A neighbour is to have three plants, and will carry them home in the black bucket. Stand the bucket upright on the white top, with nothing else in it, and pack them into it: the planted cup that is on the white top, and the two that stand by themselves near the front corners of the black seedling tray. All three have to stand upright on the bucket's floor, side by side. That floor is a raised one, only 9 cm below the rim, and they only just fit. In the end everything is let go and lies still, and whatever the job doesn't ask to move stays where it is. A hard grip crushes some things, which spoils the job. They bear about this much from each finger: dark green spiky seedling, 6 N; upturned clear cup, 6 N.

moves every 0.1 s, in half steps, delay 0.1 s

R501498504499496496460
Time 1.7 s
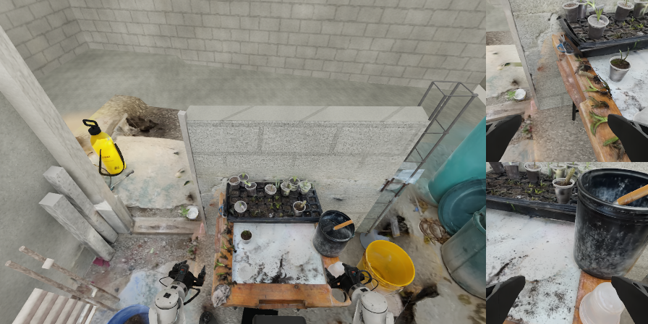C546 R597774349483558580598498522083e579764232 L442773353521558579596502473082e452763233

R503496508497494492460
R505492517494488485473
R506486525491482479492
R509482531490476475500
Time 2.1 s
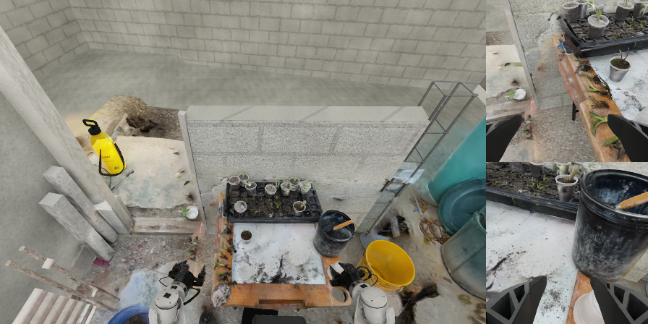C546 R597773351483561577596493526044e584763234 L442773353521558579596502473082e452763233

R511482535490474473500
R514482536487474472500
R511482535487476472500e581462562
R513482534489476471500e571458564
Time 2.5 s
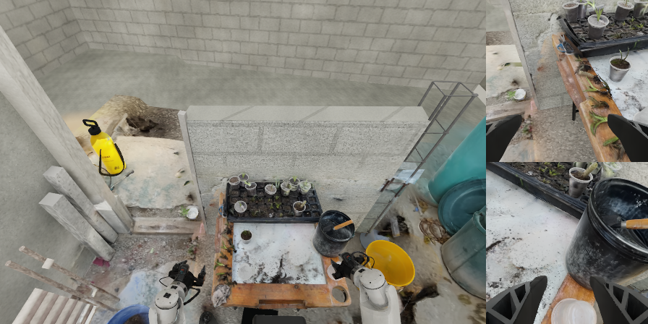C546 R600769358483572568586477546043e607756245 L442773353521558579596502473082e452763233

R510480537489474471500
R514480536487474470500
R514482536487474472500
R514482536489474471500
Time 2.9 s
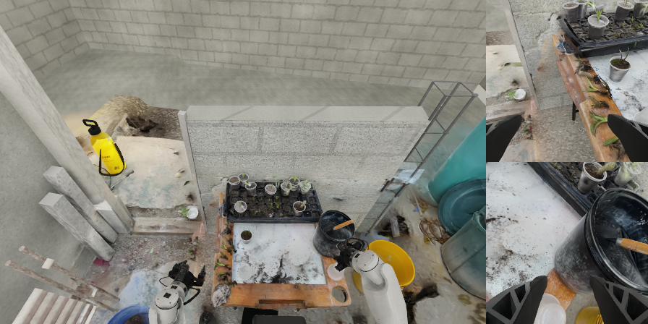C546 R602765365486580558569466563043e621745257 L442773353521558579596502473082e452763233

R513482534489476471500
R513482534489476469500
R514484536489474469500e530426560
R514486536487474472500e519434560
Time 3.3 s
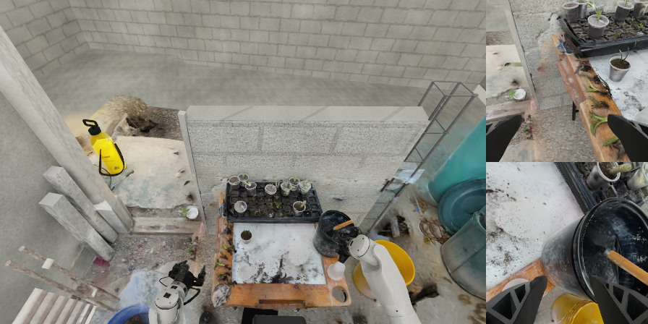C546 R604762371494587549548459577043e628732269 L442773353521558579596502473082e452763233

R518488536487476472500
R516488538489476471500
R512488539489476471500
R510488537489476471500e490468554
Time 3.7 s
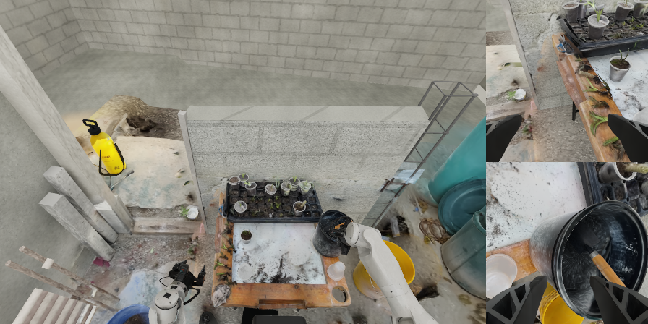C546 R608760378505591541524459588043e629723281 L442773353521558579596502473082e452763233

R510488537490474473500e492462550
R516488536489474471500
R514490536489476471500
R509490533490478473500
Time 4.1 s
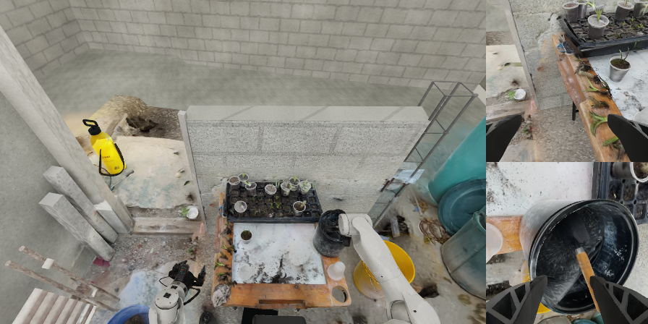C546 R610758385516592536499464593043e627718291 L442773353521558579596502473082e452763233

R511490529490482477500e489460536
R510492523493486481500
R509494519494488485500
R506496515494488489500
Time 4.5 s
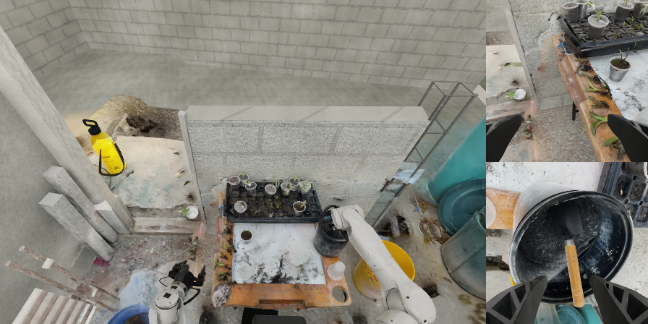C546 R612757390525591533482471594043e624713298 L442773353521558579596502473082e452763233

R506496513496492490500
R504496510496494490500e500472510
R503498508497494492500e500468510
R508494511496494490500
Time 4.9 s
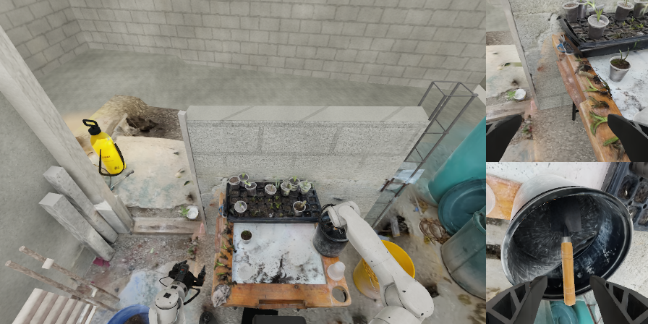C546 R612757392529590532475475594043e623710301 L442773353521558579596502473082e452763233

R507496509497494492500
R503498508499494494500
R503498504e502482502
Re502484502
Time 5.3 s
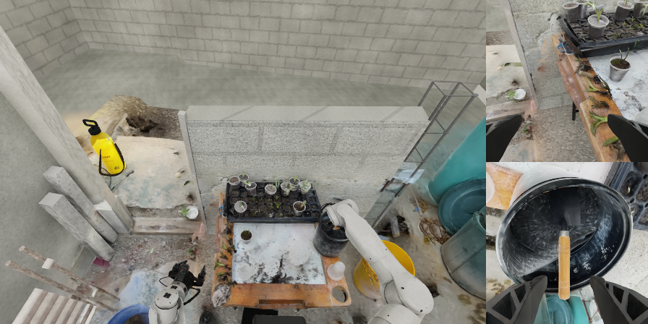C546 R613756394532589531470478593043e622707302 L442773353521558579596502473082e452763233

R504498499
hold
hold
hold
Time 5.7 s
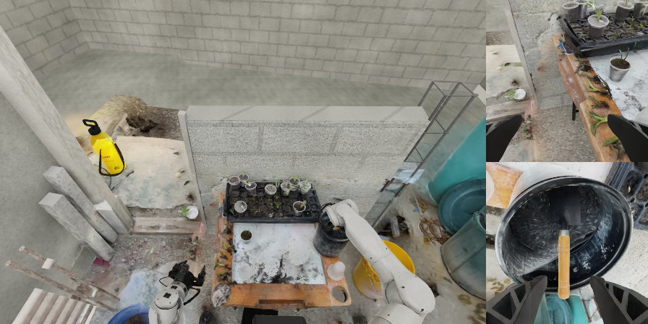C546 R614756394532589532469478593043e622706302 L442773353521558579596502473082e452763233

hold
R505514505
R511528508
R520550511498502500500
R525564516
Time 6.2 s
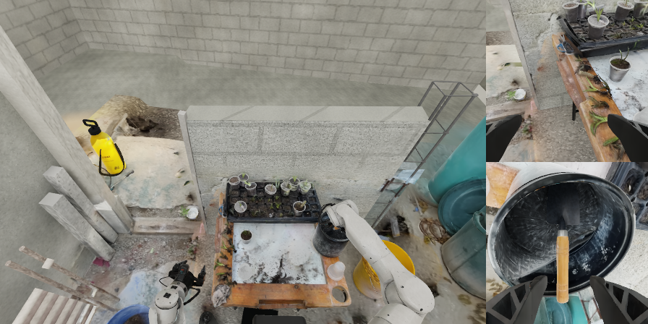C546 R615759396532589532470477593043e622707302 L442773353521558579596502473082e452763233

R520556513e491502509
R520550511e491500509
R523548515
R516538510
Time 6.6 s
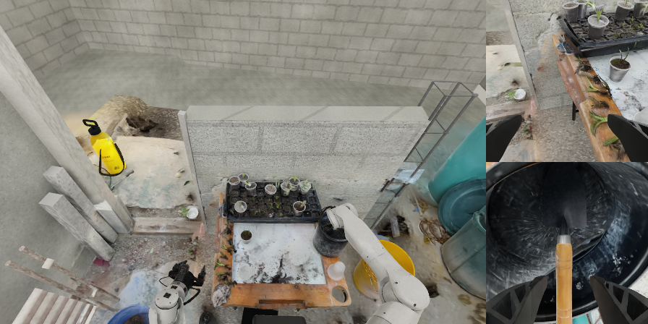C546 R619770399532589532470477593043e621708304 L442773353521558579596502473082e452763233

R509526503
R503510504500500500460
R502506500498500500460
R502502500498500498472
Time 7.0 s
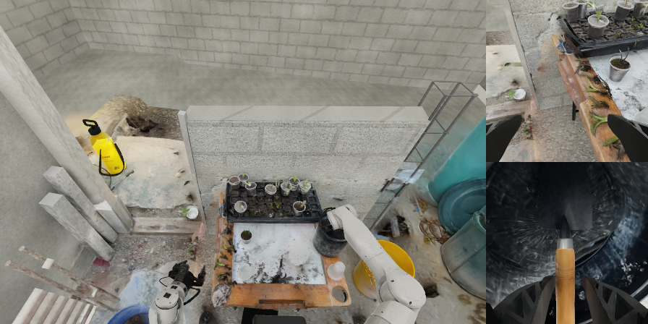C546 R620774400532589532470478593022e620710304 L442773353521558579596502473082e452763233

R502502500500500498485
R502502500500500500485
R502502498500500500485
R504488499
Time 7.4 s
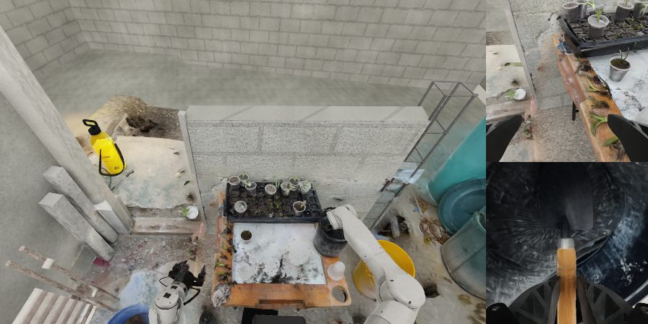C546 R620774400532589531470478593016e620709305 L442773353521558579596502473082e452763233

R506472499
R511436504
R515408506
R510392511503502504490
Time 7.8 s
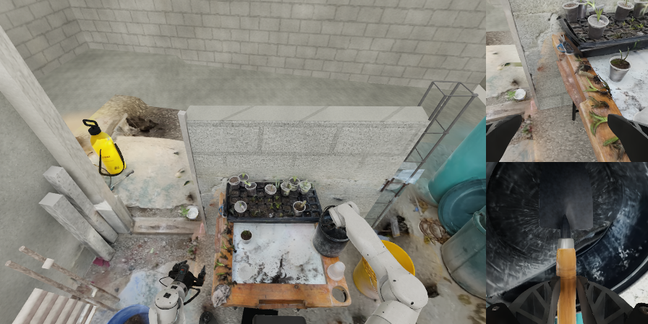C546 R622769399533590530470480593016e620708304 L442773353521558579596502473082e452763233

R505392509503504504490e499450506
R476422514504508512490e490458514
R451452512504514516490
R433486510503516518490
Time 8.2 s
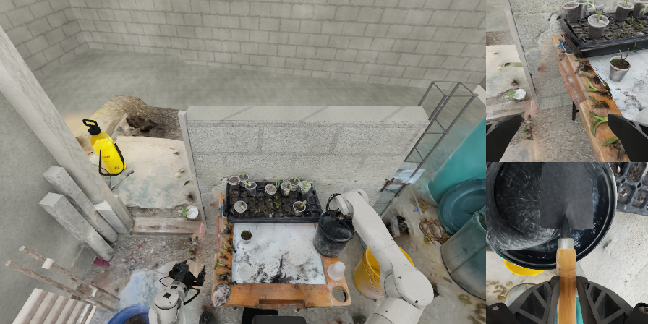C546 R620750401529591529476477594016e619700306 L442773353521558579596502473082e452763233

R429502511503516520490
R427512509501516520490
R452510505500510512490e489488510
R452510505502508512490e491484509
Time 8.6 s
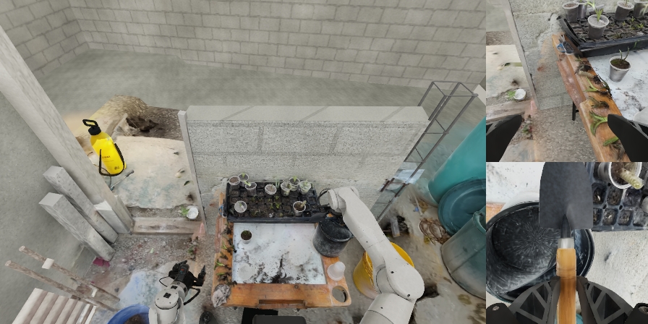C546 R606751402520594527490474596016e615699310 L442773353521558579596502473082e452763233

R446510506502514516490
R428516507503514520490
R448512506502510514490
R450512506502510512490
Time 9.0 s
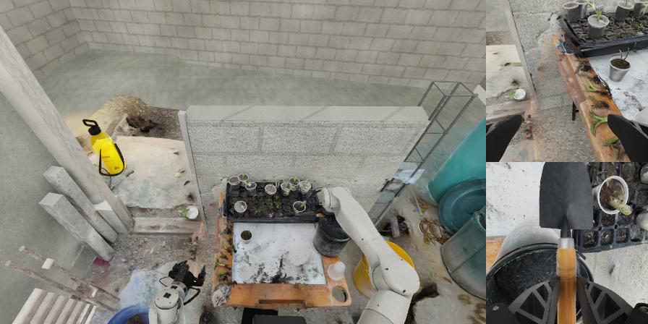C546 R595754403512596527501473596016e613699313 L442773353521558579596502473082e452763233

R436514508502514516490e484496515
R426520507501514520490e480498515
R458510504500510510490
R464524506502508510490
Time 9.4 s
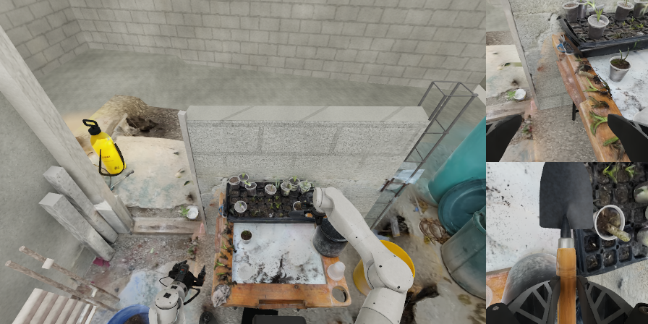C546 R583757404504596527513473595016e610700315 L442773353521558579596502473082e452763233

R456542505502510512490
R452548501500508512490
R464554502499504508490
R478564503501504506490
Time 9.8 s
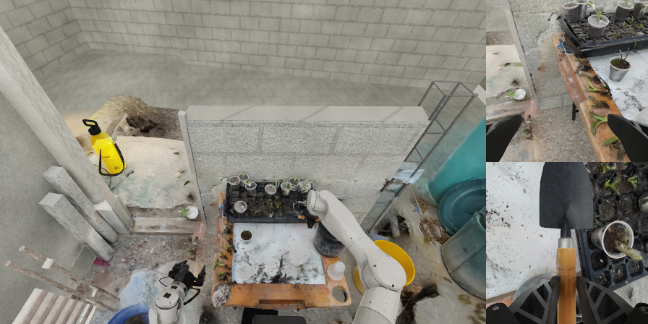C546 R575765405499596528520473594016e608704316 L442773353521558579596502473082e452763233

R484574500
R490548500
R490546500498502502490
R490558504
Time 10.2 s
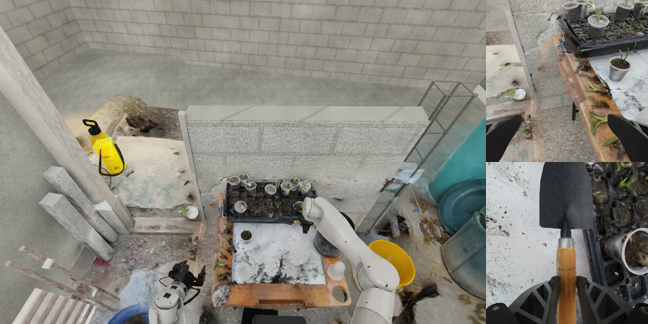C546 R573777405497596528523474594016e606710317 L442773353521558579596502473082e452763233

R488574500501502504490
R492552499
R492552499
R486560504500502502490
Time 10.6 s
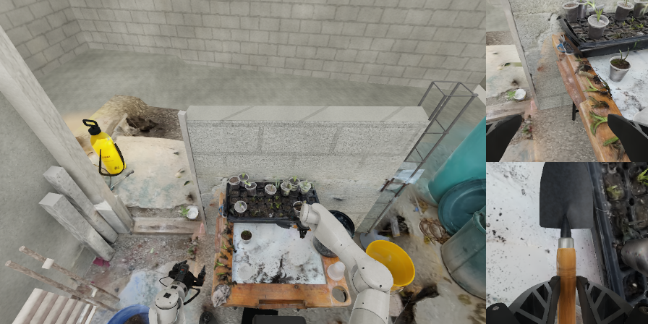C546 R571788405497596528524474593016e604716317 L442773353521558579596502473082e452763233

R488574500
R492552499
R494544499498502502490
R492540503
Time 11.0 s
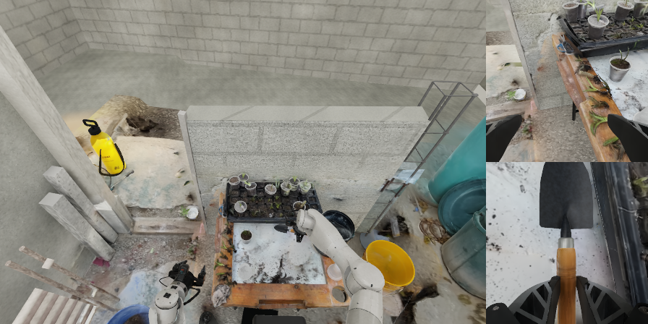C546 R569801406496596528525474593016e599722317 L442773353521558579596502473082e452763233

R492542501500502502490
R494532501
R494526501
R496518503
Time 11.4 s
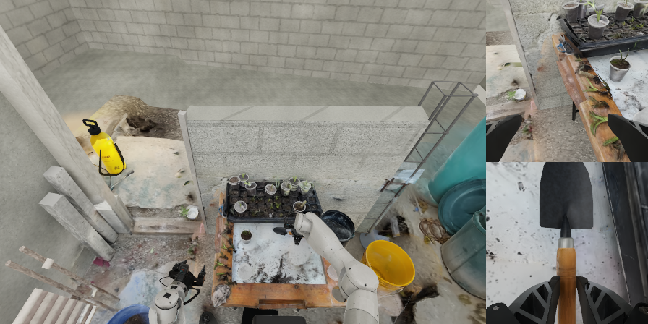C546 R568808406496596528526474593016e596725317 L442773353521558579596502473082e452763233

R496514503
R496512503500502502490
R496510501
R498508500
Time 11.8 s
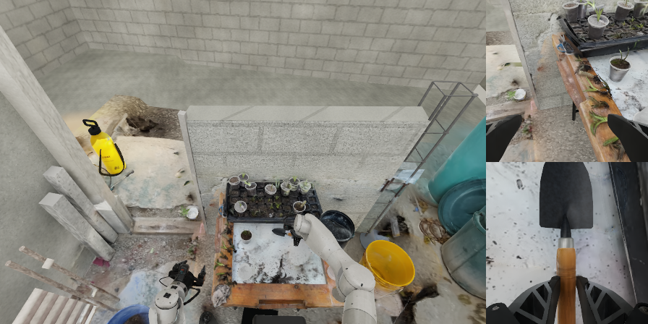C546 R568811406495596528526474593016e595727318 L442773353521558579596502473082e452763233

R496508503
R496508503
R496508503
R498504502
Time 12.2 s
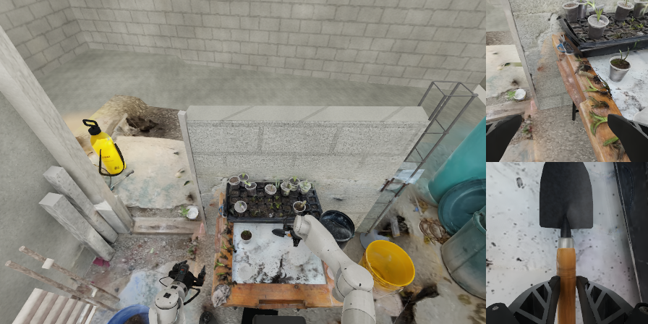C546 R567813406495596528526474593016e594727318 L442773353521558579596502473082e452763233

hold
R498498502
R498498502
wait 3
R498510500
R498520500
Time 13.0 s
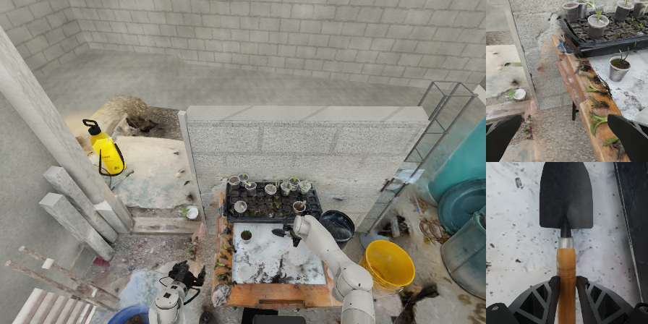C546 R567814406495596528527474593016e593728318 L442773353521558579596502473082e452763233

R500532500
R502536500
R502528498
R502518498
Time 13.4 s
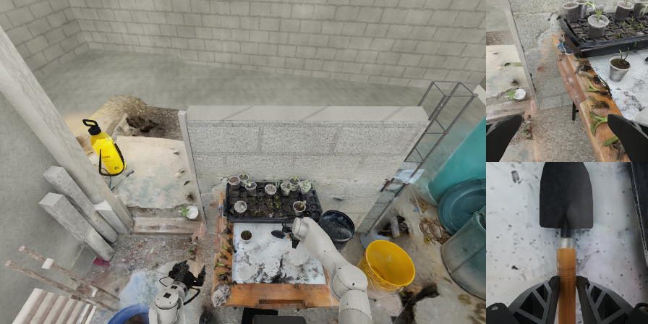C546 R567820406495596528527474593016e590730318 L442773353521558579596502473082e452763233

R500506500500500502518
R500502500500500502518
R502500500500500500515
hold
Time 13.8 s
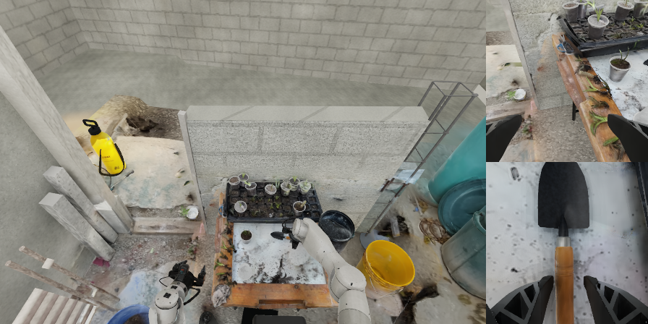C546 R567821406494596528527474593032e589731318 L442773353521558579596502473082e452763233

hold
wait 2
R503488495
R503476491
R506450487500500502509
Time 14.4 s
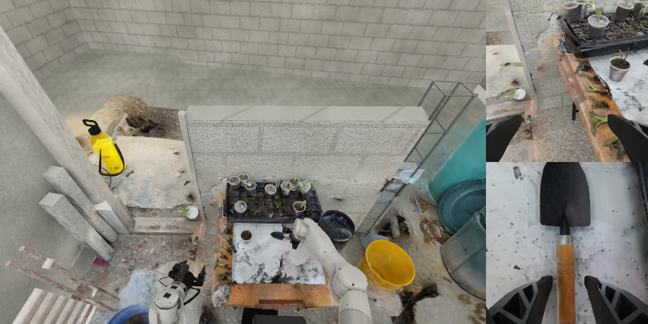C546 R567820405494596528527475593033e591730317 L442773353521558579596502473082e452763233

R510428484501502504509
R517404481501504506506
R519390477501504508500
R525384476502504510500
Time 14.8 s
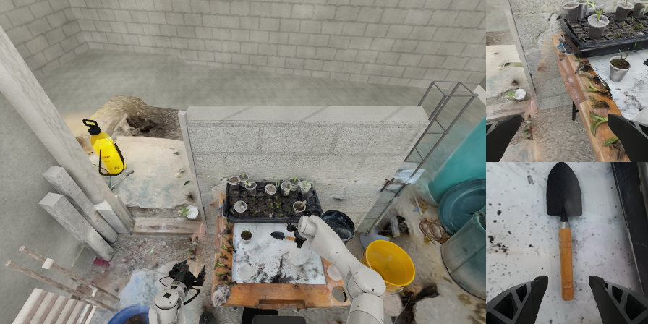C546 R571806401493596527530476592042e603725313 L442773353521558579596502473082e452763233

R527384476502504510500
R527384478502506510500e551470466
R527384478500506510500e543472467
R529388477500506512500
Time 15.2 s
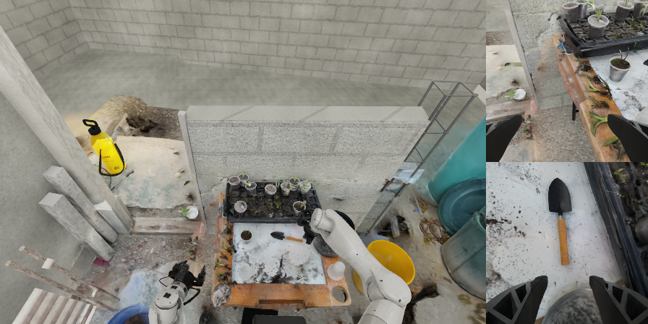C546 R577783395487596526536480591042e615717307 L442773353521558579596502473082e452763233

R533388477502508512500
R539408476500510514500
R543428477500512516500
R550462480499514520500
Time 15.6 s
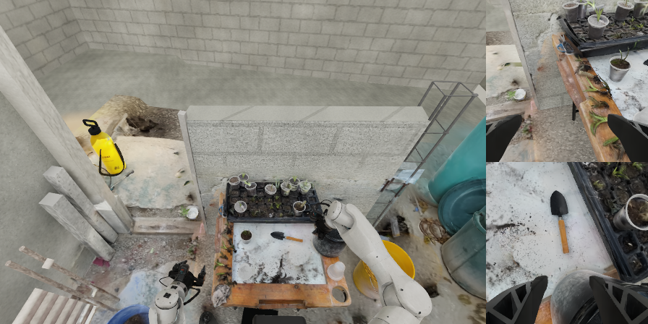C546 R584764389480594526543485589042e623711300 L442773353521558579596502473082e452763233

R546484485497514521500
R541500488497514517500
R533502491498512514500
R527506492498510512500
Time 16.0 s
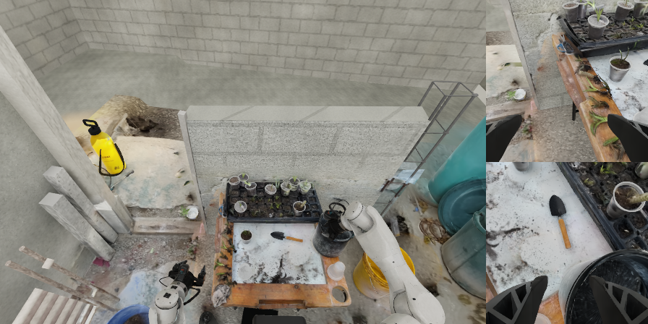C546 R592761386470591527553492585042e627710294 L442773353521558579596502473082e452763233

R523506494497508509500
R518504497499506506500
R514502498501504506500
R512502498501504504500
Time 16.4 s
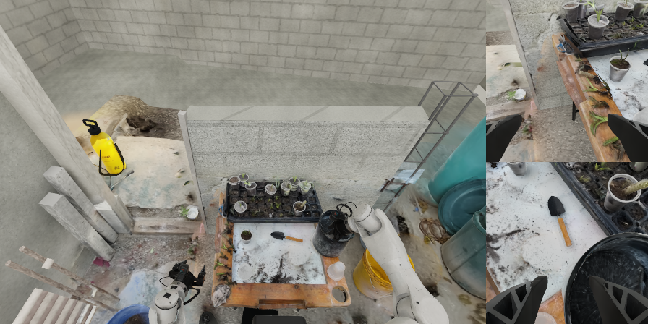C546 R596762385465590527557497582042e629711291 L442773353521558579596502473082e452763233

R512502498499504504500e505490493
R510502498e505488495
R514502498499504504500
R510502498
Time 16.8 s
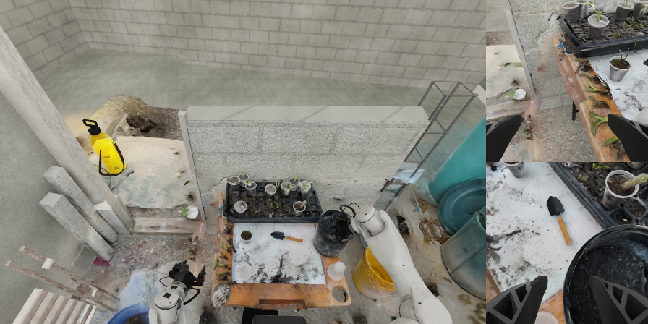C546 R598762384464589528559499581042e630710290 L442773353521558579596502473082e452763233

R510502498
R504500499
hold
hold
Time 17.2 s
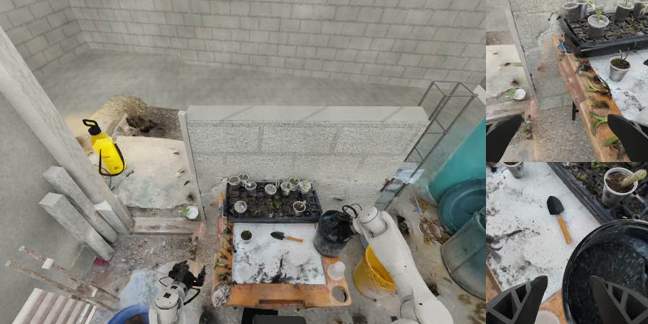C546 R599763384463589528560500580042e630710289 L442773353521558579596502473082e452763233

hold
R500508500
R500518500
R497540496
R495554497
R495558495
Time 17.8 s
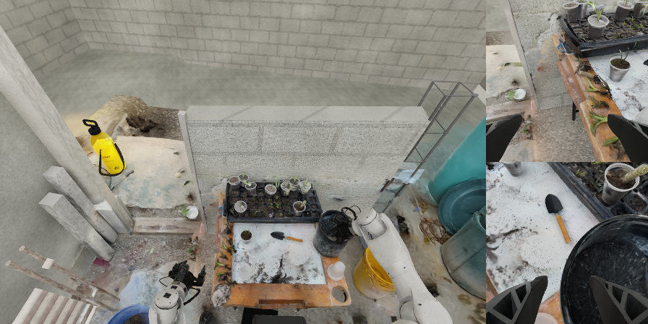C546 R599768384463588528560500580042e630711288 L442773353521558579596502473082e452763233

R495550495
R497534496
R498520498
R500510500500500502460
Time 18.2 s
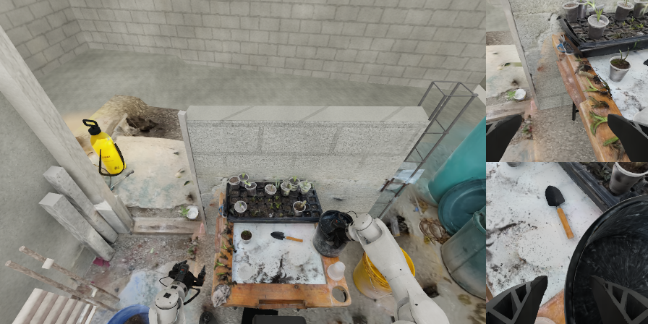C546 R599776383463588528560500580042e630714288 L442773353521558579596502473082e452763233

R500504500500500502460
R502502500500502500472
R500500500500502500492
R500500500500500500495
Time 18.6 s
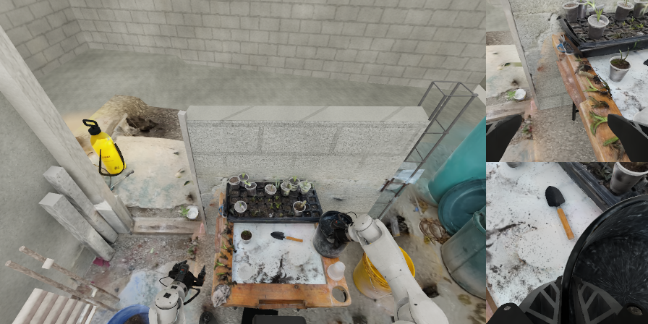C546 R598777383462588528560500580007e629714288 L442773353521558579596502473082e452763233

R502500500500500500494
R500500500500500500494
R500494500
R500488498
R486482498500502500494
R470476501
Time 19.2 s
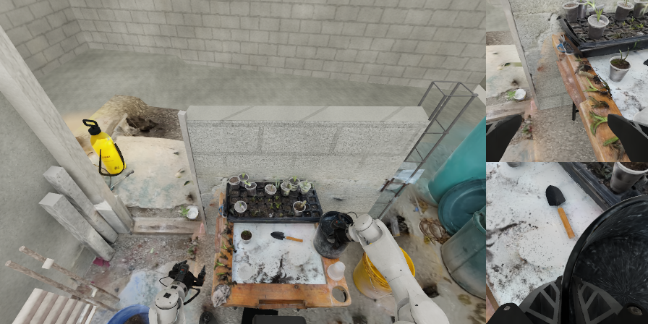C546 R598776383462588528561501579007e630714288 L442773353521558579596502473082e452763233

R445474498502504500494
R431478499502508500494
R447486496
R446494494502502502494
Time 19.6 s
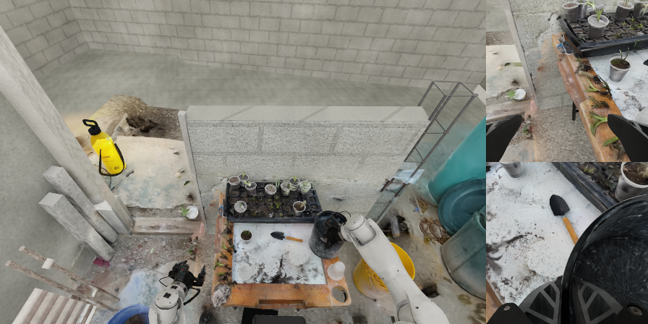C546 R589773382464589529564501577007e629715288 L442773353521558579596502473082e452763233

R437496496502508500494
R424498492500504502495
R423498490502504502494
R427500487502508500494
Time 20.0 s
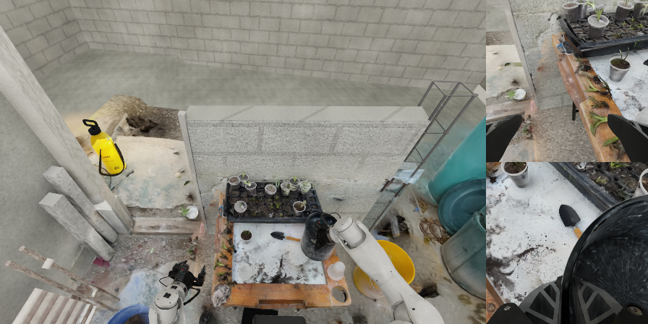C546 R577773381466589531568501573007e628717289 L442773353521558579596502473082e452763233

R427500485502506500494
R437502484502508498494
R434502482502510498495
R434502478502508498495
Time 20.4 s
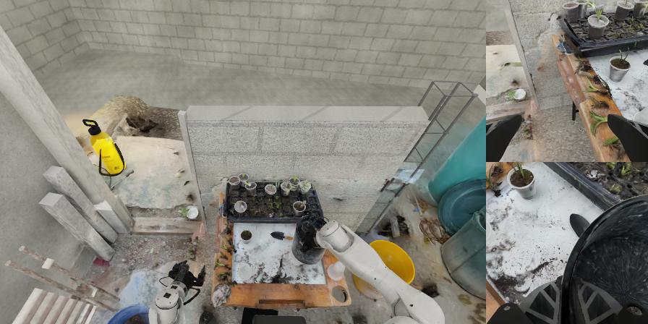C546 R565774378467588534573501568007e628713291 L442773353521558579596502473082e452763233

R432502478502506500495
R430506479500508500495
R428506477500508502495
R430504477502508502495
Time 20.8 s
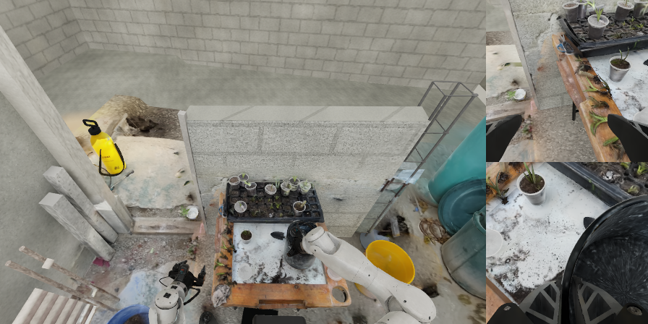C546 R550776373471589536579500562007e625714297 L442773353521558579596502473082e452763233

R432504478502508500495e477494534
R434502480500508502495e476484538
R462498490
R470500492502502500495
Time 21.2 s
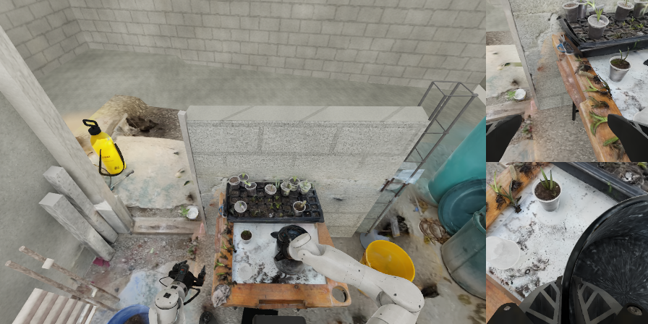C546 R538777369473588538582501557007e620715302 L442773353521558579596502473082e452763233

R468500491502504500495
R464500487500504500495e482486525
R472502490e485482523
R481498497502502498495
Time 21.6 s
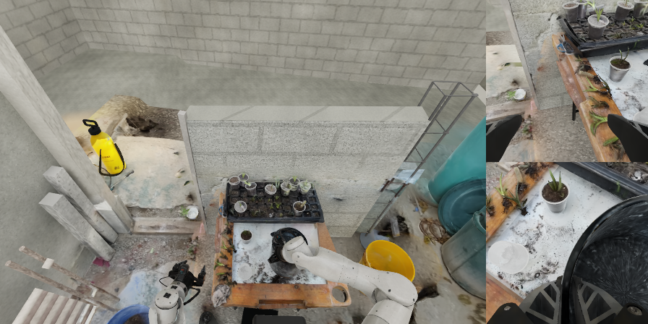C546 R532778367474588539584501554006e617714306 L442773353521558579596502473082e452763233

R485498496
R485498496
R488498498
R488498498500502502495
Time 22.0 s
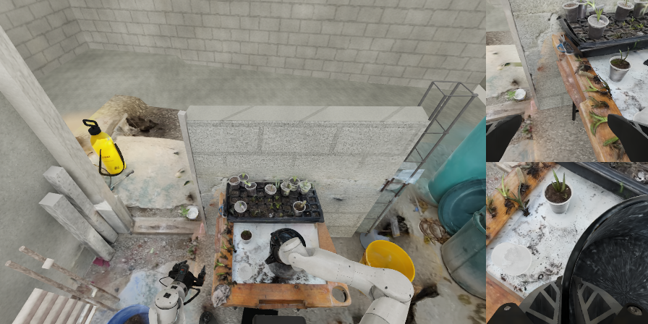C546 R530778366475589539585500553006e615713308 L442773353521558579596502473082e452763233

R488500498e493486509
R487500496e494484511
R491496497
R496496501
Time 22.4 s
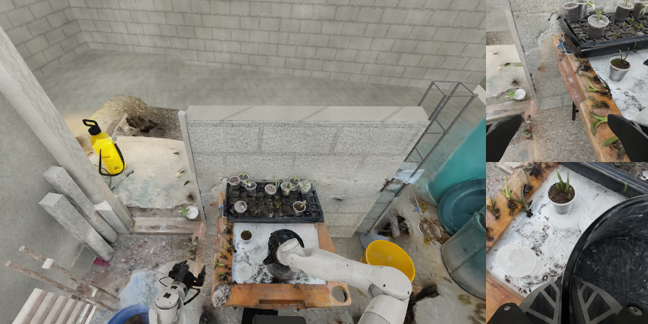C546 R528779366475589539585501552006e614712309 L442773353521558579596502473082e452763233

R496496501
R496496501
R498498500
R498498502
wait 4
R500508500
R500516500
R500526498
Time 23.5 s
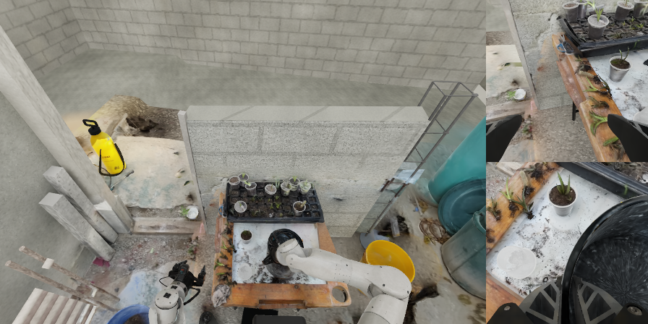C546 R527779366475588540585501552006e614712310 L442773353521558579596502473082e452763233

R502530498
R502522498
R502516498
R500508500500502498531
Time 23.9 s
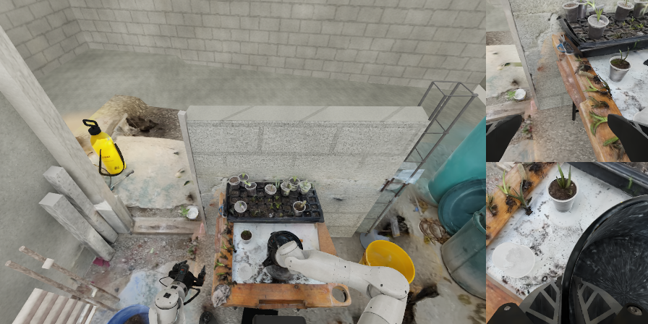C546 R527783366475588540585501552006e614714310 L442773353521558579596502473082e452763233

R502504500500502498531
R502504498500500500523
R502504498
R502504498
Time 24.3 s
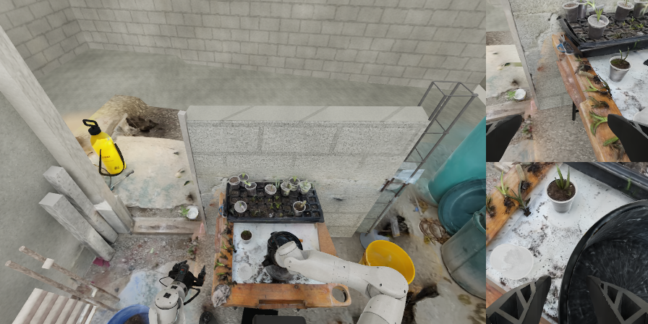C546 R527783366475588541585500552036e613714310 L442773353521558579596502473082e452763233

R501504496
R501504496
R502490498
R500474498
R504448510
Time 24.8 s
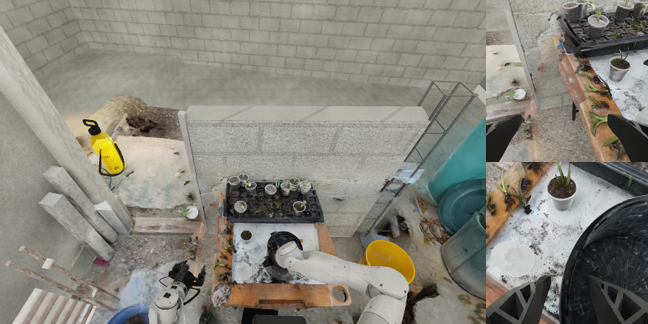C546 R527783365476588540586500552036e614714310 L442773353521558579596502473082e452763233

R509430517502502502500
R526432538504506501540
R539444553506508501540
R548466563507510503533
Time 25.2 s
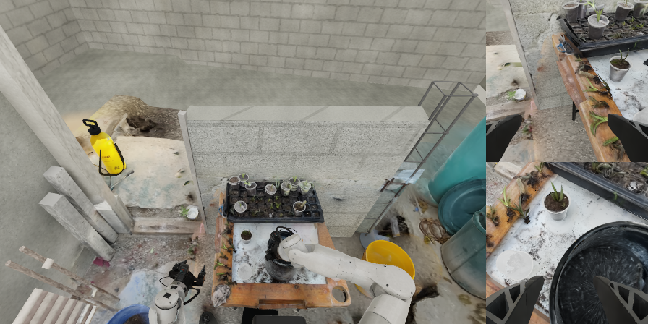C546 R531772369476588541587500550059e615709309 L442773353521558579596502473082e452763233

R550482563507510503514
R552492563506510501505
R530494538504506501500e506484497
R532496537502506502500e504482497
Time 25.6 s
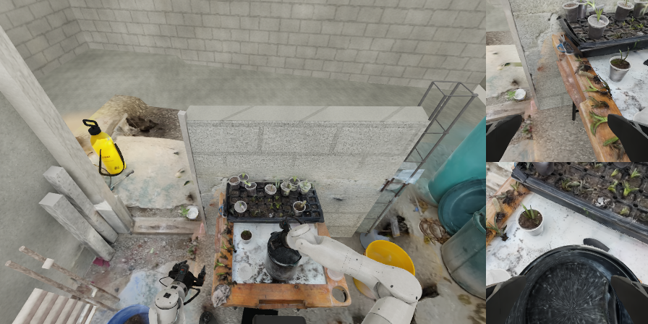C546 R539768381477586546589500545082e618707307 L442773353521558579596502473082e452763233

R542496550504508501500
R556496562506510499500
R534498537504506499500
R534498539502506502500
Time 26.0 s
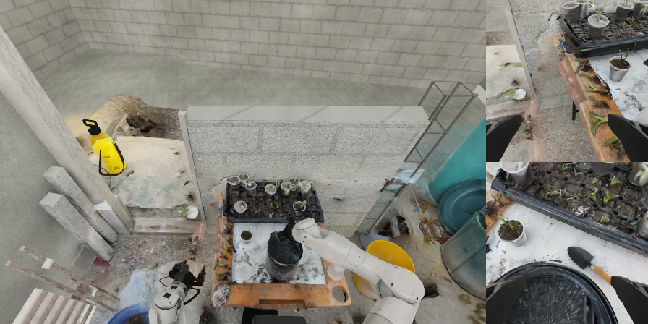C546 R547768389478584549591499541082e618705307 L442773353521558579596502473082e452763233

R540498550505508503500
R552500561506512501500
R532500537504506501500e497488505
R530502538502506502500e495488507
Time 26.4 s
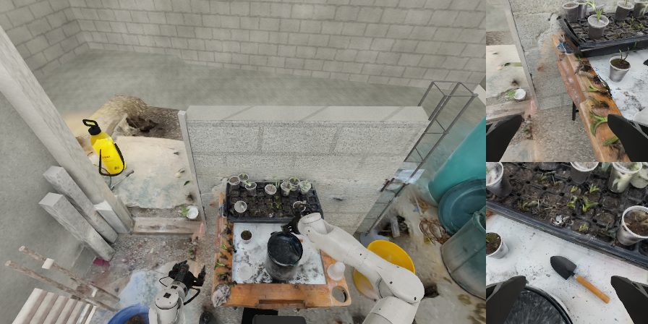C546 R554768398480583552593499537082e618705307 L442773353521558579596502473082e452763233

R542504550504508499500
R552508561506510501500
R532506537502506502500
R534508537502506500500
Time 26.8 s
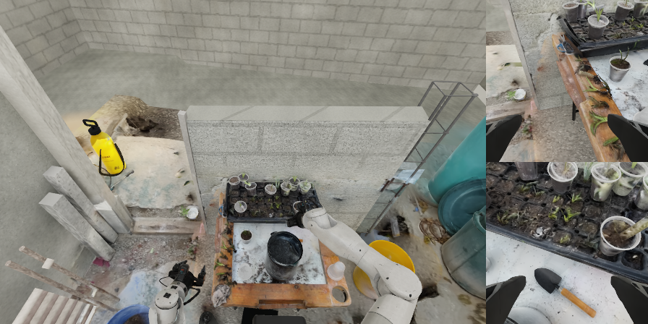C546 R562769408481581556595500532082e617704309 L442773353521558579596502473082e452763233

R538508549504506501500
R549512555504510501500
R536510535502508500500
R529506530502506500500
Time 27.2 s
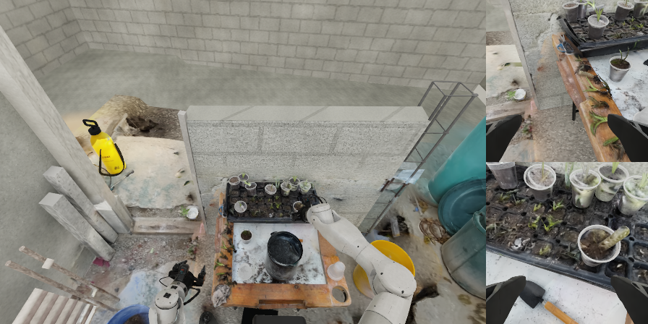C546 R569770416483580558596500528082e614705311 L442773353521558579596502473082e452763233

R525506532502504502500
R527506530502506502500
R524506523
R517504520502502500500
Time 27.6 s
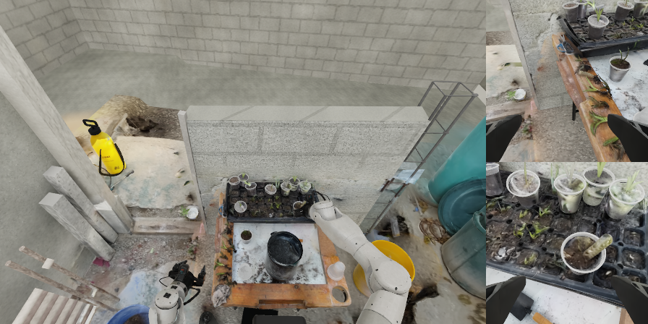C546 R573771422484579560597501525082e612706313 L442773353521558579596502473082e452763233

R515504516
R512504512502502500500
R510502511
R507502509
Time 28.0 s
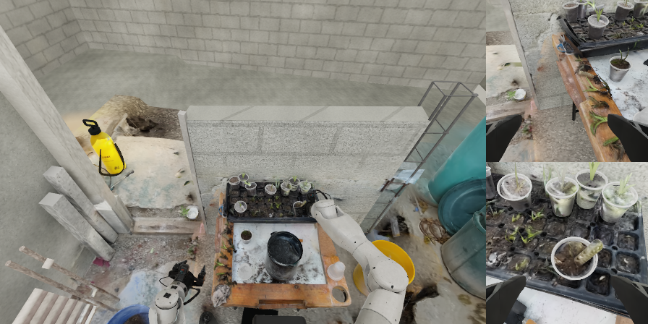C546 R576772425485578561597500524082e611706314 L442773353521558579596502473082e452763233

R507502509500502500500
R509502509
R507500509
R507500507
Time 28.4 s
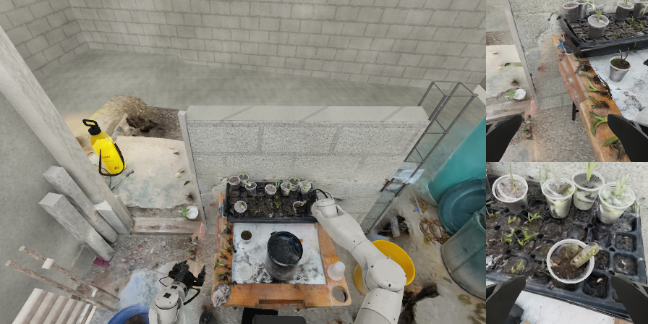C546 R577772426485578561597501523082e610706315 L442773353521558579596502473082e452763233

R505500503
hold
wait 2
R500512510502502500500
R497526521
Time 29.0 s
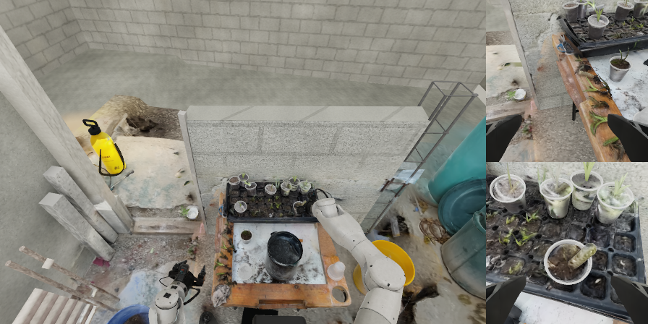C546 R578773427485578561597500523082e608707315 L442773353521558579596502473082e452763233

R494546529
R496558539
R499552535
R501548530
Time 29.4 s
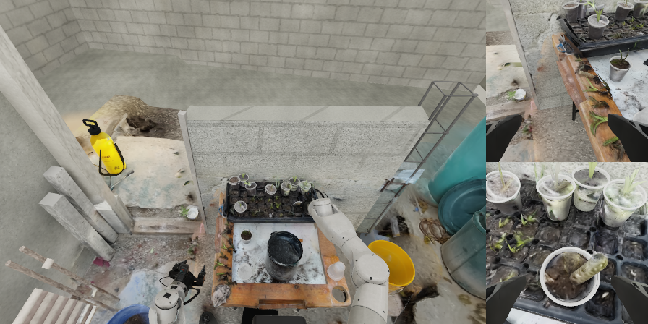C546 R575781434485577562597501523082e599710320 L442773353521558579596502473082e452763233

R501546532
R501536522
R508520513
R509508507500502498472
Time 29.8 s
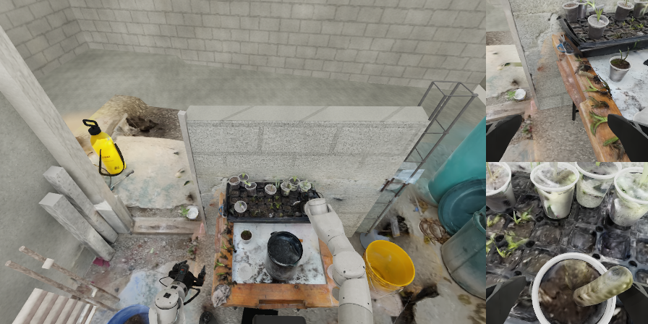C546 R574789439485577562597501523082e586715325 L442773353521558579596502473082e452763233

R502504502500502498472
R504502499500500500483
R502502498500500500489
R502502498500500500489
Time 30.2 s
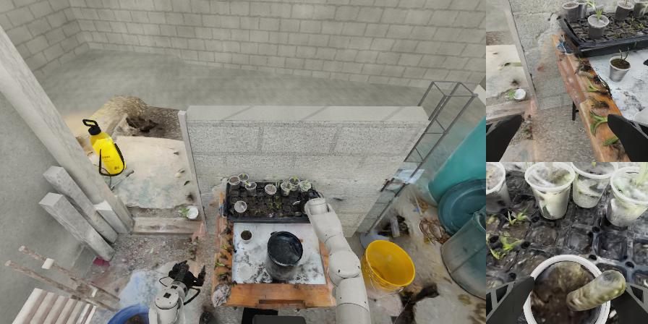C546 R575789439486577562597500522066e584715325 L442773353521558579596502473082e452763233

R502500500500500500489
R502486500
R502472500
R498440500
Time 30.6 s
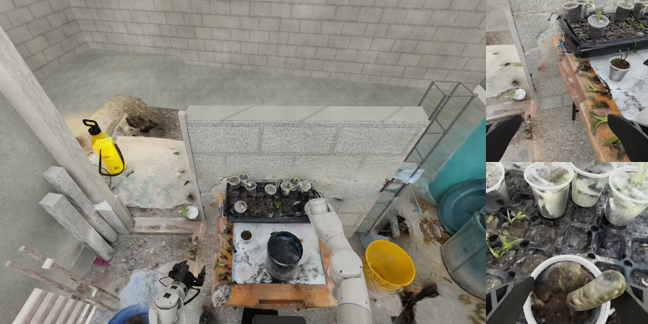C546 R575789439486578561597500522066e585715325 L442773353521558579596502473082e452763233

R492414501
R483404493502492502490
R477408483502486502490
R468430464502476502490e560476472
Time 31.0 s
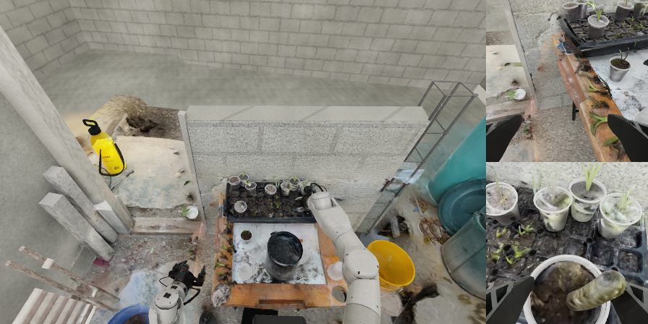C546 R575774437485578561597499525066e595707323 L442773353521558579596502473082e452763233

R460450452502468502490e562484468
R468474466501480504490
R470480464500478502490
R464480449500470500490
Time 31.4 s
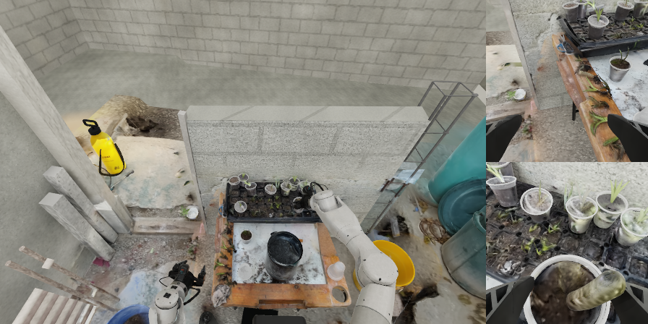C546 R570766430474578557591500540066e605704318 L442773353521558579596502473082e452763233

R473482460502476500490
R469482458502474500490
R463480447502468500490
R471482460502476500490
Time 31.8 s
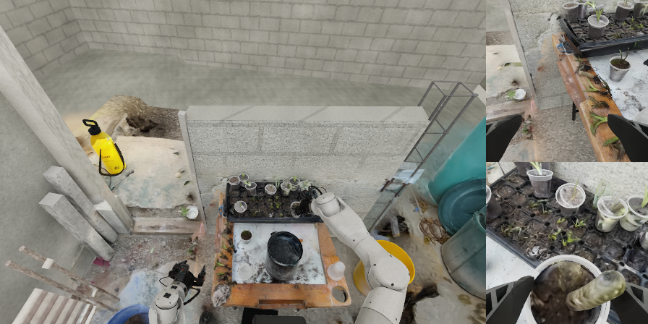C546 R564763420464578551582500557066e611701314 L442773353521558579596502473082e452763233

R471482458502476500490
R465482445500468500490
R471484458500476502490
R471486460502476502490
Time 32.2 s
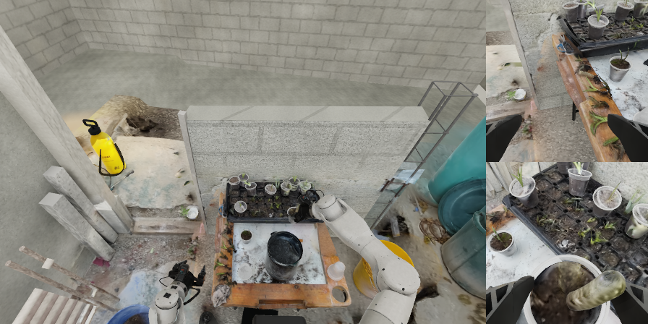C546 R559761411456578544571500571066e614698311 L442773353521558579596502473082e452763233

R465488445502468500490
R473490458500476500490
R471492458500476500490
R465492447502468500490
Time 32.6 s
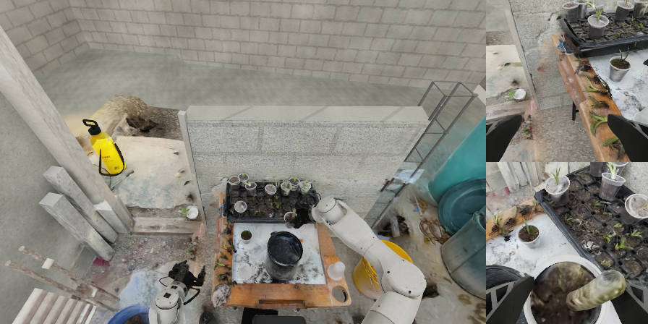C546 R553759402448578535556500583066e617696309 L442773353521558579596502473082e452763233

R471494458502476500490e509506491
R473494458500478500490e509508493
R463494443500470502490
R469494458500476502490
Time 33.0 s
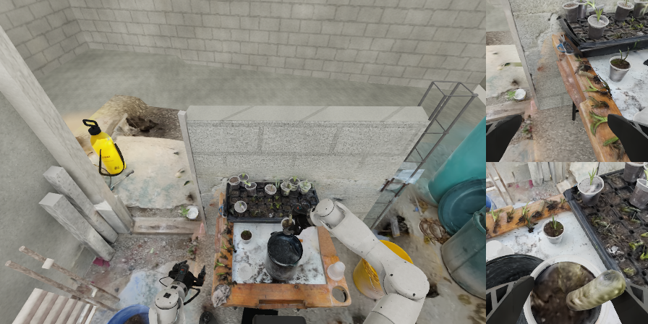C546 R547759392443578524539500592066e618696308 L442773353521558579596502473082e452763233

R476494461500478502490
R473494456502474502490
R471496454502474500490
R476496463500480500490
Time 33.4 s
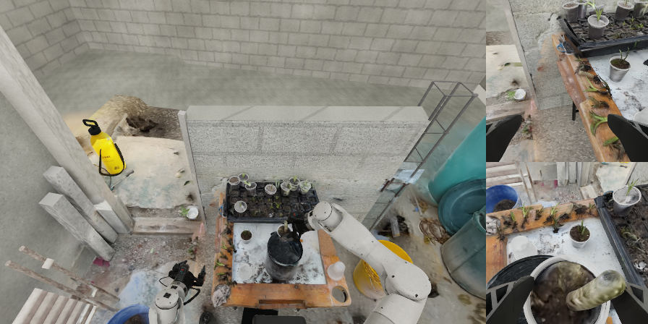C546 R542758383439578514522500597066e619695307 L442773353521558579596502473082e452763233

R479496471500484500490
R484496476502486500490
R485496480502488502490
R487496482500490502490e502508500
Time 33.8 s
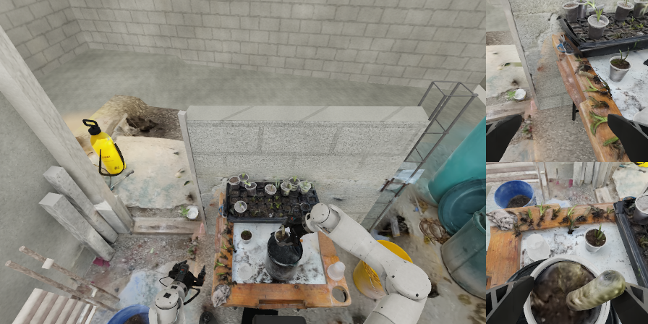C546 R538758378438578508512500599066e618695307 L442773353521558579596502473082e452763233

R492496485500492500490
R490496489
R493496491500494502490
R492494489500494502490
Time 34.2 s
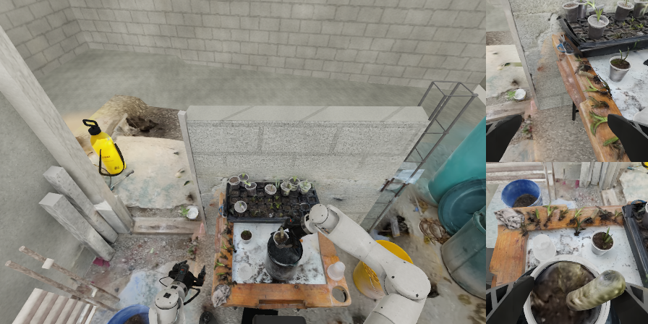C546 R537758376438578505508500600066e618696307 L442773353521558579596502473082e452763233

R493496491502494500490
R491496491
R493496493
R495496497
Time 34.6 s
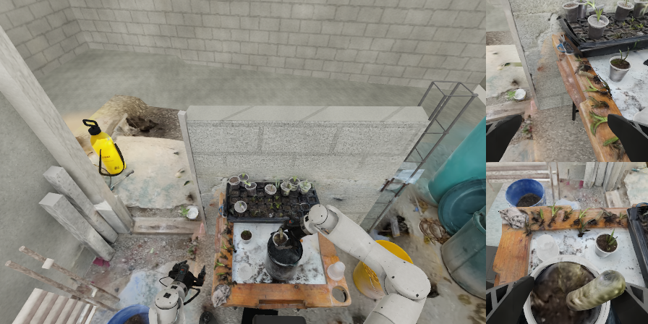C546 R536758374437578503504500600066e618696307 L442773353521558579596502473082e452763233

R498496498
R498496498
R498496498
hold
hold
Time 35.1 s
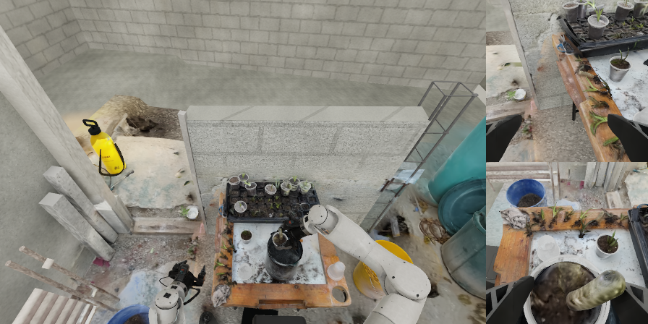C546 R536758374437578503504500600066e618696307 L442773353521558579596502473082e452763233

hold
R500498498500492500490
R499500496500484500490
R501502494500474500490
R505502491498468500490
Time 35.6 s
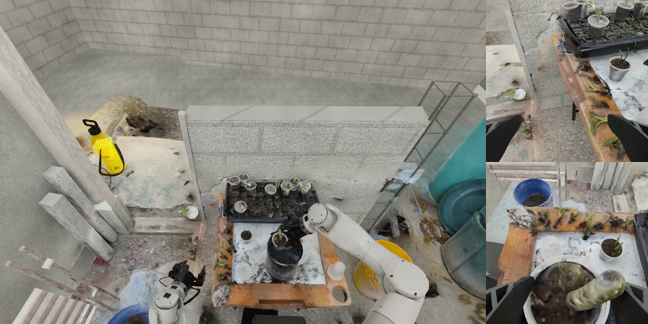C546 R535758372437578497495499600066e617695309 L442773353521558579596502473082e452763233

R505502493500466500490
R505502493500464500490
R505510491500466498490
R505516493500470498490
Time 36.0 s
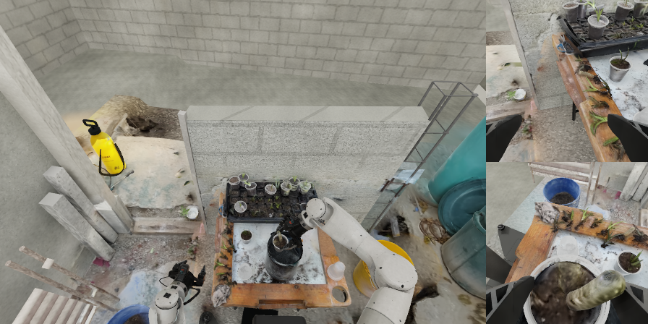C546 R536757370439577483472499596066e612695313 L442773353521558579596502473082e452763233

R503544495500480498490
R502568500500492500490
R504566497
R502560498
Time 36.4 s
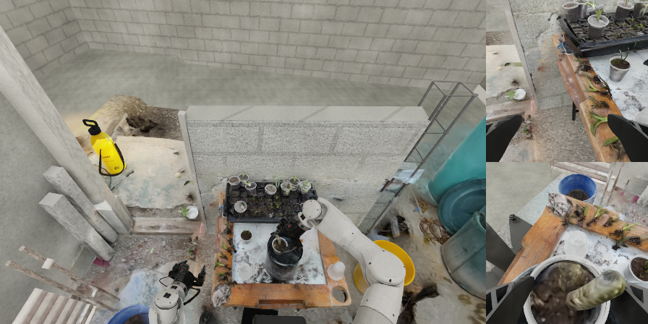C546 R536766369442578474458499591066e607698317 L442773353521558579596502473082e452763233

R500554500
R501552496
R502540498
R498532498
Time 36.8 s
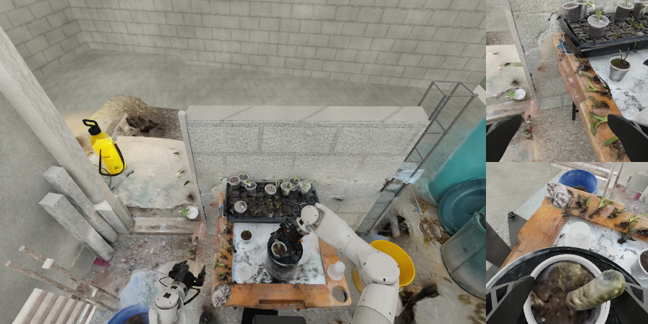C546 R536776369442577474458499591066e606703318 L442773353521558579596502473082e452763233

R497528496
R497524496
R497520496
R498518498
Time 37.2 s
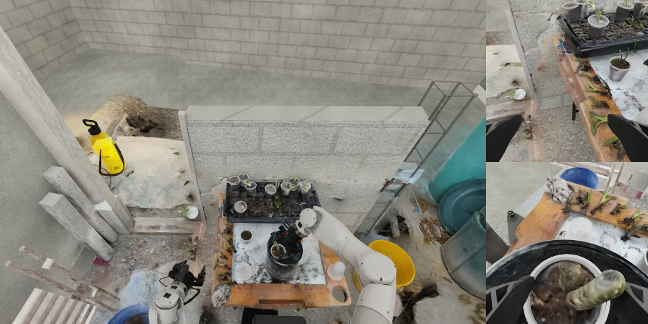C546 R535780369442577474458499591066e605705318 L442773353521558579596502473082e452763233

R500516498
R500510498
R500510498
R498512498e491496505
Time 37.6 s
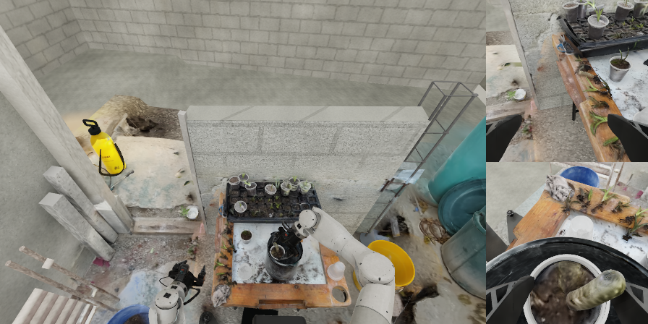C546 R535782369442577474458499591066e604706318 L442773353521558579596502473082e452763233

R498514498e491496505
R500508500
R502504500
hold
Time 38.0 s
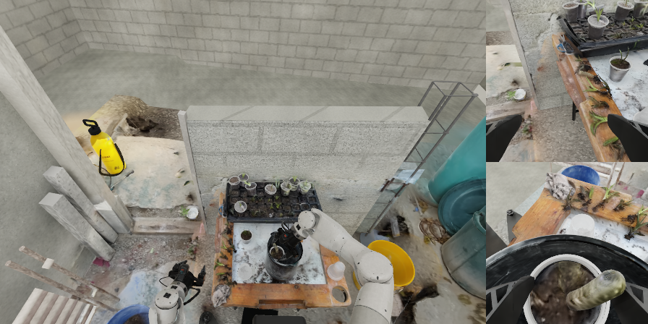C546 R535784368442578474458499591066e604705319 L442773353521558579596502473082e452763233

hold
hold
R500502500500498500518
R500502500500498500518
R500502500500500498513
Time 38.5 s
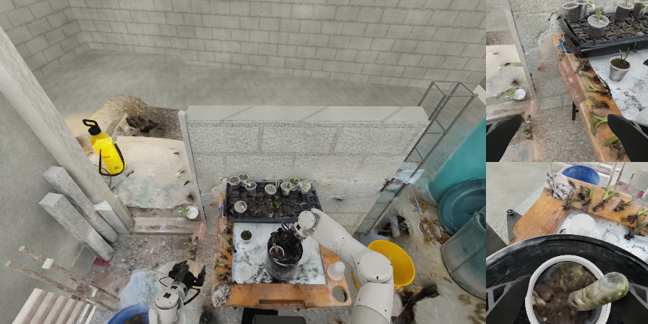C546 R535784368442577474458499591069e603705319 L442773353521558579596502473082e452763233

hold
hold
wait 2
R504492501 L507500507497504496500
R507484503 L514500512497506494500
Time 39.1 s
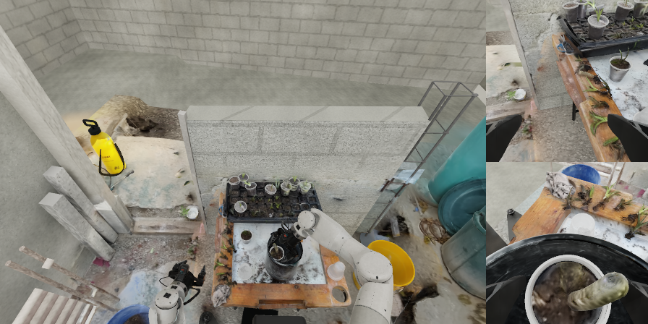C546 R535784368443578474458500591082e603705319 L443773354522558579596501472082e452763233

R513464506 L526500526494514489500
R518446509 L538502537489520483500
R521432515 L537500543489522481500
R522428513 L539502541489520481500
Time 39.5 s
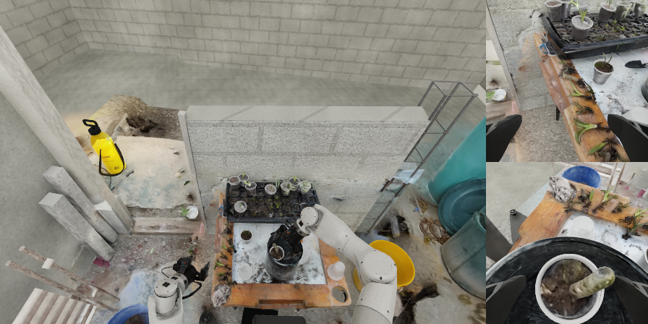C546 R537778369444578473457500590082e605702319 L448773358533559574593493464082e445764240

R520438511 L529504532492516485500
R532446509500506502500 L534502533491518483500
R545448505500510502500 L538502539489522481500
R541458506500508500500 L530502534490516485500
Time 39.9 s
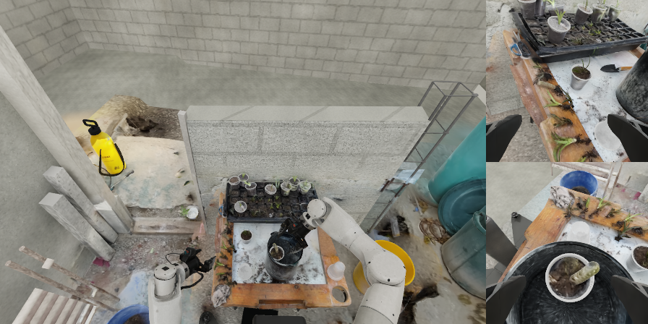C546 R544765371443578474460500591082e608697316 L457773366553558562584477451082e437763254

R545472501500510500500 L526504536491510491500
R560482497500514502500 L533502541491510493500
R566486496500516502500 L531500544491508495500
R564492494500516500500 L525506547490500504500
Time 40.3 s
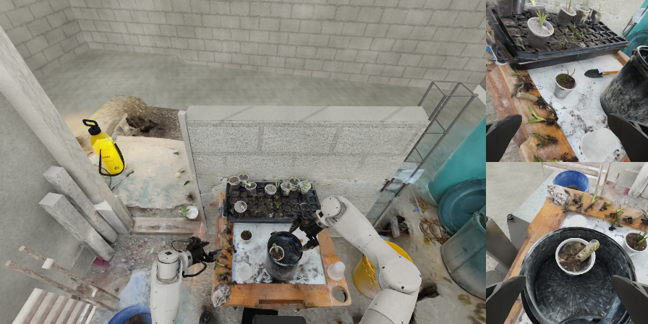C546 R555760371440578479467500594082e615695310 L464772374563556554577468445082e429759265

R568496493500518500500 L527508555493496509500
R574498493500518500500 L531506558494496511500
R572496493500516500500e530490461 L532502562494492513500e473454571
R570496493500516500500e527490463 L526502565497488517500
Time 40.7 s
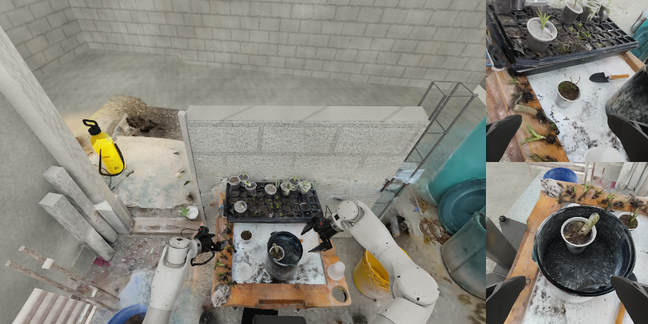C546 R569759369438577487479500598082e623694302 L470773386558562552580469449082e418749277

R570496493500518500500 L529502566497488517500
R546498495500512500500 L521500543498494510500e500472551
R538498496500510500500 L521498543498494510500
R544498497500510500500 L521504555497488517500
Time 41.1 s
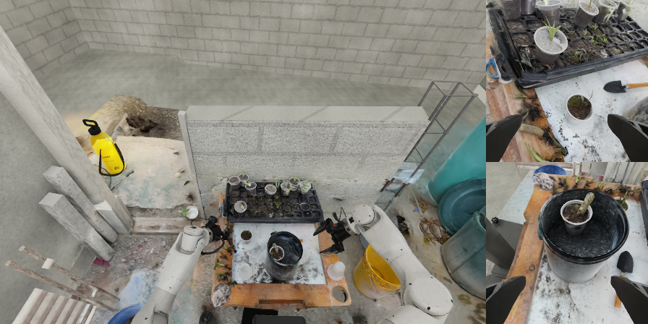C546 R580758368437577493488500599082e627693296 L475773397548569555586476455082e418743290

R556498495500514500500 L535498565499488516500
R538498498500510500500 L521500541498494510500
R524498498500506500500 L521500541498494510500e524476551
R520498499500504500500 L521504557496488515500e540472563
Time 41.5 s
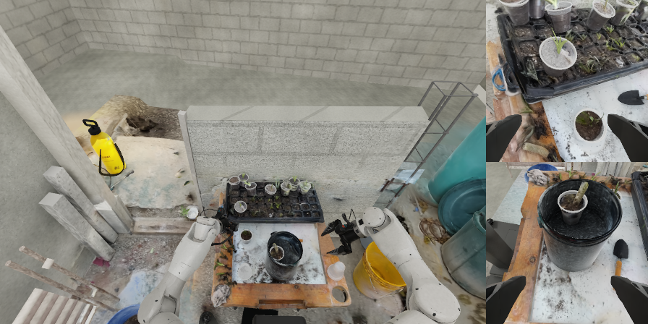C546 R588758368437577497495500600082e629694292 L480774407537574556591484461082e424739302

R524498498500506500500 L534498563496488515500
R516500500 L517500544498492510500
R508500499 L514502536497494509500
Re498486502 L512504537498492510500e530470538
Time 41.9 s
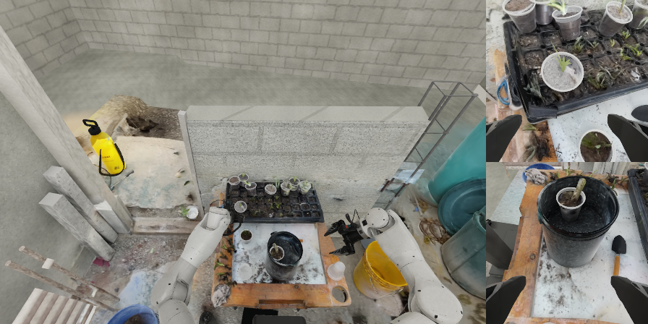C546 R591758367437577499498500600082e630694291 L485773418527578557594491468082e433735313

Re498484502 L519498533499494508500e528466538
L509500529499494508500
L508502523499496506500
L507502517499496504500
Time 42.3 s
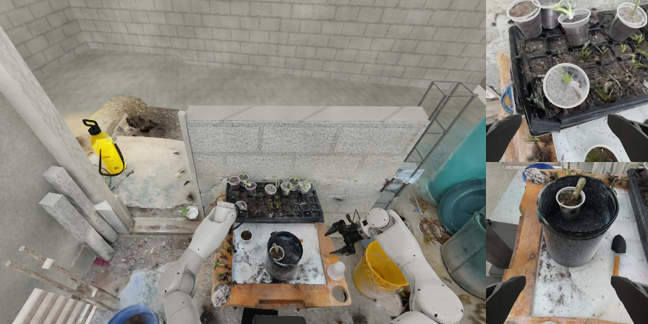C546 R591758367437577499498500600082e630692291 L488774424520579557596496472082e438730319

L502502514e507470517
L504500512498498502500e500466516
L496498513
L500500510499498504500
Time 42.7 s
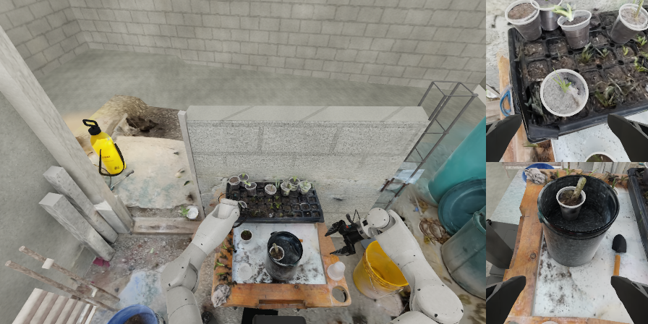C546 R592758367437577499498500600082e630692291 L489774426517580557596498473082e440726322

L505502509
Re497486505 L504500510500498502500e504474514
Re497484505 L501500508e500470512
L495498507
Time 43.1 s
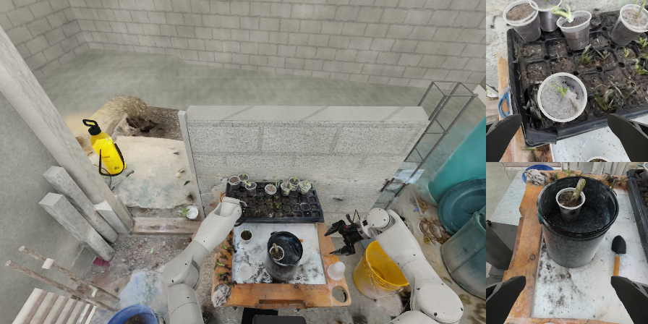C546 R591758367437577499498500600082e629691291 L491774428516581557597499474082e442723324

L494500503
hold
hold
hold
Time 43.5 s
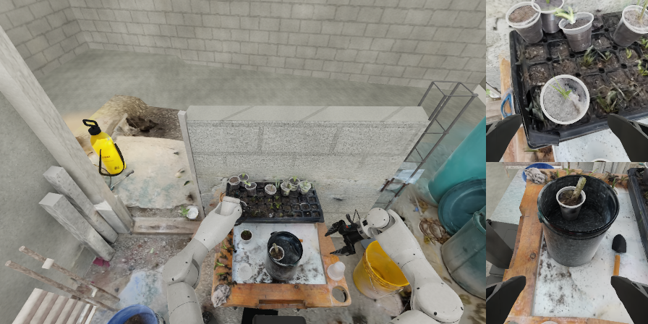C546 R592758367437577499498500600082e629690292 L491774429515581557597499474082e442721325

hold
hold
hold
hold
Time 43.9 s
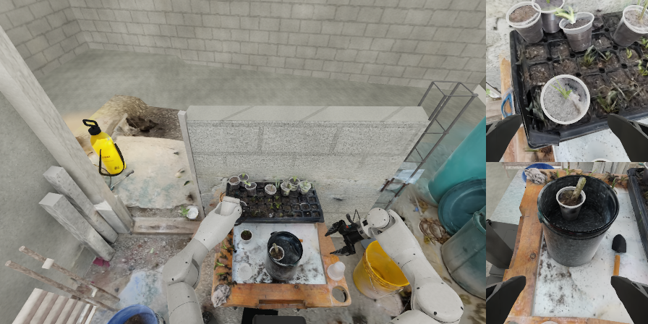C546 R592758367437577499498500600082e629690292 L490774429515581557597499475082e442721325

L502512510
L505526517
L509544529
L508554537
L503546530
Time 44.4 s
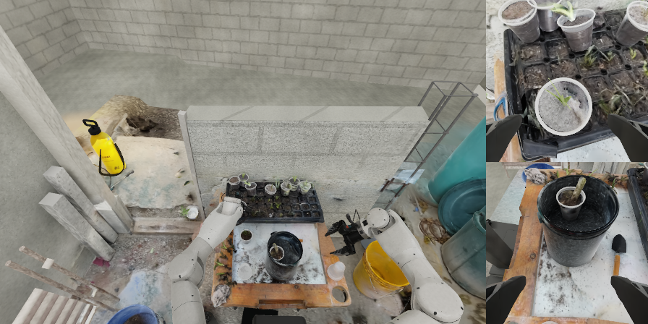C546 R592758367437577499498500600082e629690292 L492780433516581557597499474082e448721326

L498540529
L503540532
L501530522
L492518511
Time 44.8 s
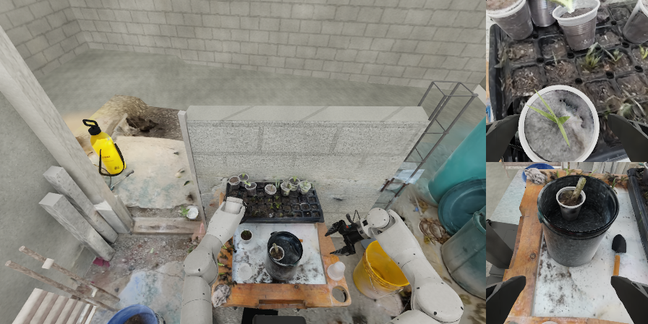C546 R592758367437577499498500600082e629690292 L494788439516581557596499474082e459720329

L493506505500498502471
L502502502500500502471
L502498500500500502483
L502498500500500500488
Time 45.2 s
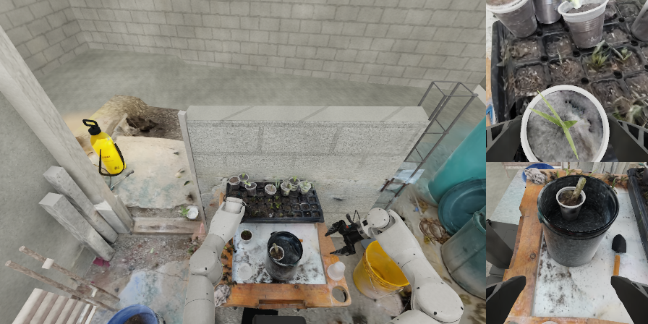C546 R592758367437577499498500600082e629690292 L493790440515581557597500475066e463720330

L504500499500500500488
L504500499500500500488
L502484500
L502470500
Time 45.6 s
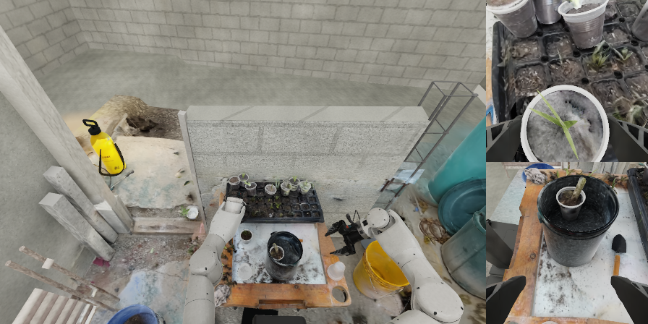C546 R592758367437577499498500600082e629690292 L493790440514581557597500475066e463719330

L502436502
L506412501
L516406496502510498490
L524418484502518498490
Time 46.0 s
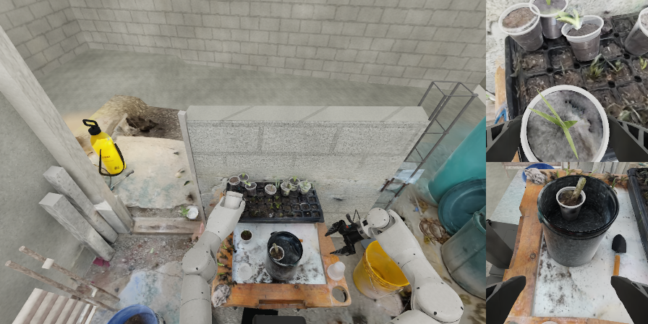C546 R592758367437577499498500600082e629690292 L493777439515581556597500474066e457716330

L532442469502526500490
L546460458502534500490e453468495
L551478450500540500490e457464495
L545480450500540502490
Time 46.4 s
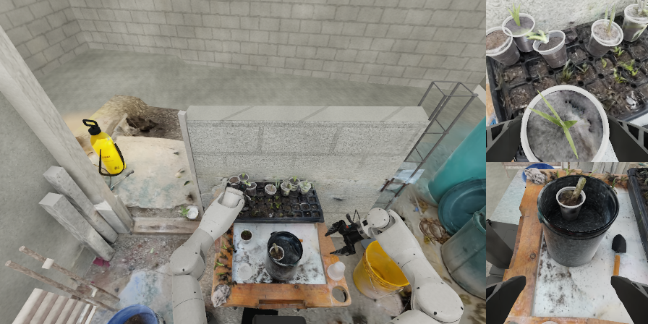C546 R592758367437577499498500600082e629690292 L500767432527581552590499456066e448711329

L545484450500540502490
L547482450502540502490
L545482450502540502490
L545484449500540500490
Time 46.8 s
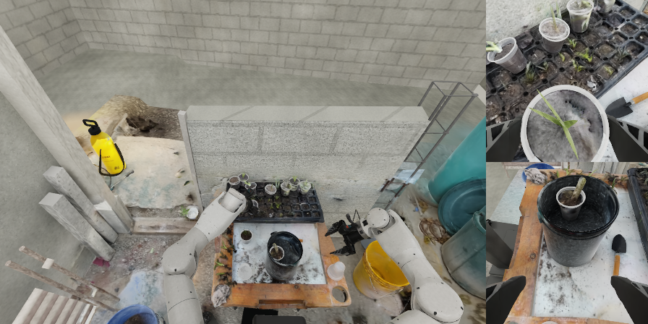C546 R592758367437577499498500600082e629690292 L509764422540581543573500432066e442705328

L545484449500540500490e494460501
L543484449500540502490e500460500
L543482449500540502490
L547484450500540500490
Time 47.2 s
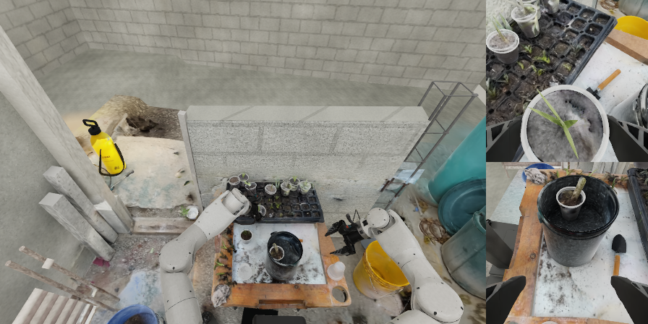C546 R592758367437577499498500600082e629690292 L518761411551581529550499414066e441699328

L547486448502540500490
L545486450502538500490
L545488449500540500490
L547488448500540502490
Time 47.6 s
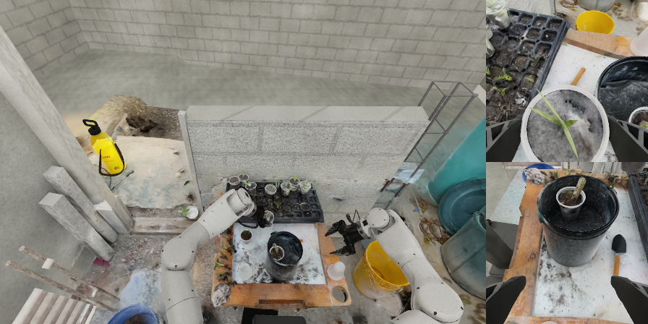C546 R592758367437577499498500600082e629690292 L526758402557581516527500404066e443695329

L541492453500538502490
L543494453500538500490
L541498453502538500490
L541496453502538500490
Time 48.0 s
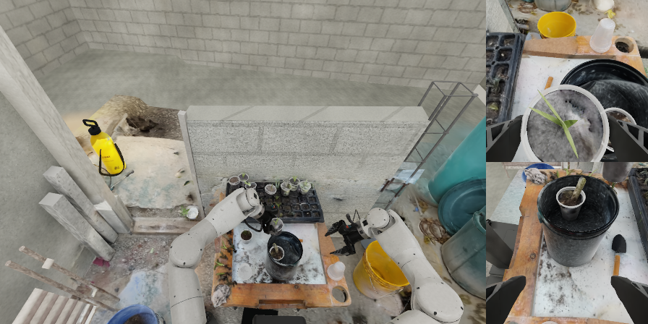C546 R592758367437577499498500600082e629690292 L536756391559581498498499400066e449693330

L543498453500540500490
L543498453500540500490e548512509
L540498457500534502490e543512505
L537498462500530500490
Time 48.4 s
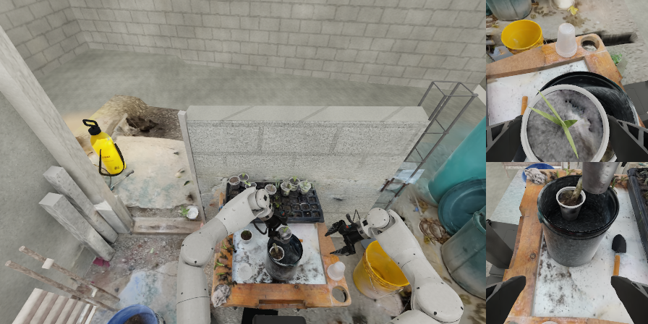C546 R592758367437577499498500600082e629690292 L545756379555581480466500406066e459693332

L530498471500524498490
L521498479500518500490
L518498483500514500490
L516498485500514500490
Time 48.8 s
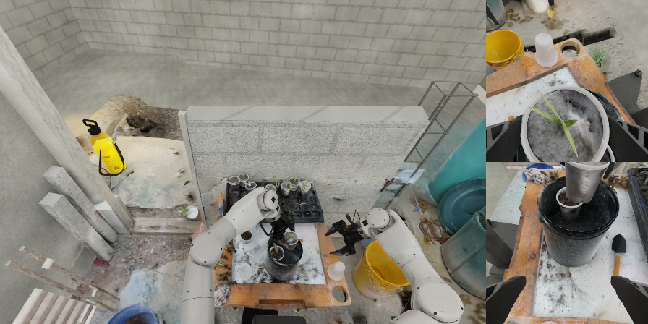C546 R592758367437577499498500600082e629690292 L551756373551581471451499413066e466694333

L512500488500510500490
L511500490500508500490
L507500493500506500490
L507500493502506500490
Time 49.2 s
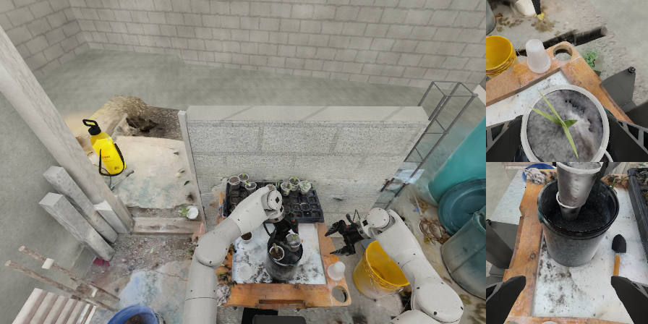C546 R592758367437577499498500600082e629690292 L553755370549581467444499417066e469694333

L507502493
L509500491500506500490
L510500488500508500490e518488497
L505500495e514488498
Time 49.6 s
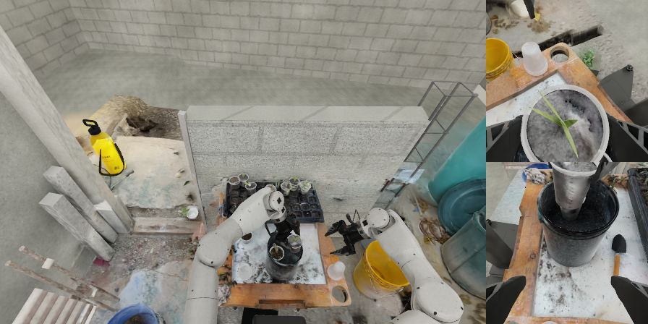C546 R592758367437577499498500600082e629690292 L555755368547581465441500419066e471694332

hold
hold
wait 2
L500518502
L500538502
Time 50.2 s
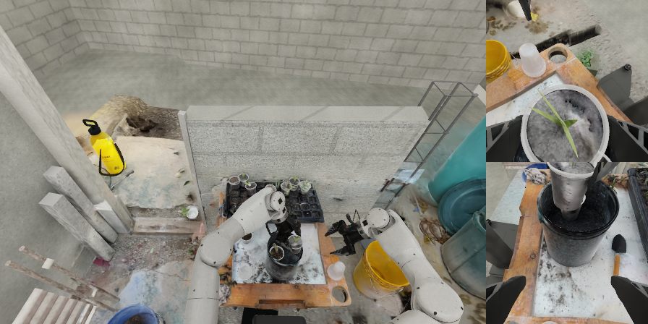C546 R592758367437577499498500600082e629690292 L555756368547581465440500420066e472693332

L500562500
L500572502
L498570500
L498560500
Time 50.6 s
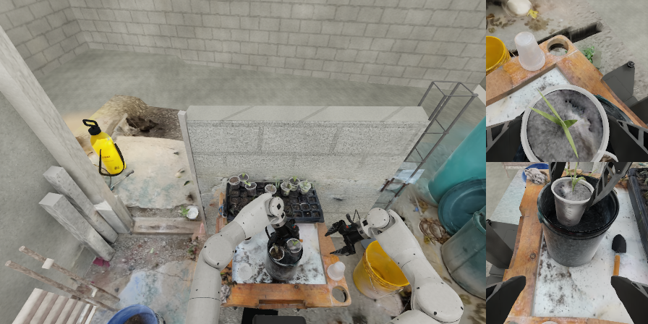C546 R592758367437577499498500600082e629690292 L555767369547581465440500420066e474699332

L500552500
L500544498
L500532498
L501526496
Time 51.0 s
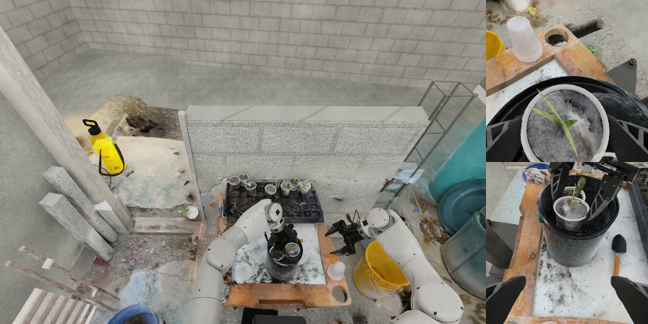C546 R592758367437577499498500600082e629690292 L555777369547581465440500420066e475704332

L503522493
L501520492
L501516492
L501514492
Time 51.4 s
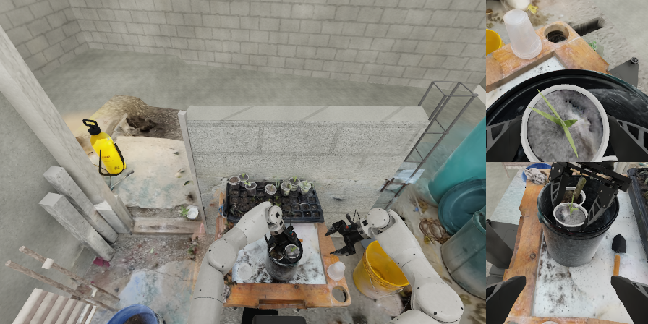C546 R592758367437577499498500600082e629690292 L555781368547581465440500420066e476706332

L501512494
L499512494
L499514494
L501512494
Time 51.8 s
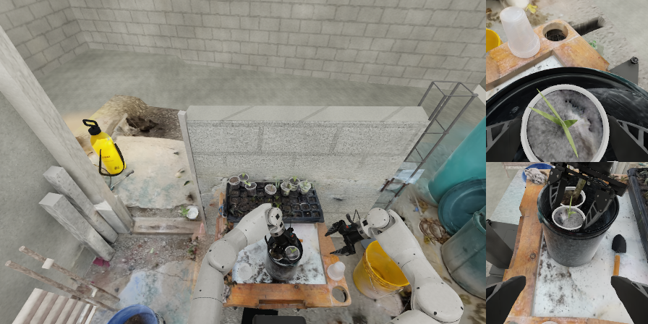C546 R592758367437577499498500600082e629690292 L555783368547581465440500420066e476707332

L499508496
L500504498
hold
hold
L500502498500500500517
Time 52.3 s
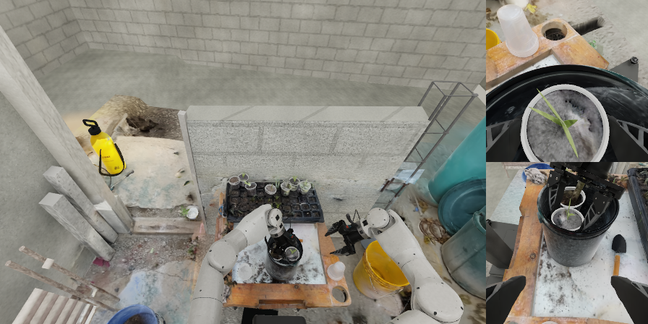C546 R592758367437577499498500600082e629690292 L555784367547581465440500420066e476708332

L500500498500500500517
L500500498498500500512
hold
hold
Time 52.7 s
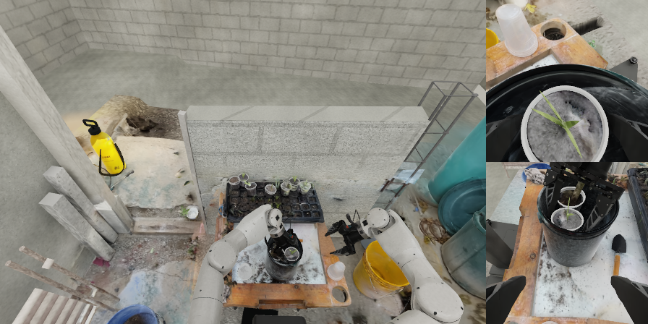C546 R592758367437577499498500600082e629690292 L555784367547581465440500420081e476708332

hold
hold
L498492500
L496484503
L489462510
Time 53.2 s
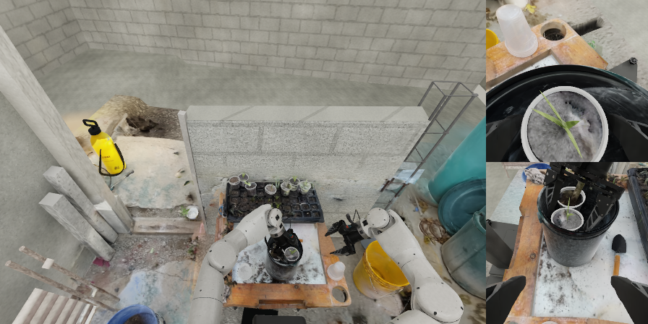C546 R592758367437577499498500600082e629690292 L555784367547581464440500420081e475707332

L482444515
L477424520
L474416518502502500500
L467426523507506503500
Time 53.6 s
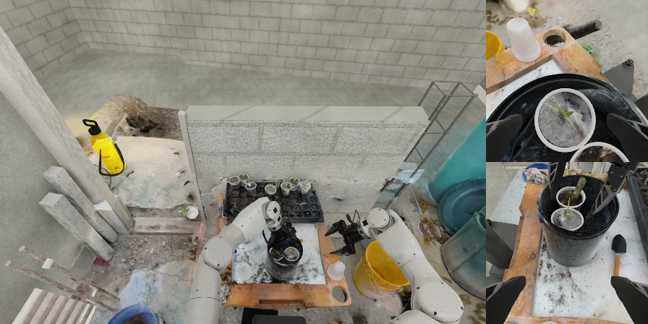C546 R592758367437577499498500600082e629690292 L551772370547581464440499420081e472701332

L462444526511510504500
L454474531515516508500
L445496539520520511500
L445514537522524513500
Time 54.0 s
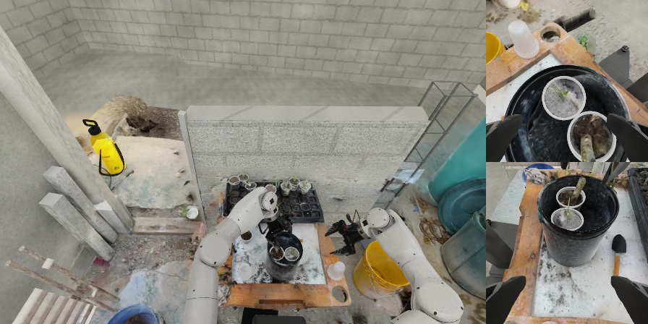C546 R592758367437577499498500600082e629690292 L545762374542584466434503425081e470695333

L445516537524524512500
L443518535525524514500
L443518535525526514500
L445524535522526513500
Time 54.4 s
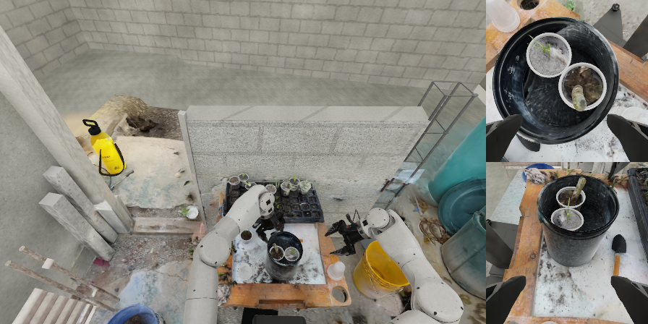C546 R592758367437577499498500600082e629690292 L532766382526594477419508442081e470693332

L443530535522526513500
L442536533522524513500
L446540531522524513500
L464528518513516508500
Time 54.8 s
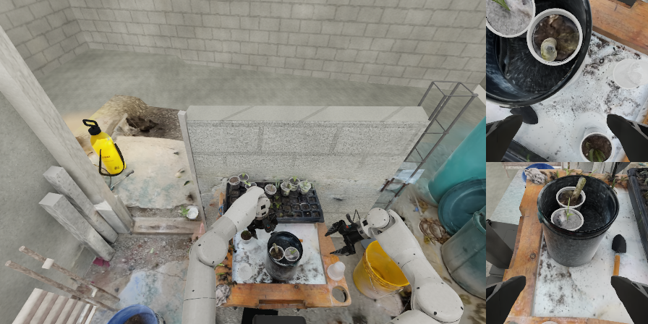C546 R592758367437577499498500600082e629690292 L521773389515598489409509460081e467692332

L466530517511514508500
L458540527518520509500
L463534520513516508500
L464534516511514508500
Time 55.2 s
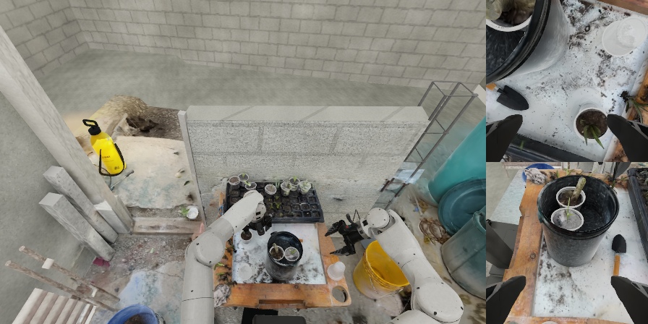C546 R592758367437577499498500600082e629690292 L514779394508600499404507473081e464692332

L463536522515516508500
L460536518513516508500
L470528513511514506500
L475524510509510507500
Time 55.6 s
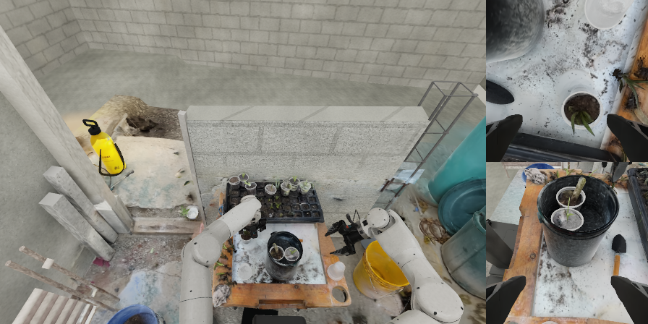C546 R592758367437577499498500600082e629690292 L507786399503600509401505484081e462692332

L477520510507508505500
L483516509505506503500
L485512506505504503500
L489510506
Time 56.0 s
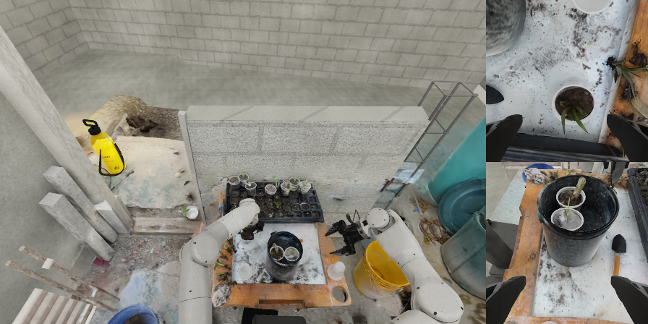C546 R592758367437577499498500600082e629690292 L504789400501599514401502490081e460693332

L488508504502504502500
L487508506503504504500
L487508506503502504500
L491508505504502501500
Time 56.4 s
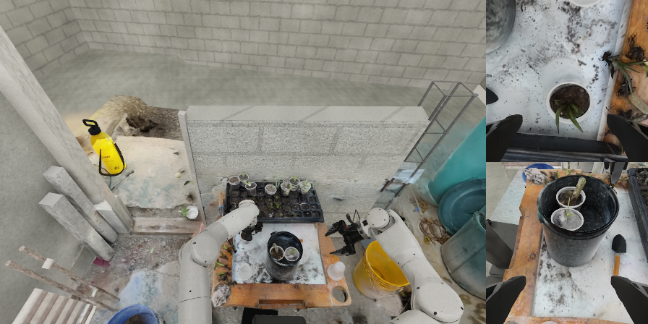C546 R592758367437577499498500600082e629690292 L502791401500599516400501493081e460693332

L493506505
L492504501
L494500501
L494500501
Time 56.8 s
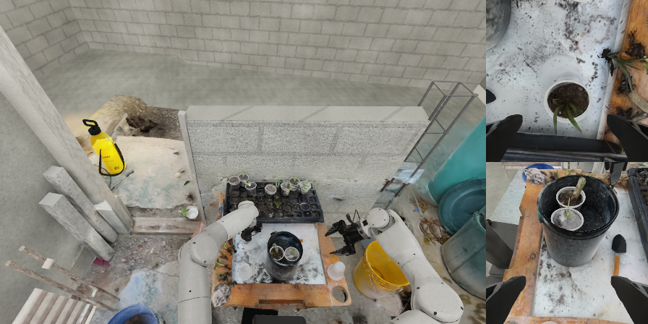C546 R592758367437577499498500600082e629690292 L501792402500599517400501494081e459694332

L496502501
L496500501
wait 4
L499516504
L499532508
L502554510500502502500
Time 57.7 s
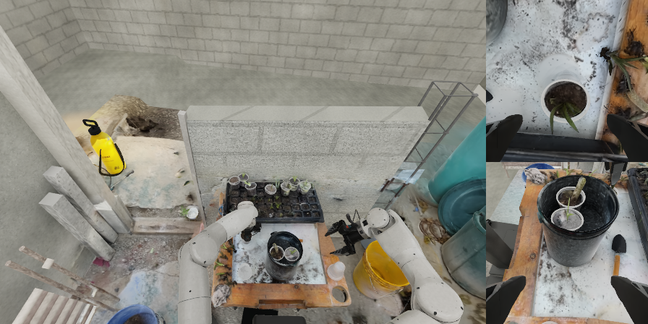C546 R592758367437577499498500600082e629690292 L501794403499598517400500493081e460695332

L502566514
L500556510
L498548512
L500550514
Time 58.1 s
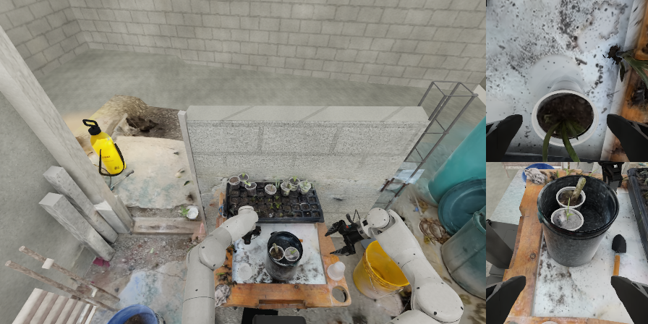C546 R592758367437577499498500600082e629690292 L501805405499598518400500495081e465704332

L501540508
L499520506
L499504506500500500472
L502504500500500498472
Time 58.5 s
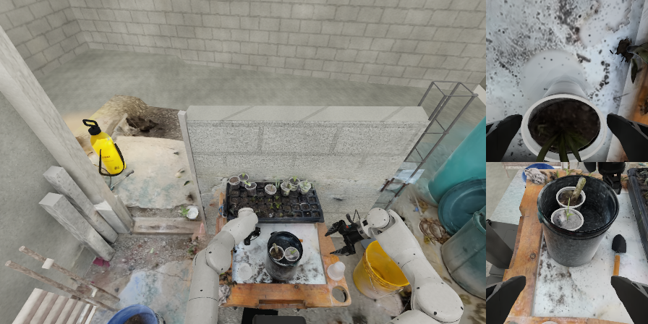C546 R592758367437577499498500600082e629690292 L500811406499598518400499494076e469710332

L502500500500500498484
L502500500500500500486
L502500500500500500486
L502500500500500500486
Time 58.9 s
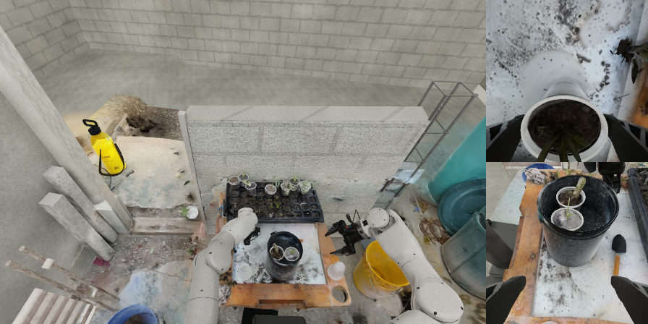C546 R592758367437577499498500600082e629690292 L500812406499598517400500494068e469711332

L502488500
L502476500
L502446502
L502426502
L512406498e462446502
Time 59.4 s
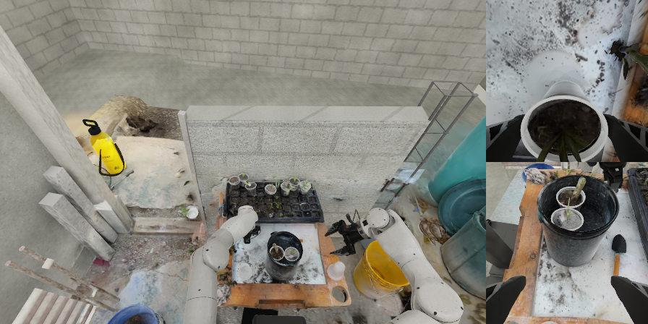C546 R592758367437577499498500600082e629690292 L500805406498599517400499494068e466705332

L519402491500502500490e464446500
L538402484500506498490
L547406478500508498490
L555410473500508498490
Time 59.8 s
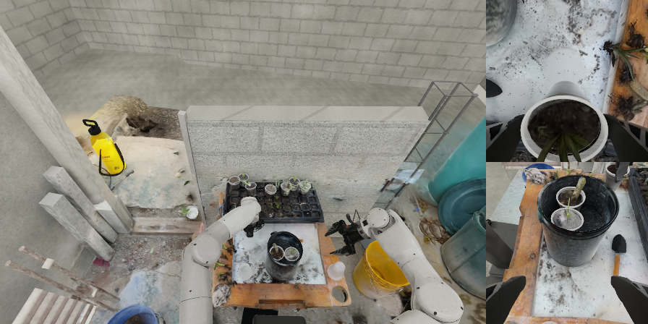C546 R592758367437577499498500600082e629690292 L505785404499599517400499496068e461694332

L558410473500508500490
L562412470502510500490
L566414469502510500490e511466494
L568428467500510500490e517478495
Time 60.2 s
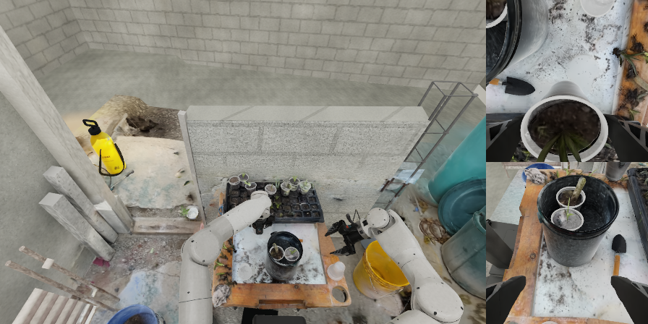C546 R592758367437577499498500600082e629690292 L515770399500599517400500501068e462685331

L579442463500512498490
L573464462500510500490
L567478465500510500490
L560488470500508500490
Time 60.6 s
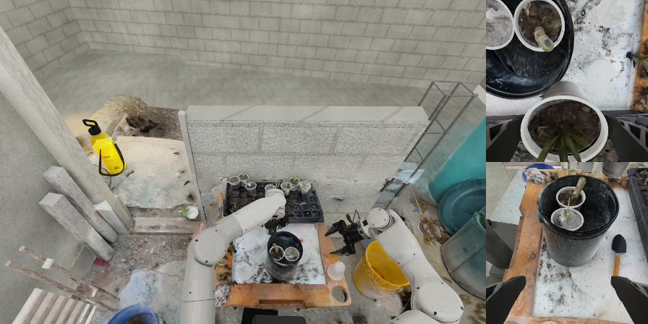C546 R592758367437577499498500600082e629690292 L530758391501599517400500508068e468681330

L536492484
L527494490502504500490
L528494487
L534494485500504500490
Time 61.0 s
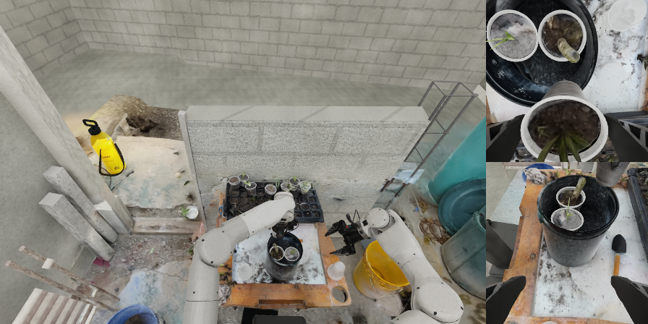C546 R592758367437577499498500600082e629690292 L538757387502599517401500512068e473680330

L526496488
L519496493500502500490
L515498494
L513498494500502500490
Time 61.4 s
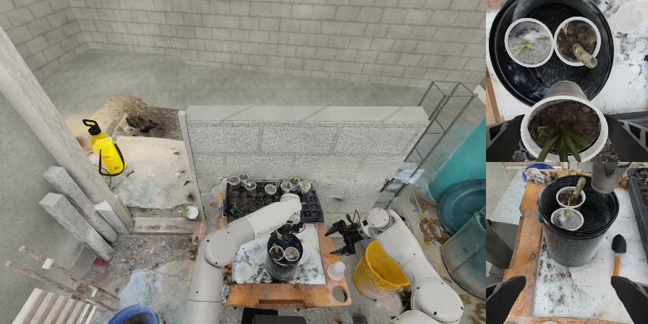C546 R592758367437577499498500600082e629690292 L543756385502599517401500514068e476680329

L511498494
L511498494
L512498496500502498490
L512498496
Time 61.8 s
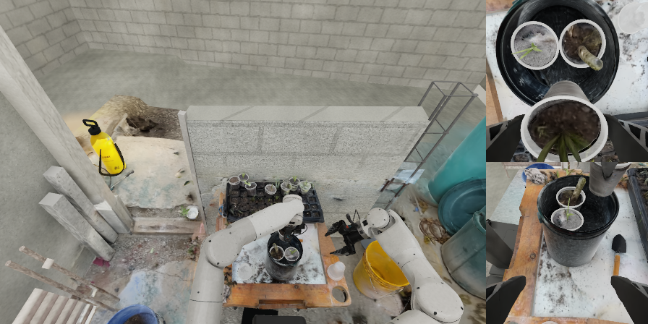C546 R592758367437577499498500600082e629690292 L545756384502599517401499515068e478680329

L510498496
L508498497
hold
hold
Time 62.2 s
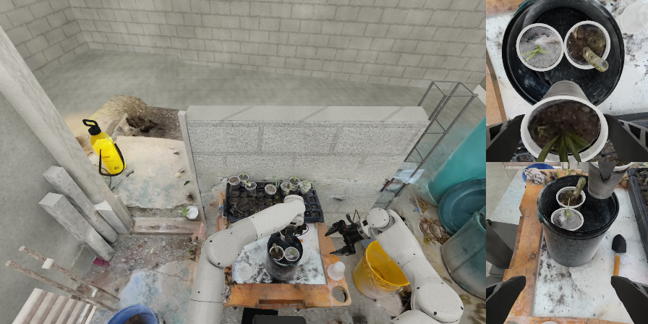C546 R592758367437577499498500600082e629690292 L547756383503599517401500516068e478680329

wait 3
L500518500
L500538502
L498560500
L498570498
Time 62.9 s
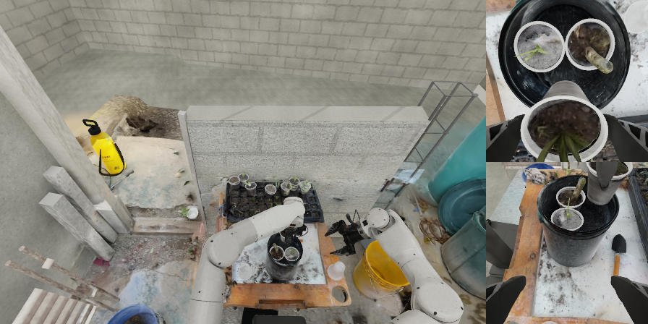C546 R592758367437577499498500600082e629690292 L547759383503599517401501516068e479682330

L498566498
L500560498
L500552500
L496544501
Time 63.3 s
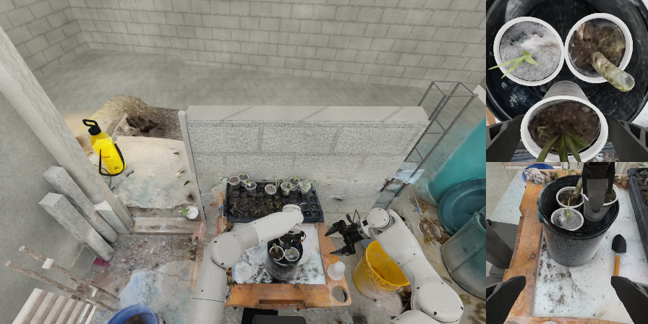C546 R592758367437577499498500600082e629690292 L547773383503599517401501516068e480689331

L498532500
L498526502e500524502
L501522504e500524502
L498520502
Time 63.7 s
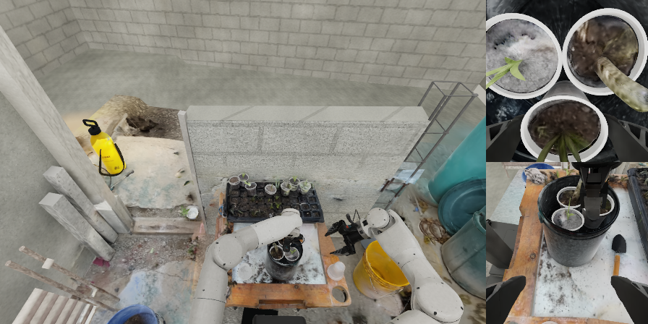C546 R592758367437577499498500600082e629690292 L547780383503599517401500516068e480693331

L499514504
L498512502
L498512502
L498508502
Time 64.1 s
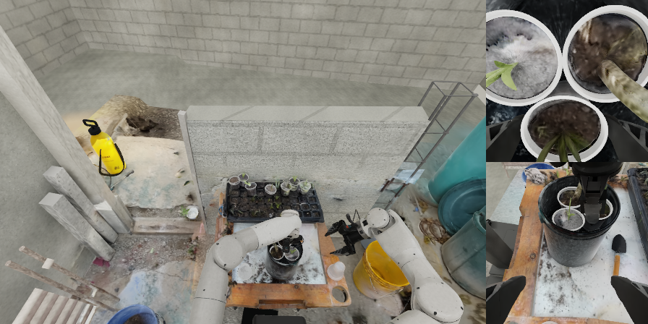C546 R592758367437577499498500600082e629690292 L547782384503599516401501516068e481695331

L498508502
L498510502
L498512502
L498508502
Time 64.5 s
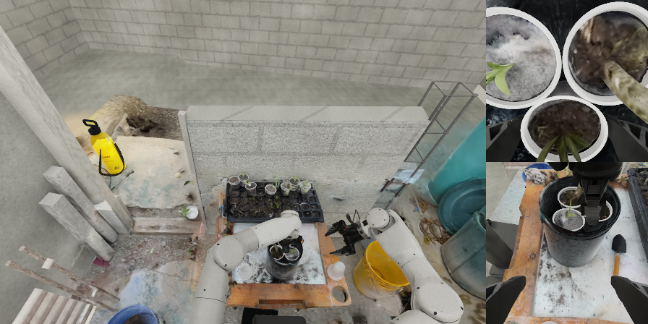C546 R592758367437577499498500600082e629690292 L547784384503599517401501516068e481696331

L496506501
L496506499
L496506499
L498506498
L498506498
L498506498
L498504498
L498504498
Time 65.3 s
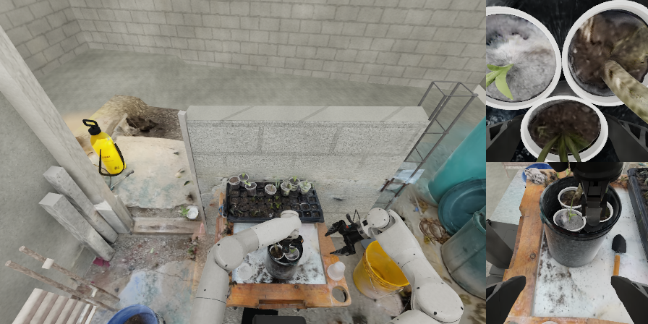C546 R592758367437577499498500600082e629690292 L547784384503599517401501516068e481696331

hold
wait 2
L500502502506502499490
L501502508510502498490
L501502504506500501490
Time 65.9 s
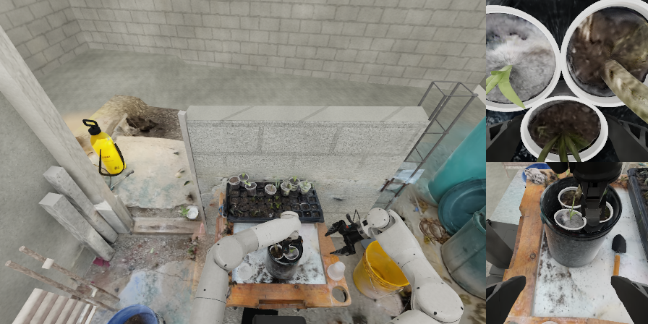C546 R592758367437577499498500600082e629690292 L547785385504598519401500516068e481696331

hold
hold
hold
hold
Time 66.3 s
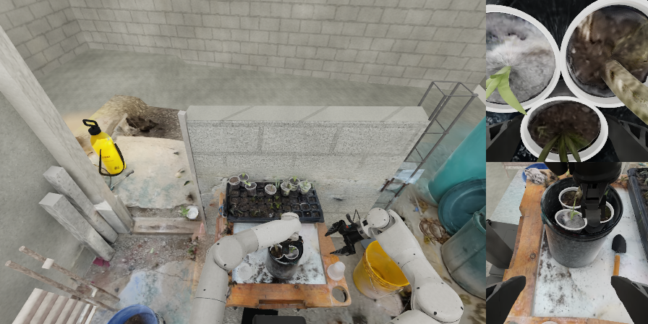C546 R592758367437577499498500600082e629690292 L547785385503598521401500516068e481696331

L500492500496500501490
L500482498492500501490
L502484502
L503488506
L501492506
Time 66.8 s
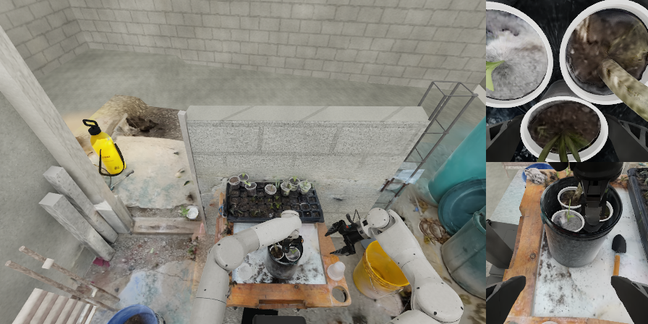C546 R592758367437577499498500600082e629690292 L547784384502599517401500516068e482696331

L501492504
L501492504
L503492504
L500496502
hold
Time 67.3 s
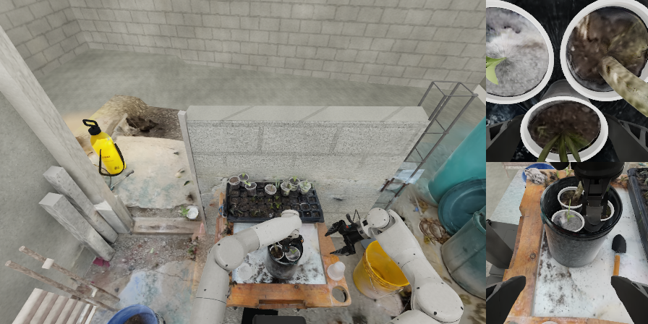C546 R592758367437577499498500600082e629690292 L547783385503598517401500516068e482696331

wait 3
L500504502
L502508502
L502510502
L502508500
L500506500
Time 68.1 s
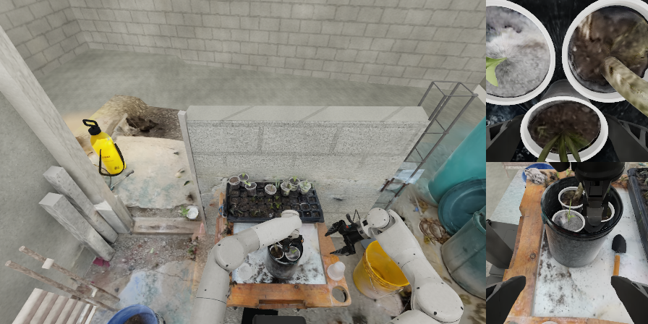C546 R592758367437577499498500600082e629690292 L547784385503598518401500516068e482696331

hold
hold
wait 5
L500500500498500500514
L500500500498500500509
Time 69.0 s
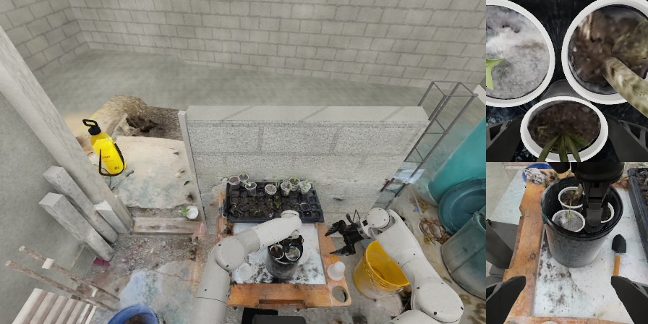C546 R592758367437577499498500600082e629690292 L547785385503598517401500516069e482697331

L500500500500500500506
hold
hold
hold
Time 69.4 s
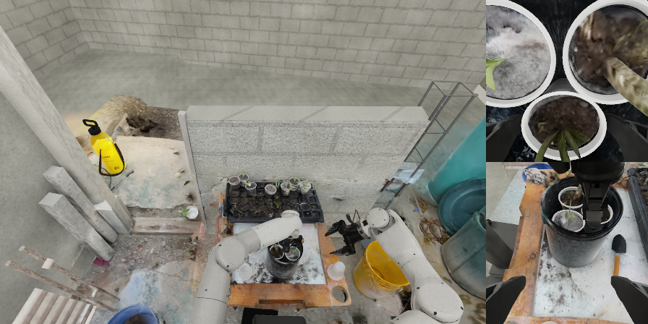C546 R592758367437577499498500600082e629690292 L547785385503598517401500516077e482697331

L500490500
L500482500
L500458500
L500442498
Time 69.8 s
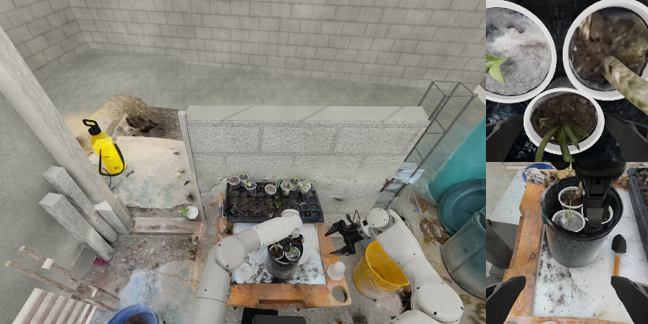C546 R592758367437577499498500600082e629690292 L547782385502599517401500516077e482695331

L499418496
L498406490
L500402490
L500410490e483462495
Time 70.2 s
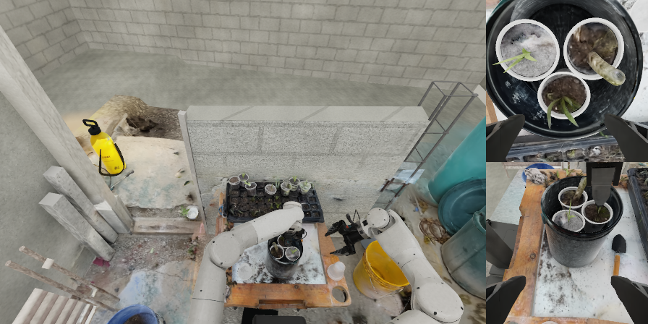C546 R592758367437577499498500600082e629690292 L547766384502599517401500516077e479687330

L499436492e489474496
L501458494
L499480496
L500492500
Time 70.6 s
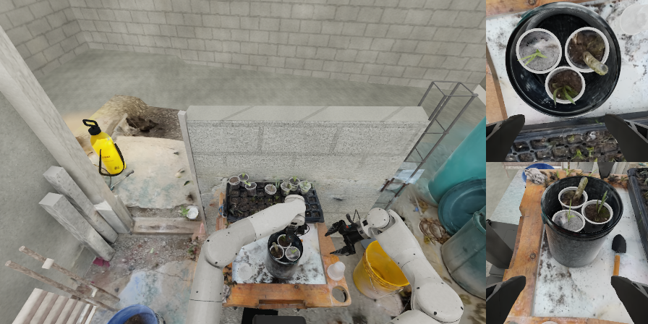C546 R592758367437577499498500600082e629690292 L547754382503598517401500516077e477681330

hold
hold
hold
hold
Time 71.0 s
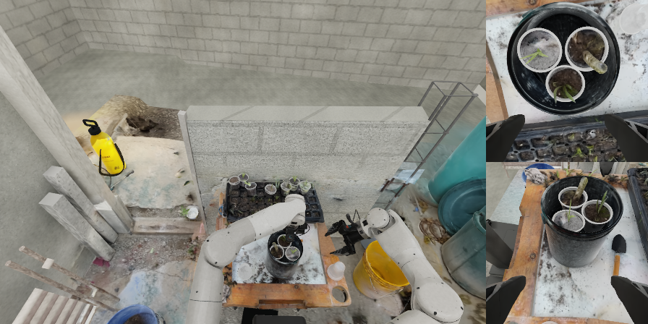C546 R592758367437577499498500600082e629690292 L547753382503598517401500516077e477681330

hold
hold
hold
hold
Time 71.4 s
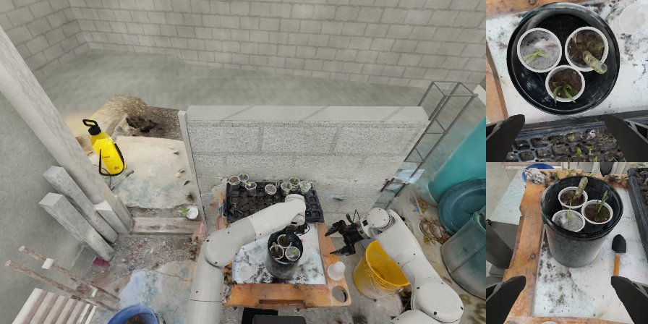C546 R592758367437577499498500600082e629690292 L547753382503598517401500516077e477681330

hold
hold
hold
hold
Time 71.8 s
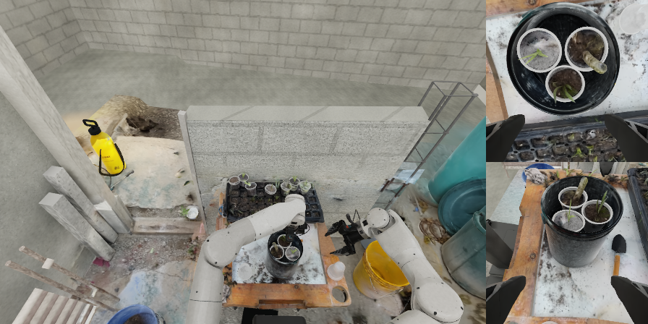C546 R592758367437577499498500600082e629690292 L547753382503598517401500516077e477681330

done
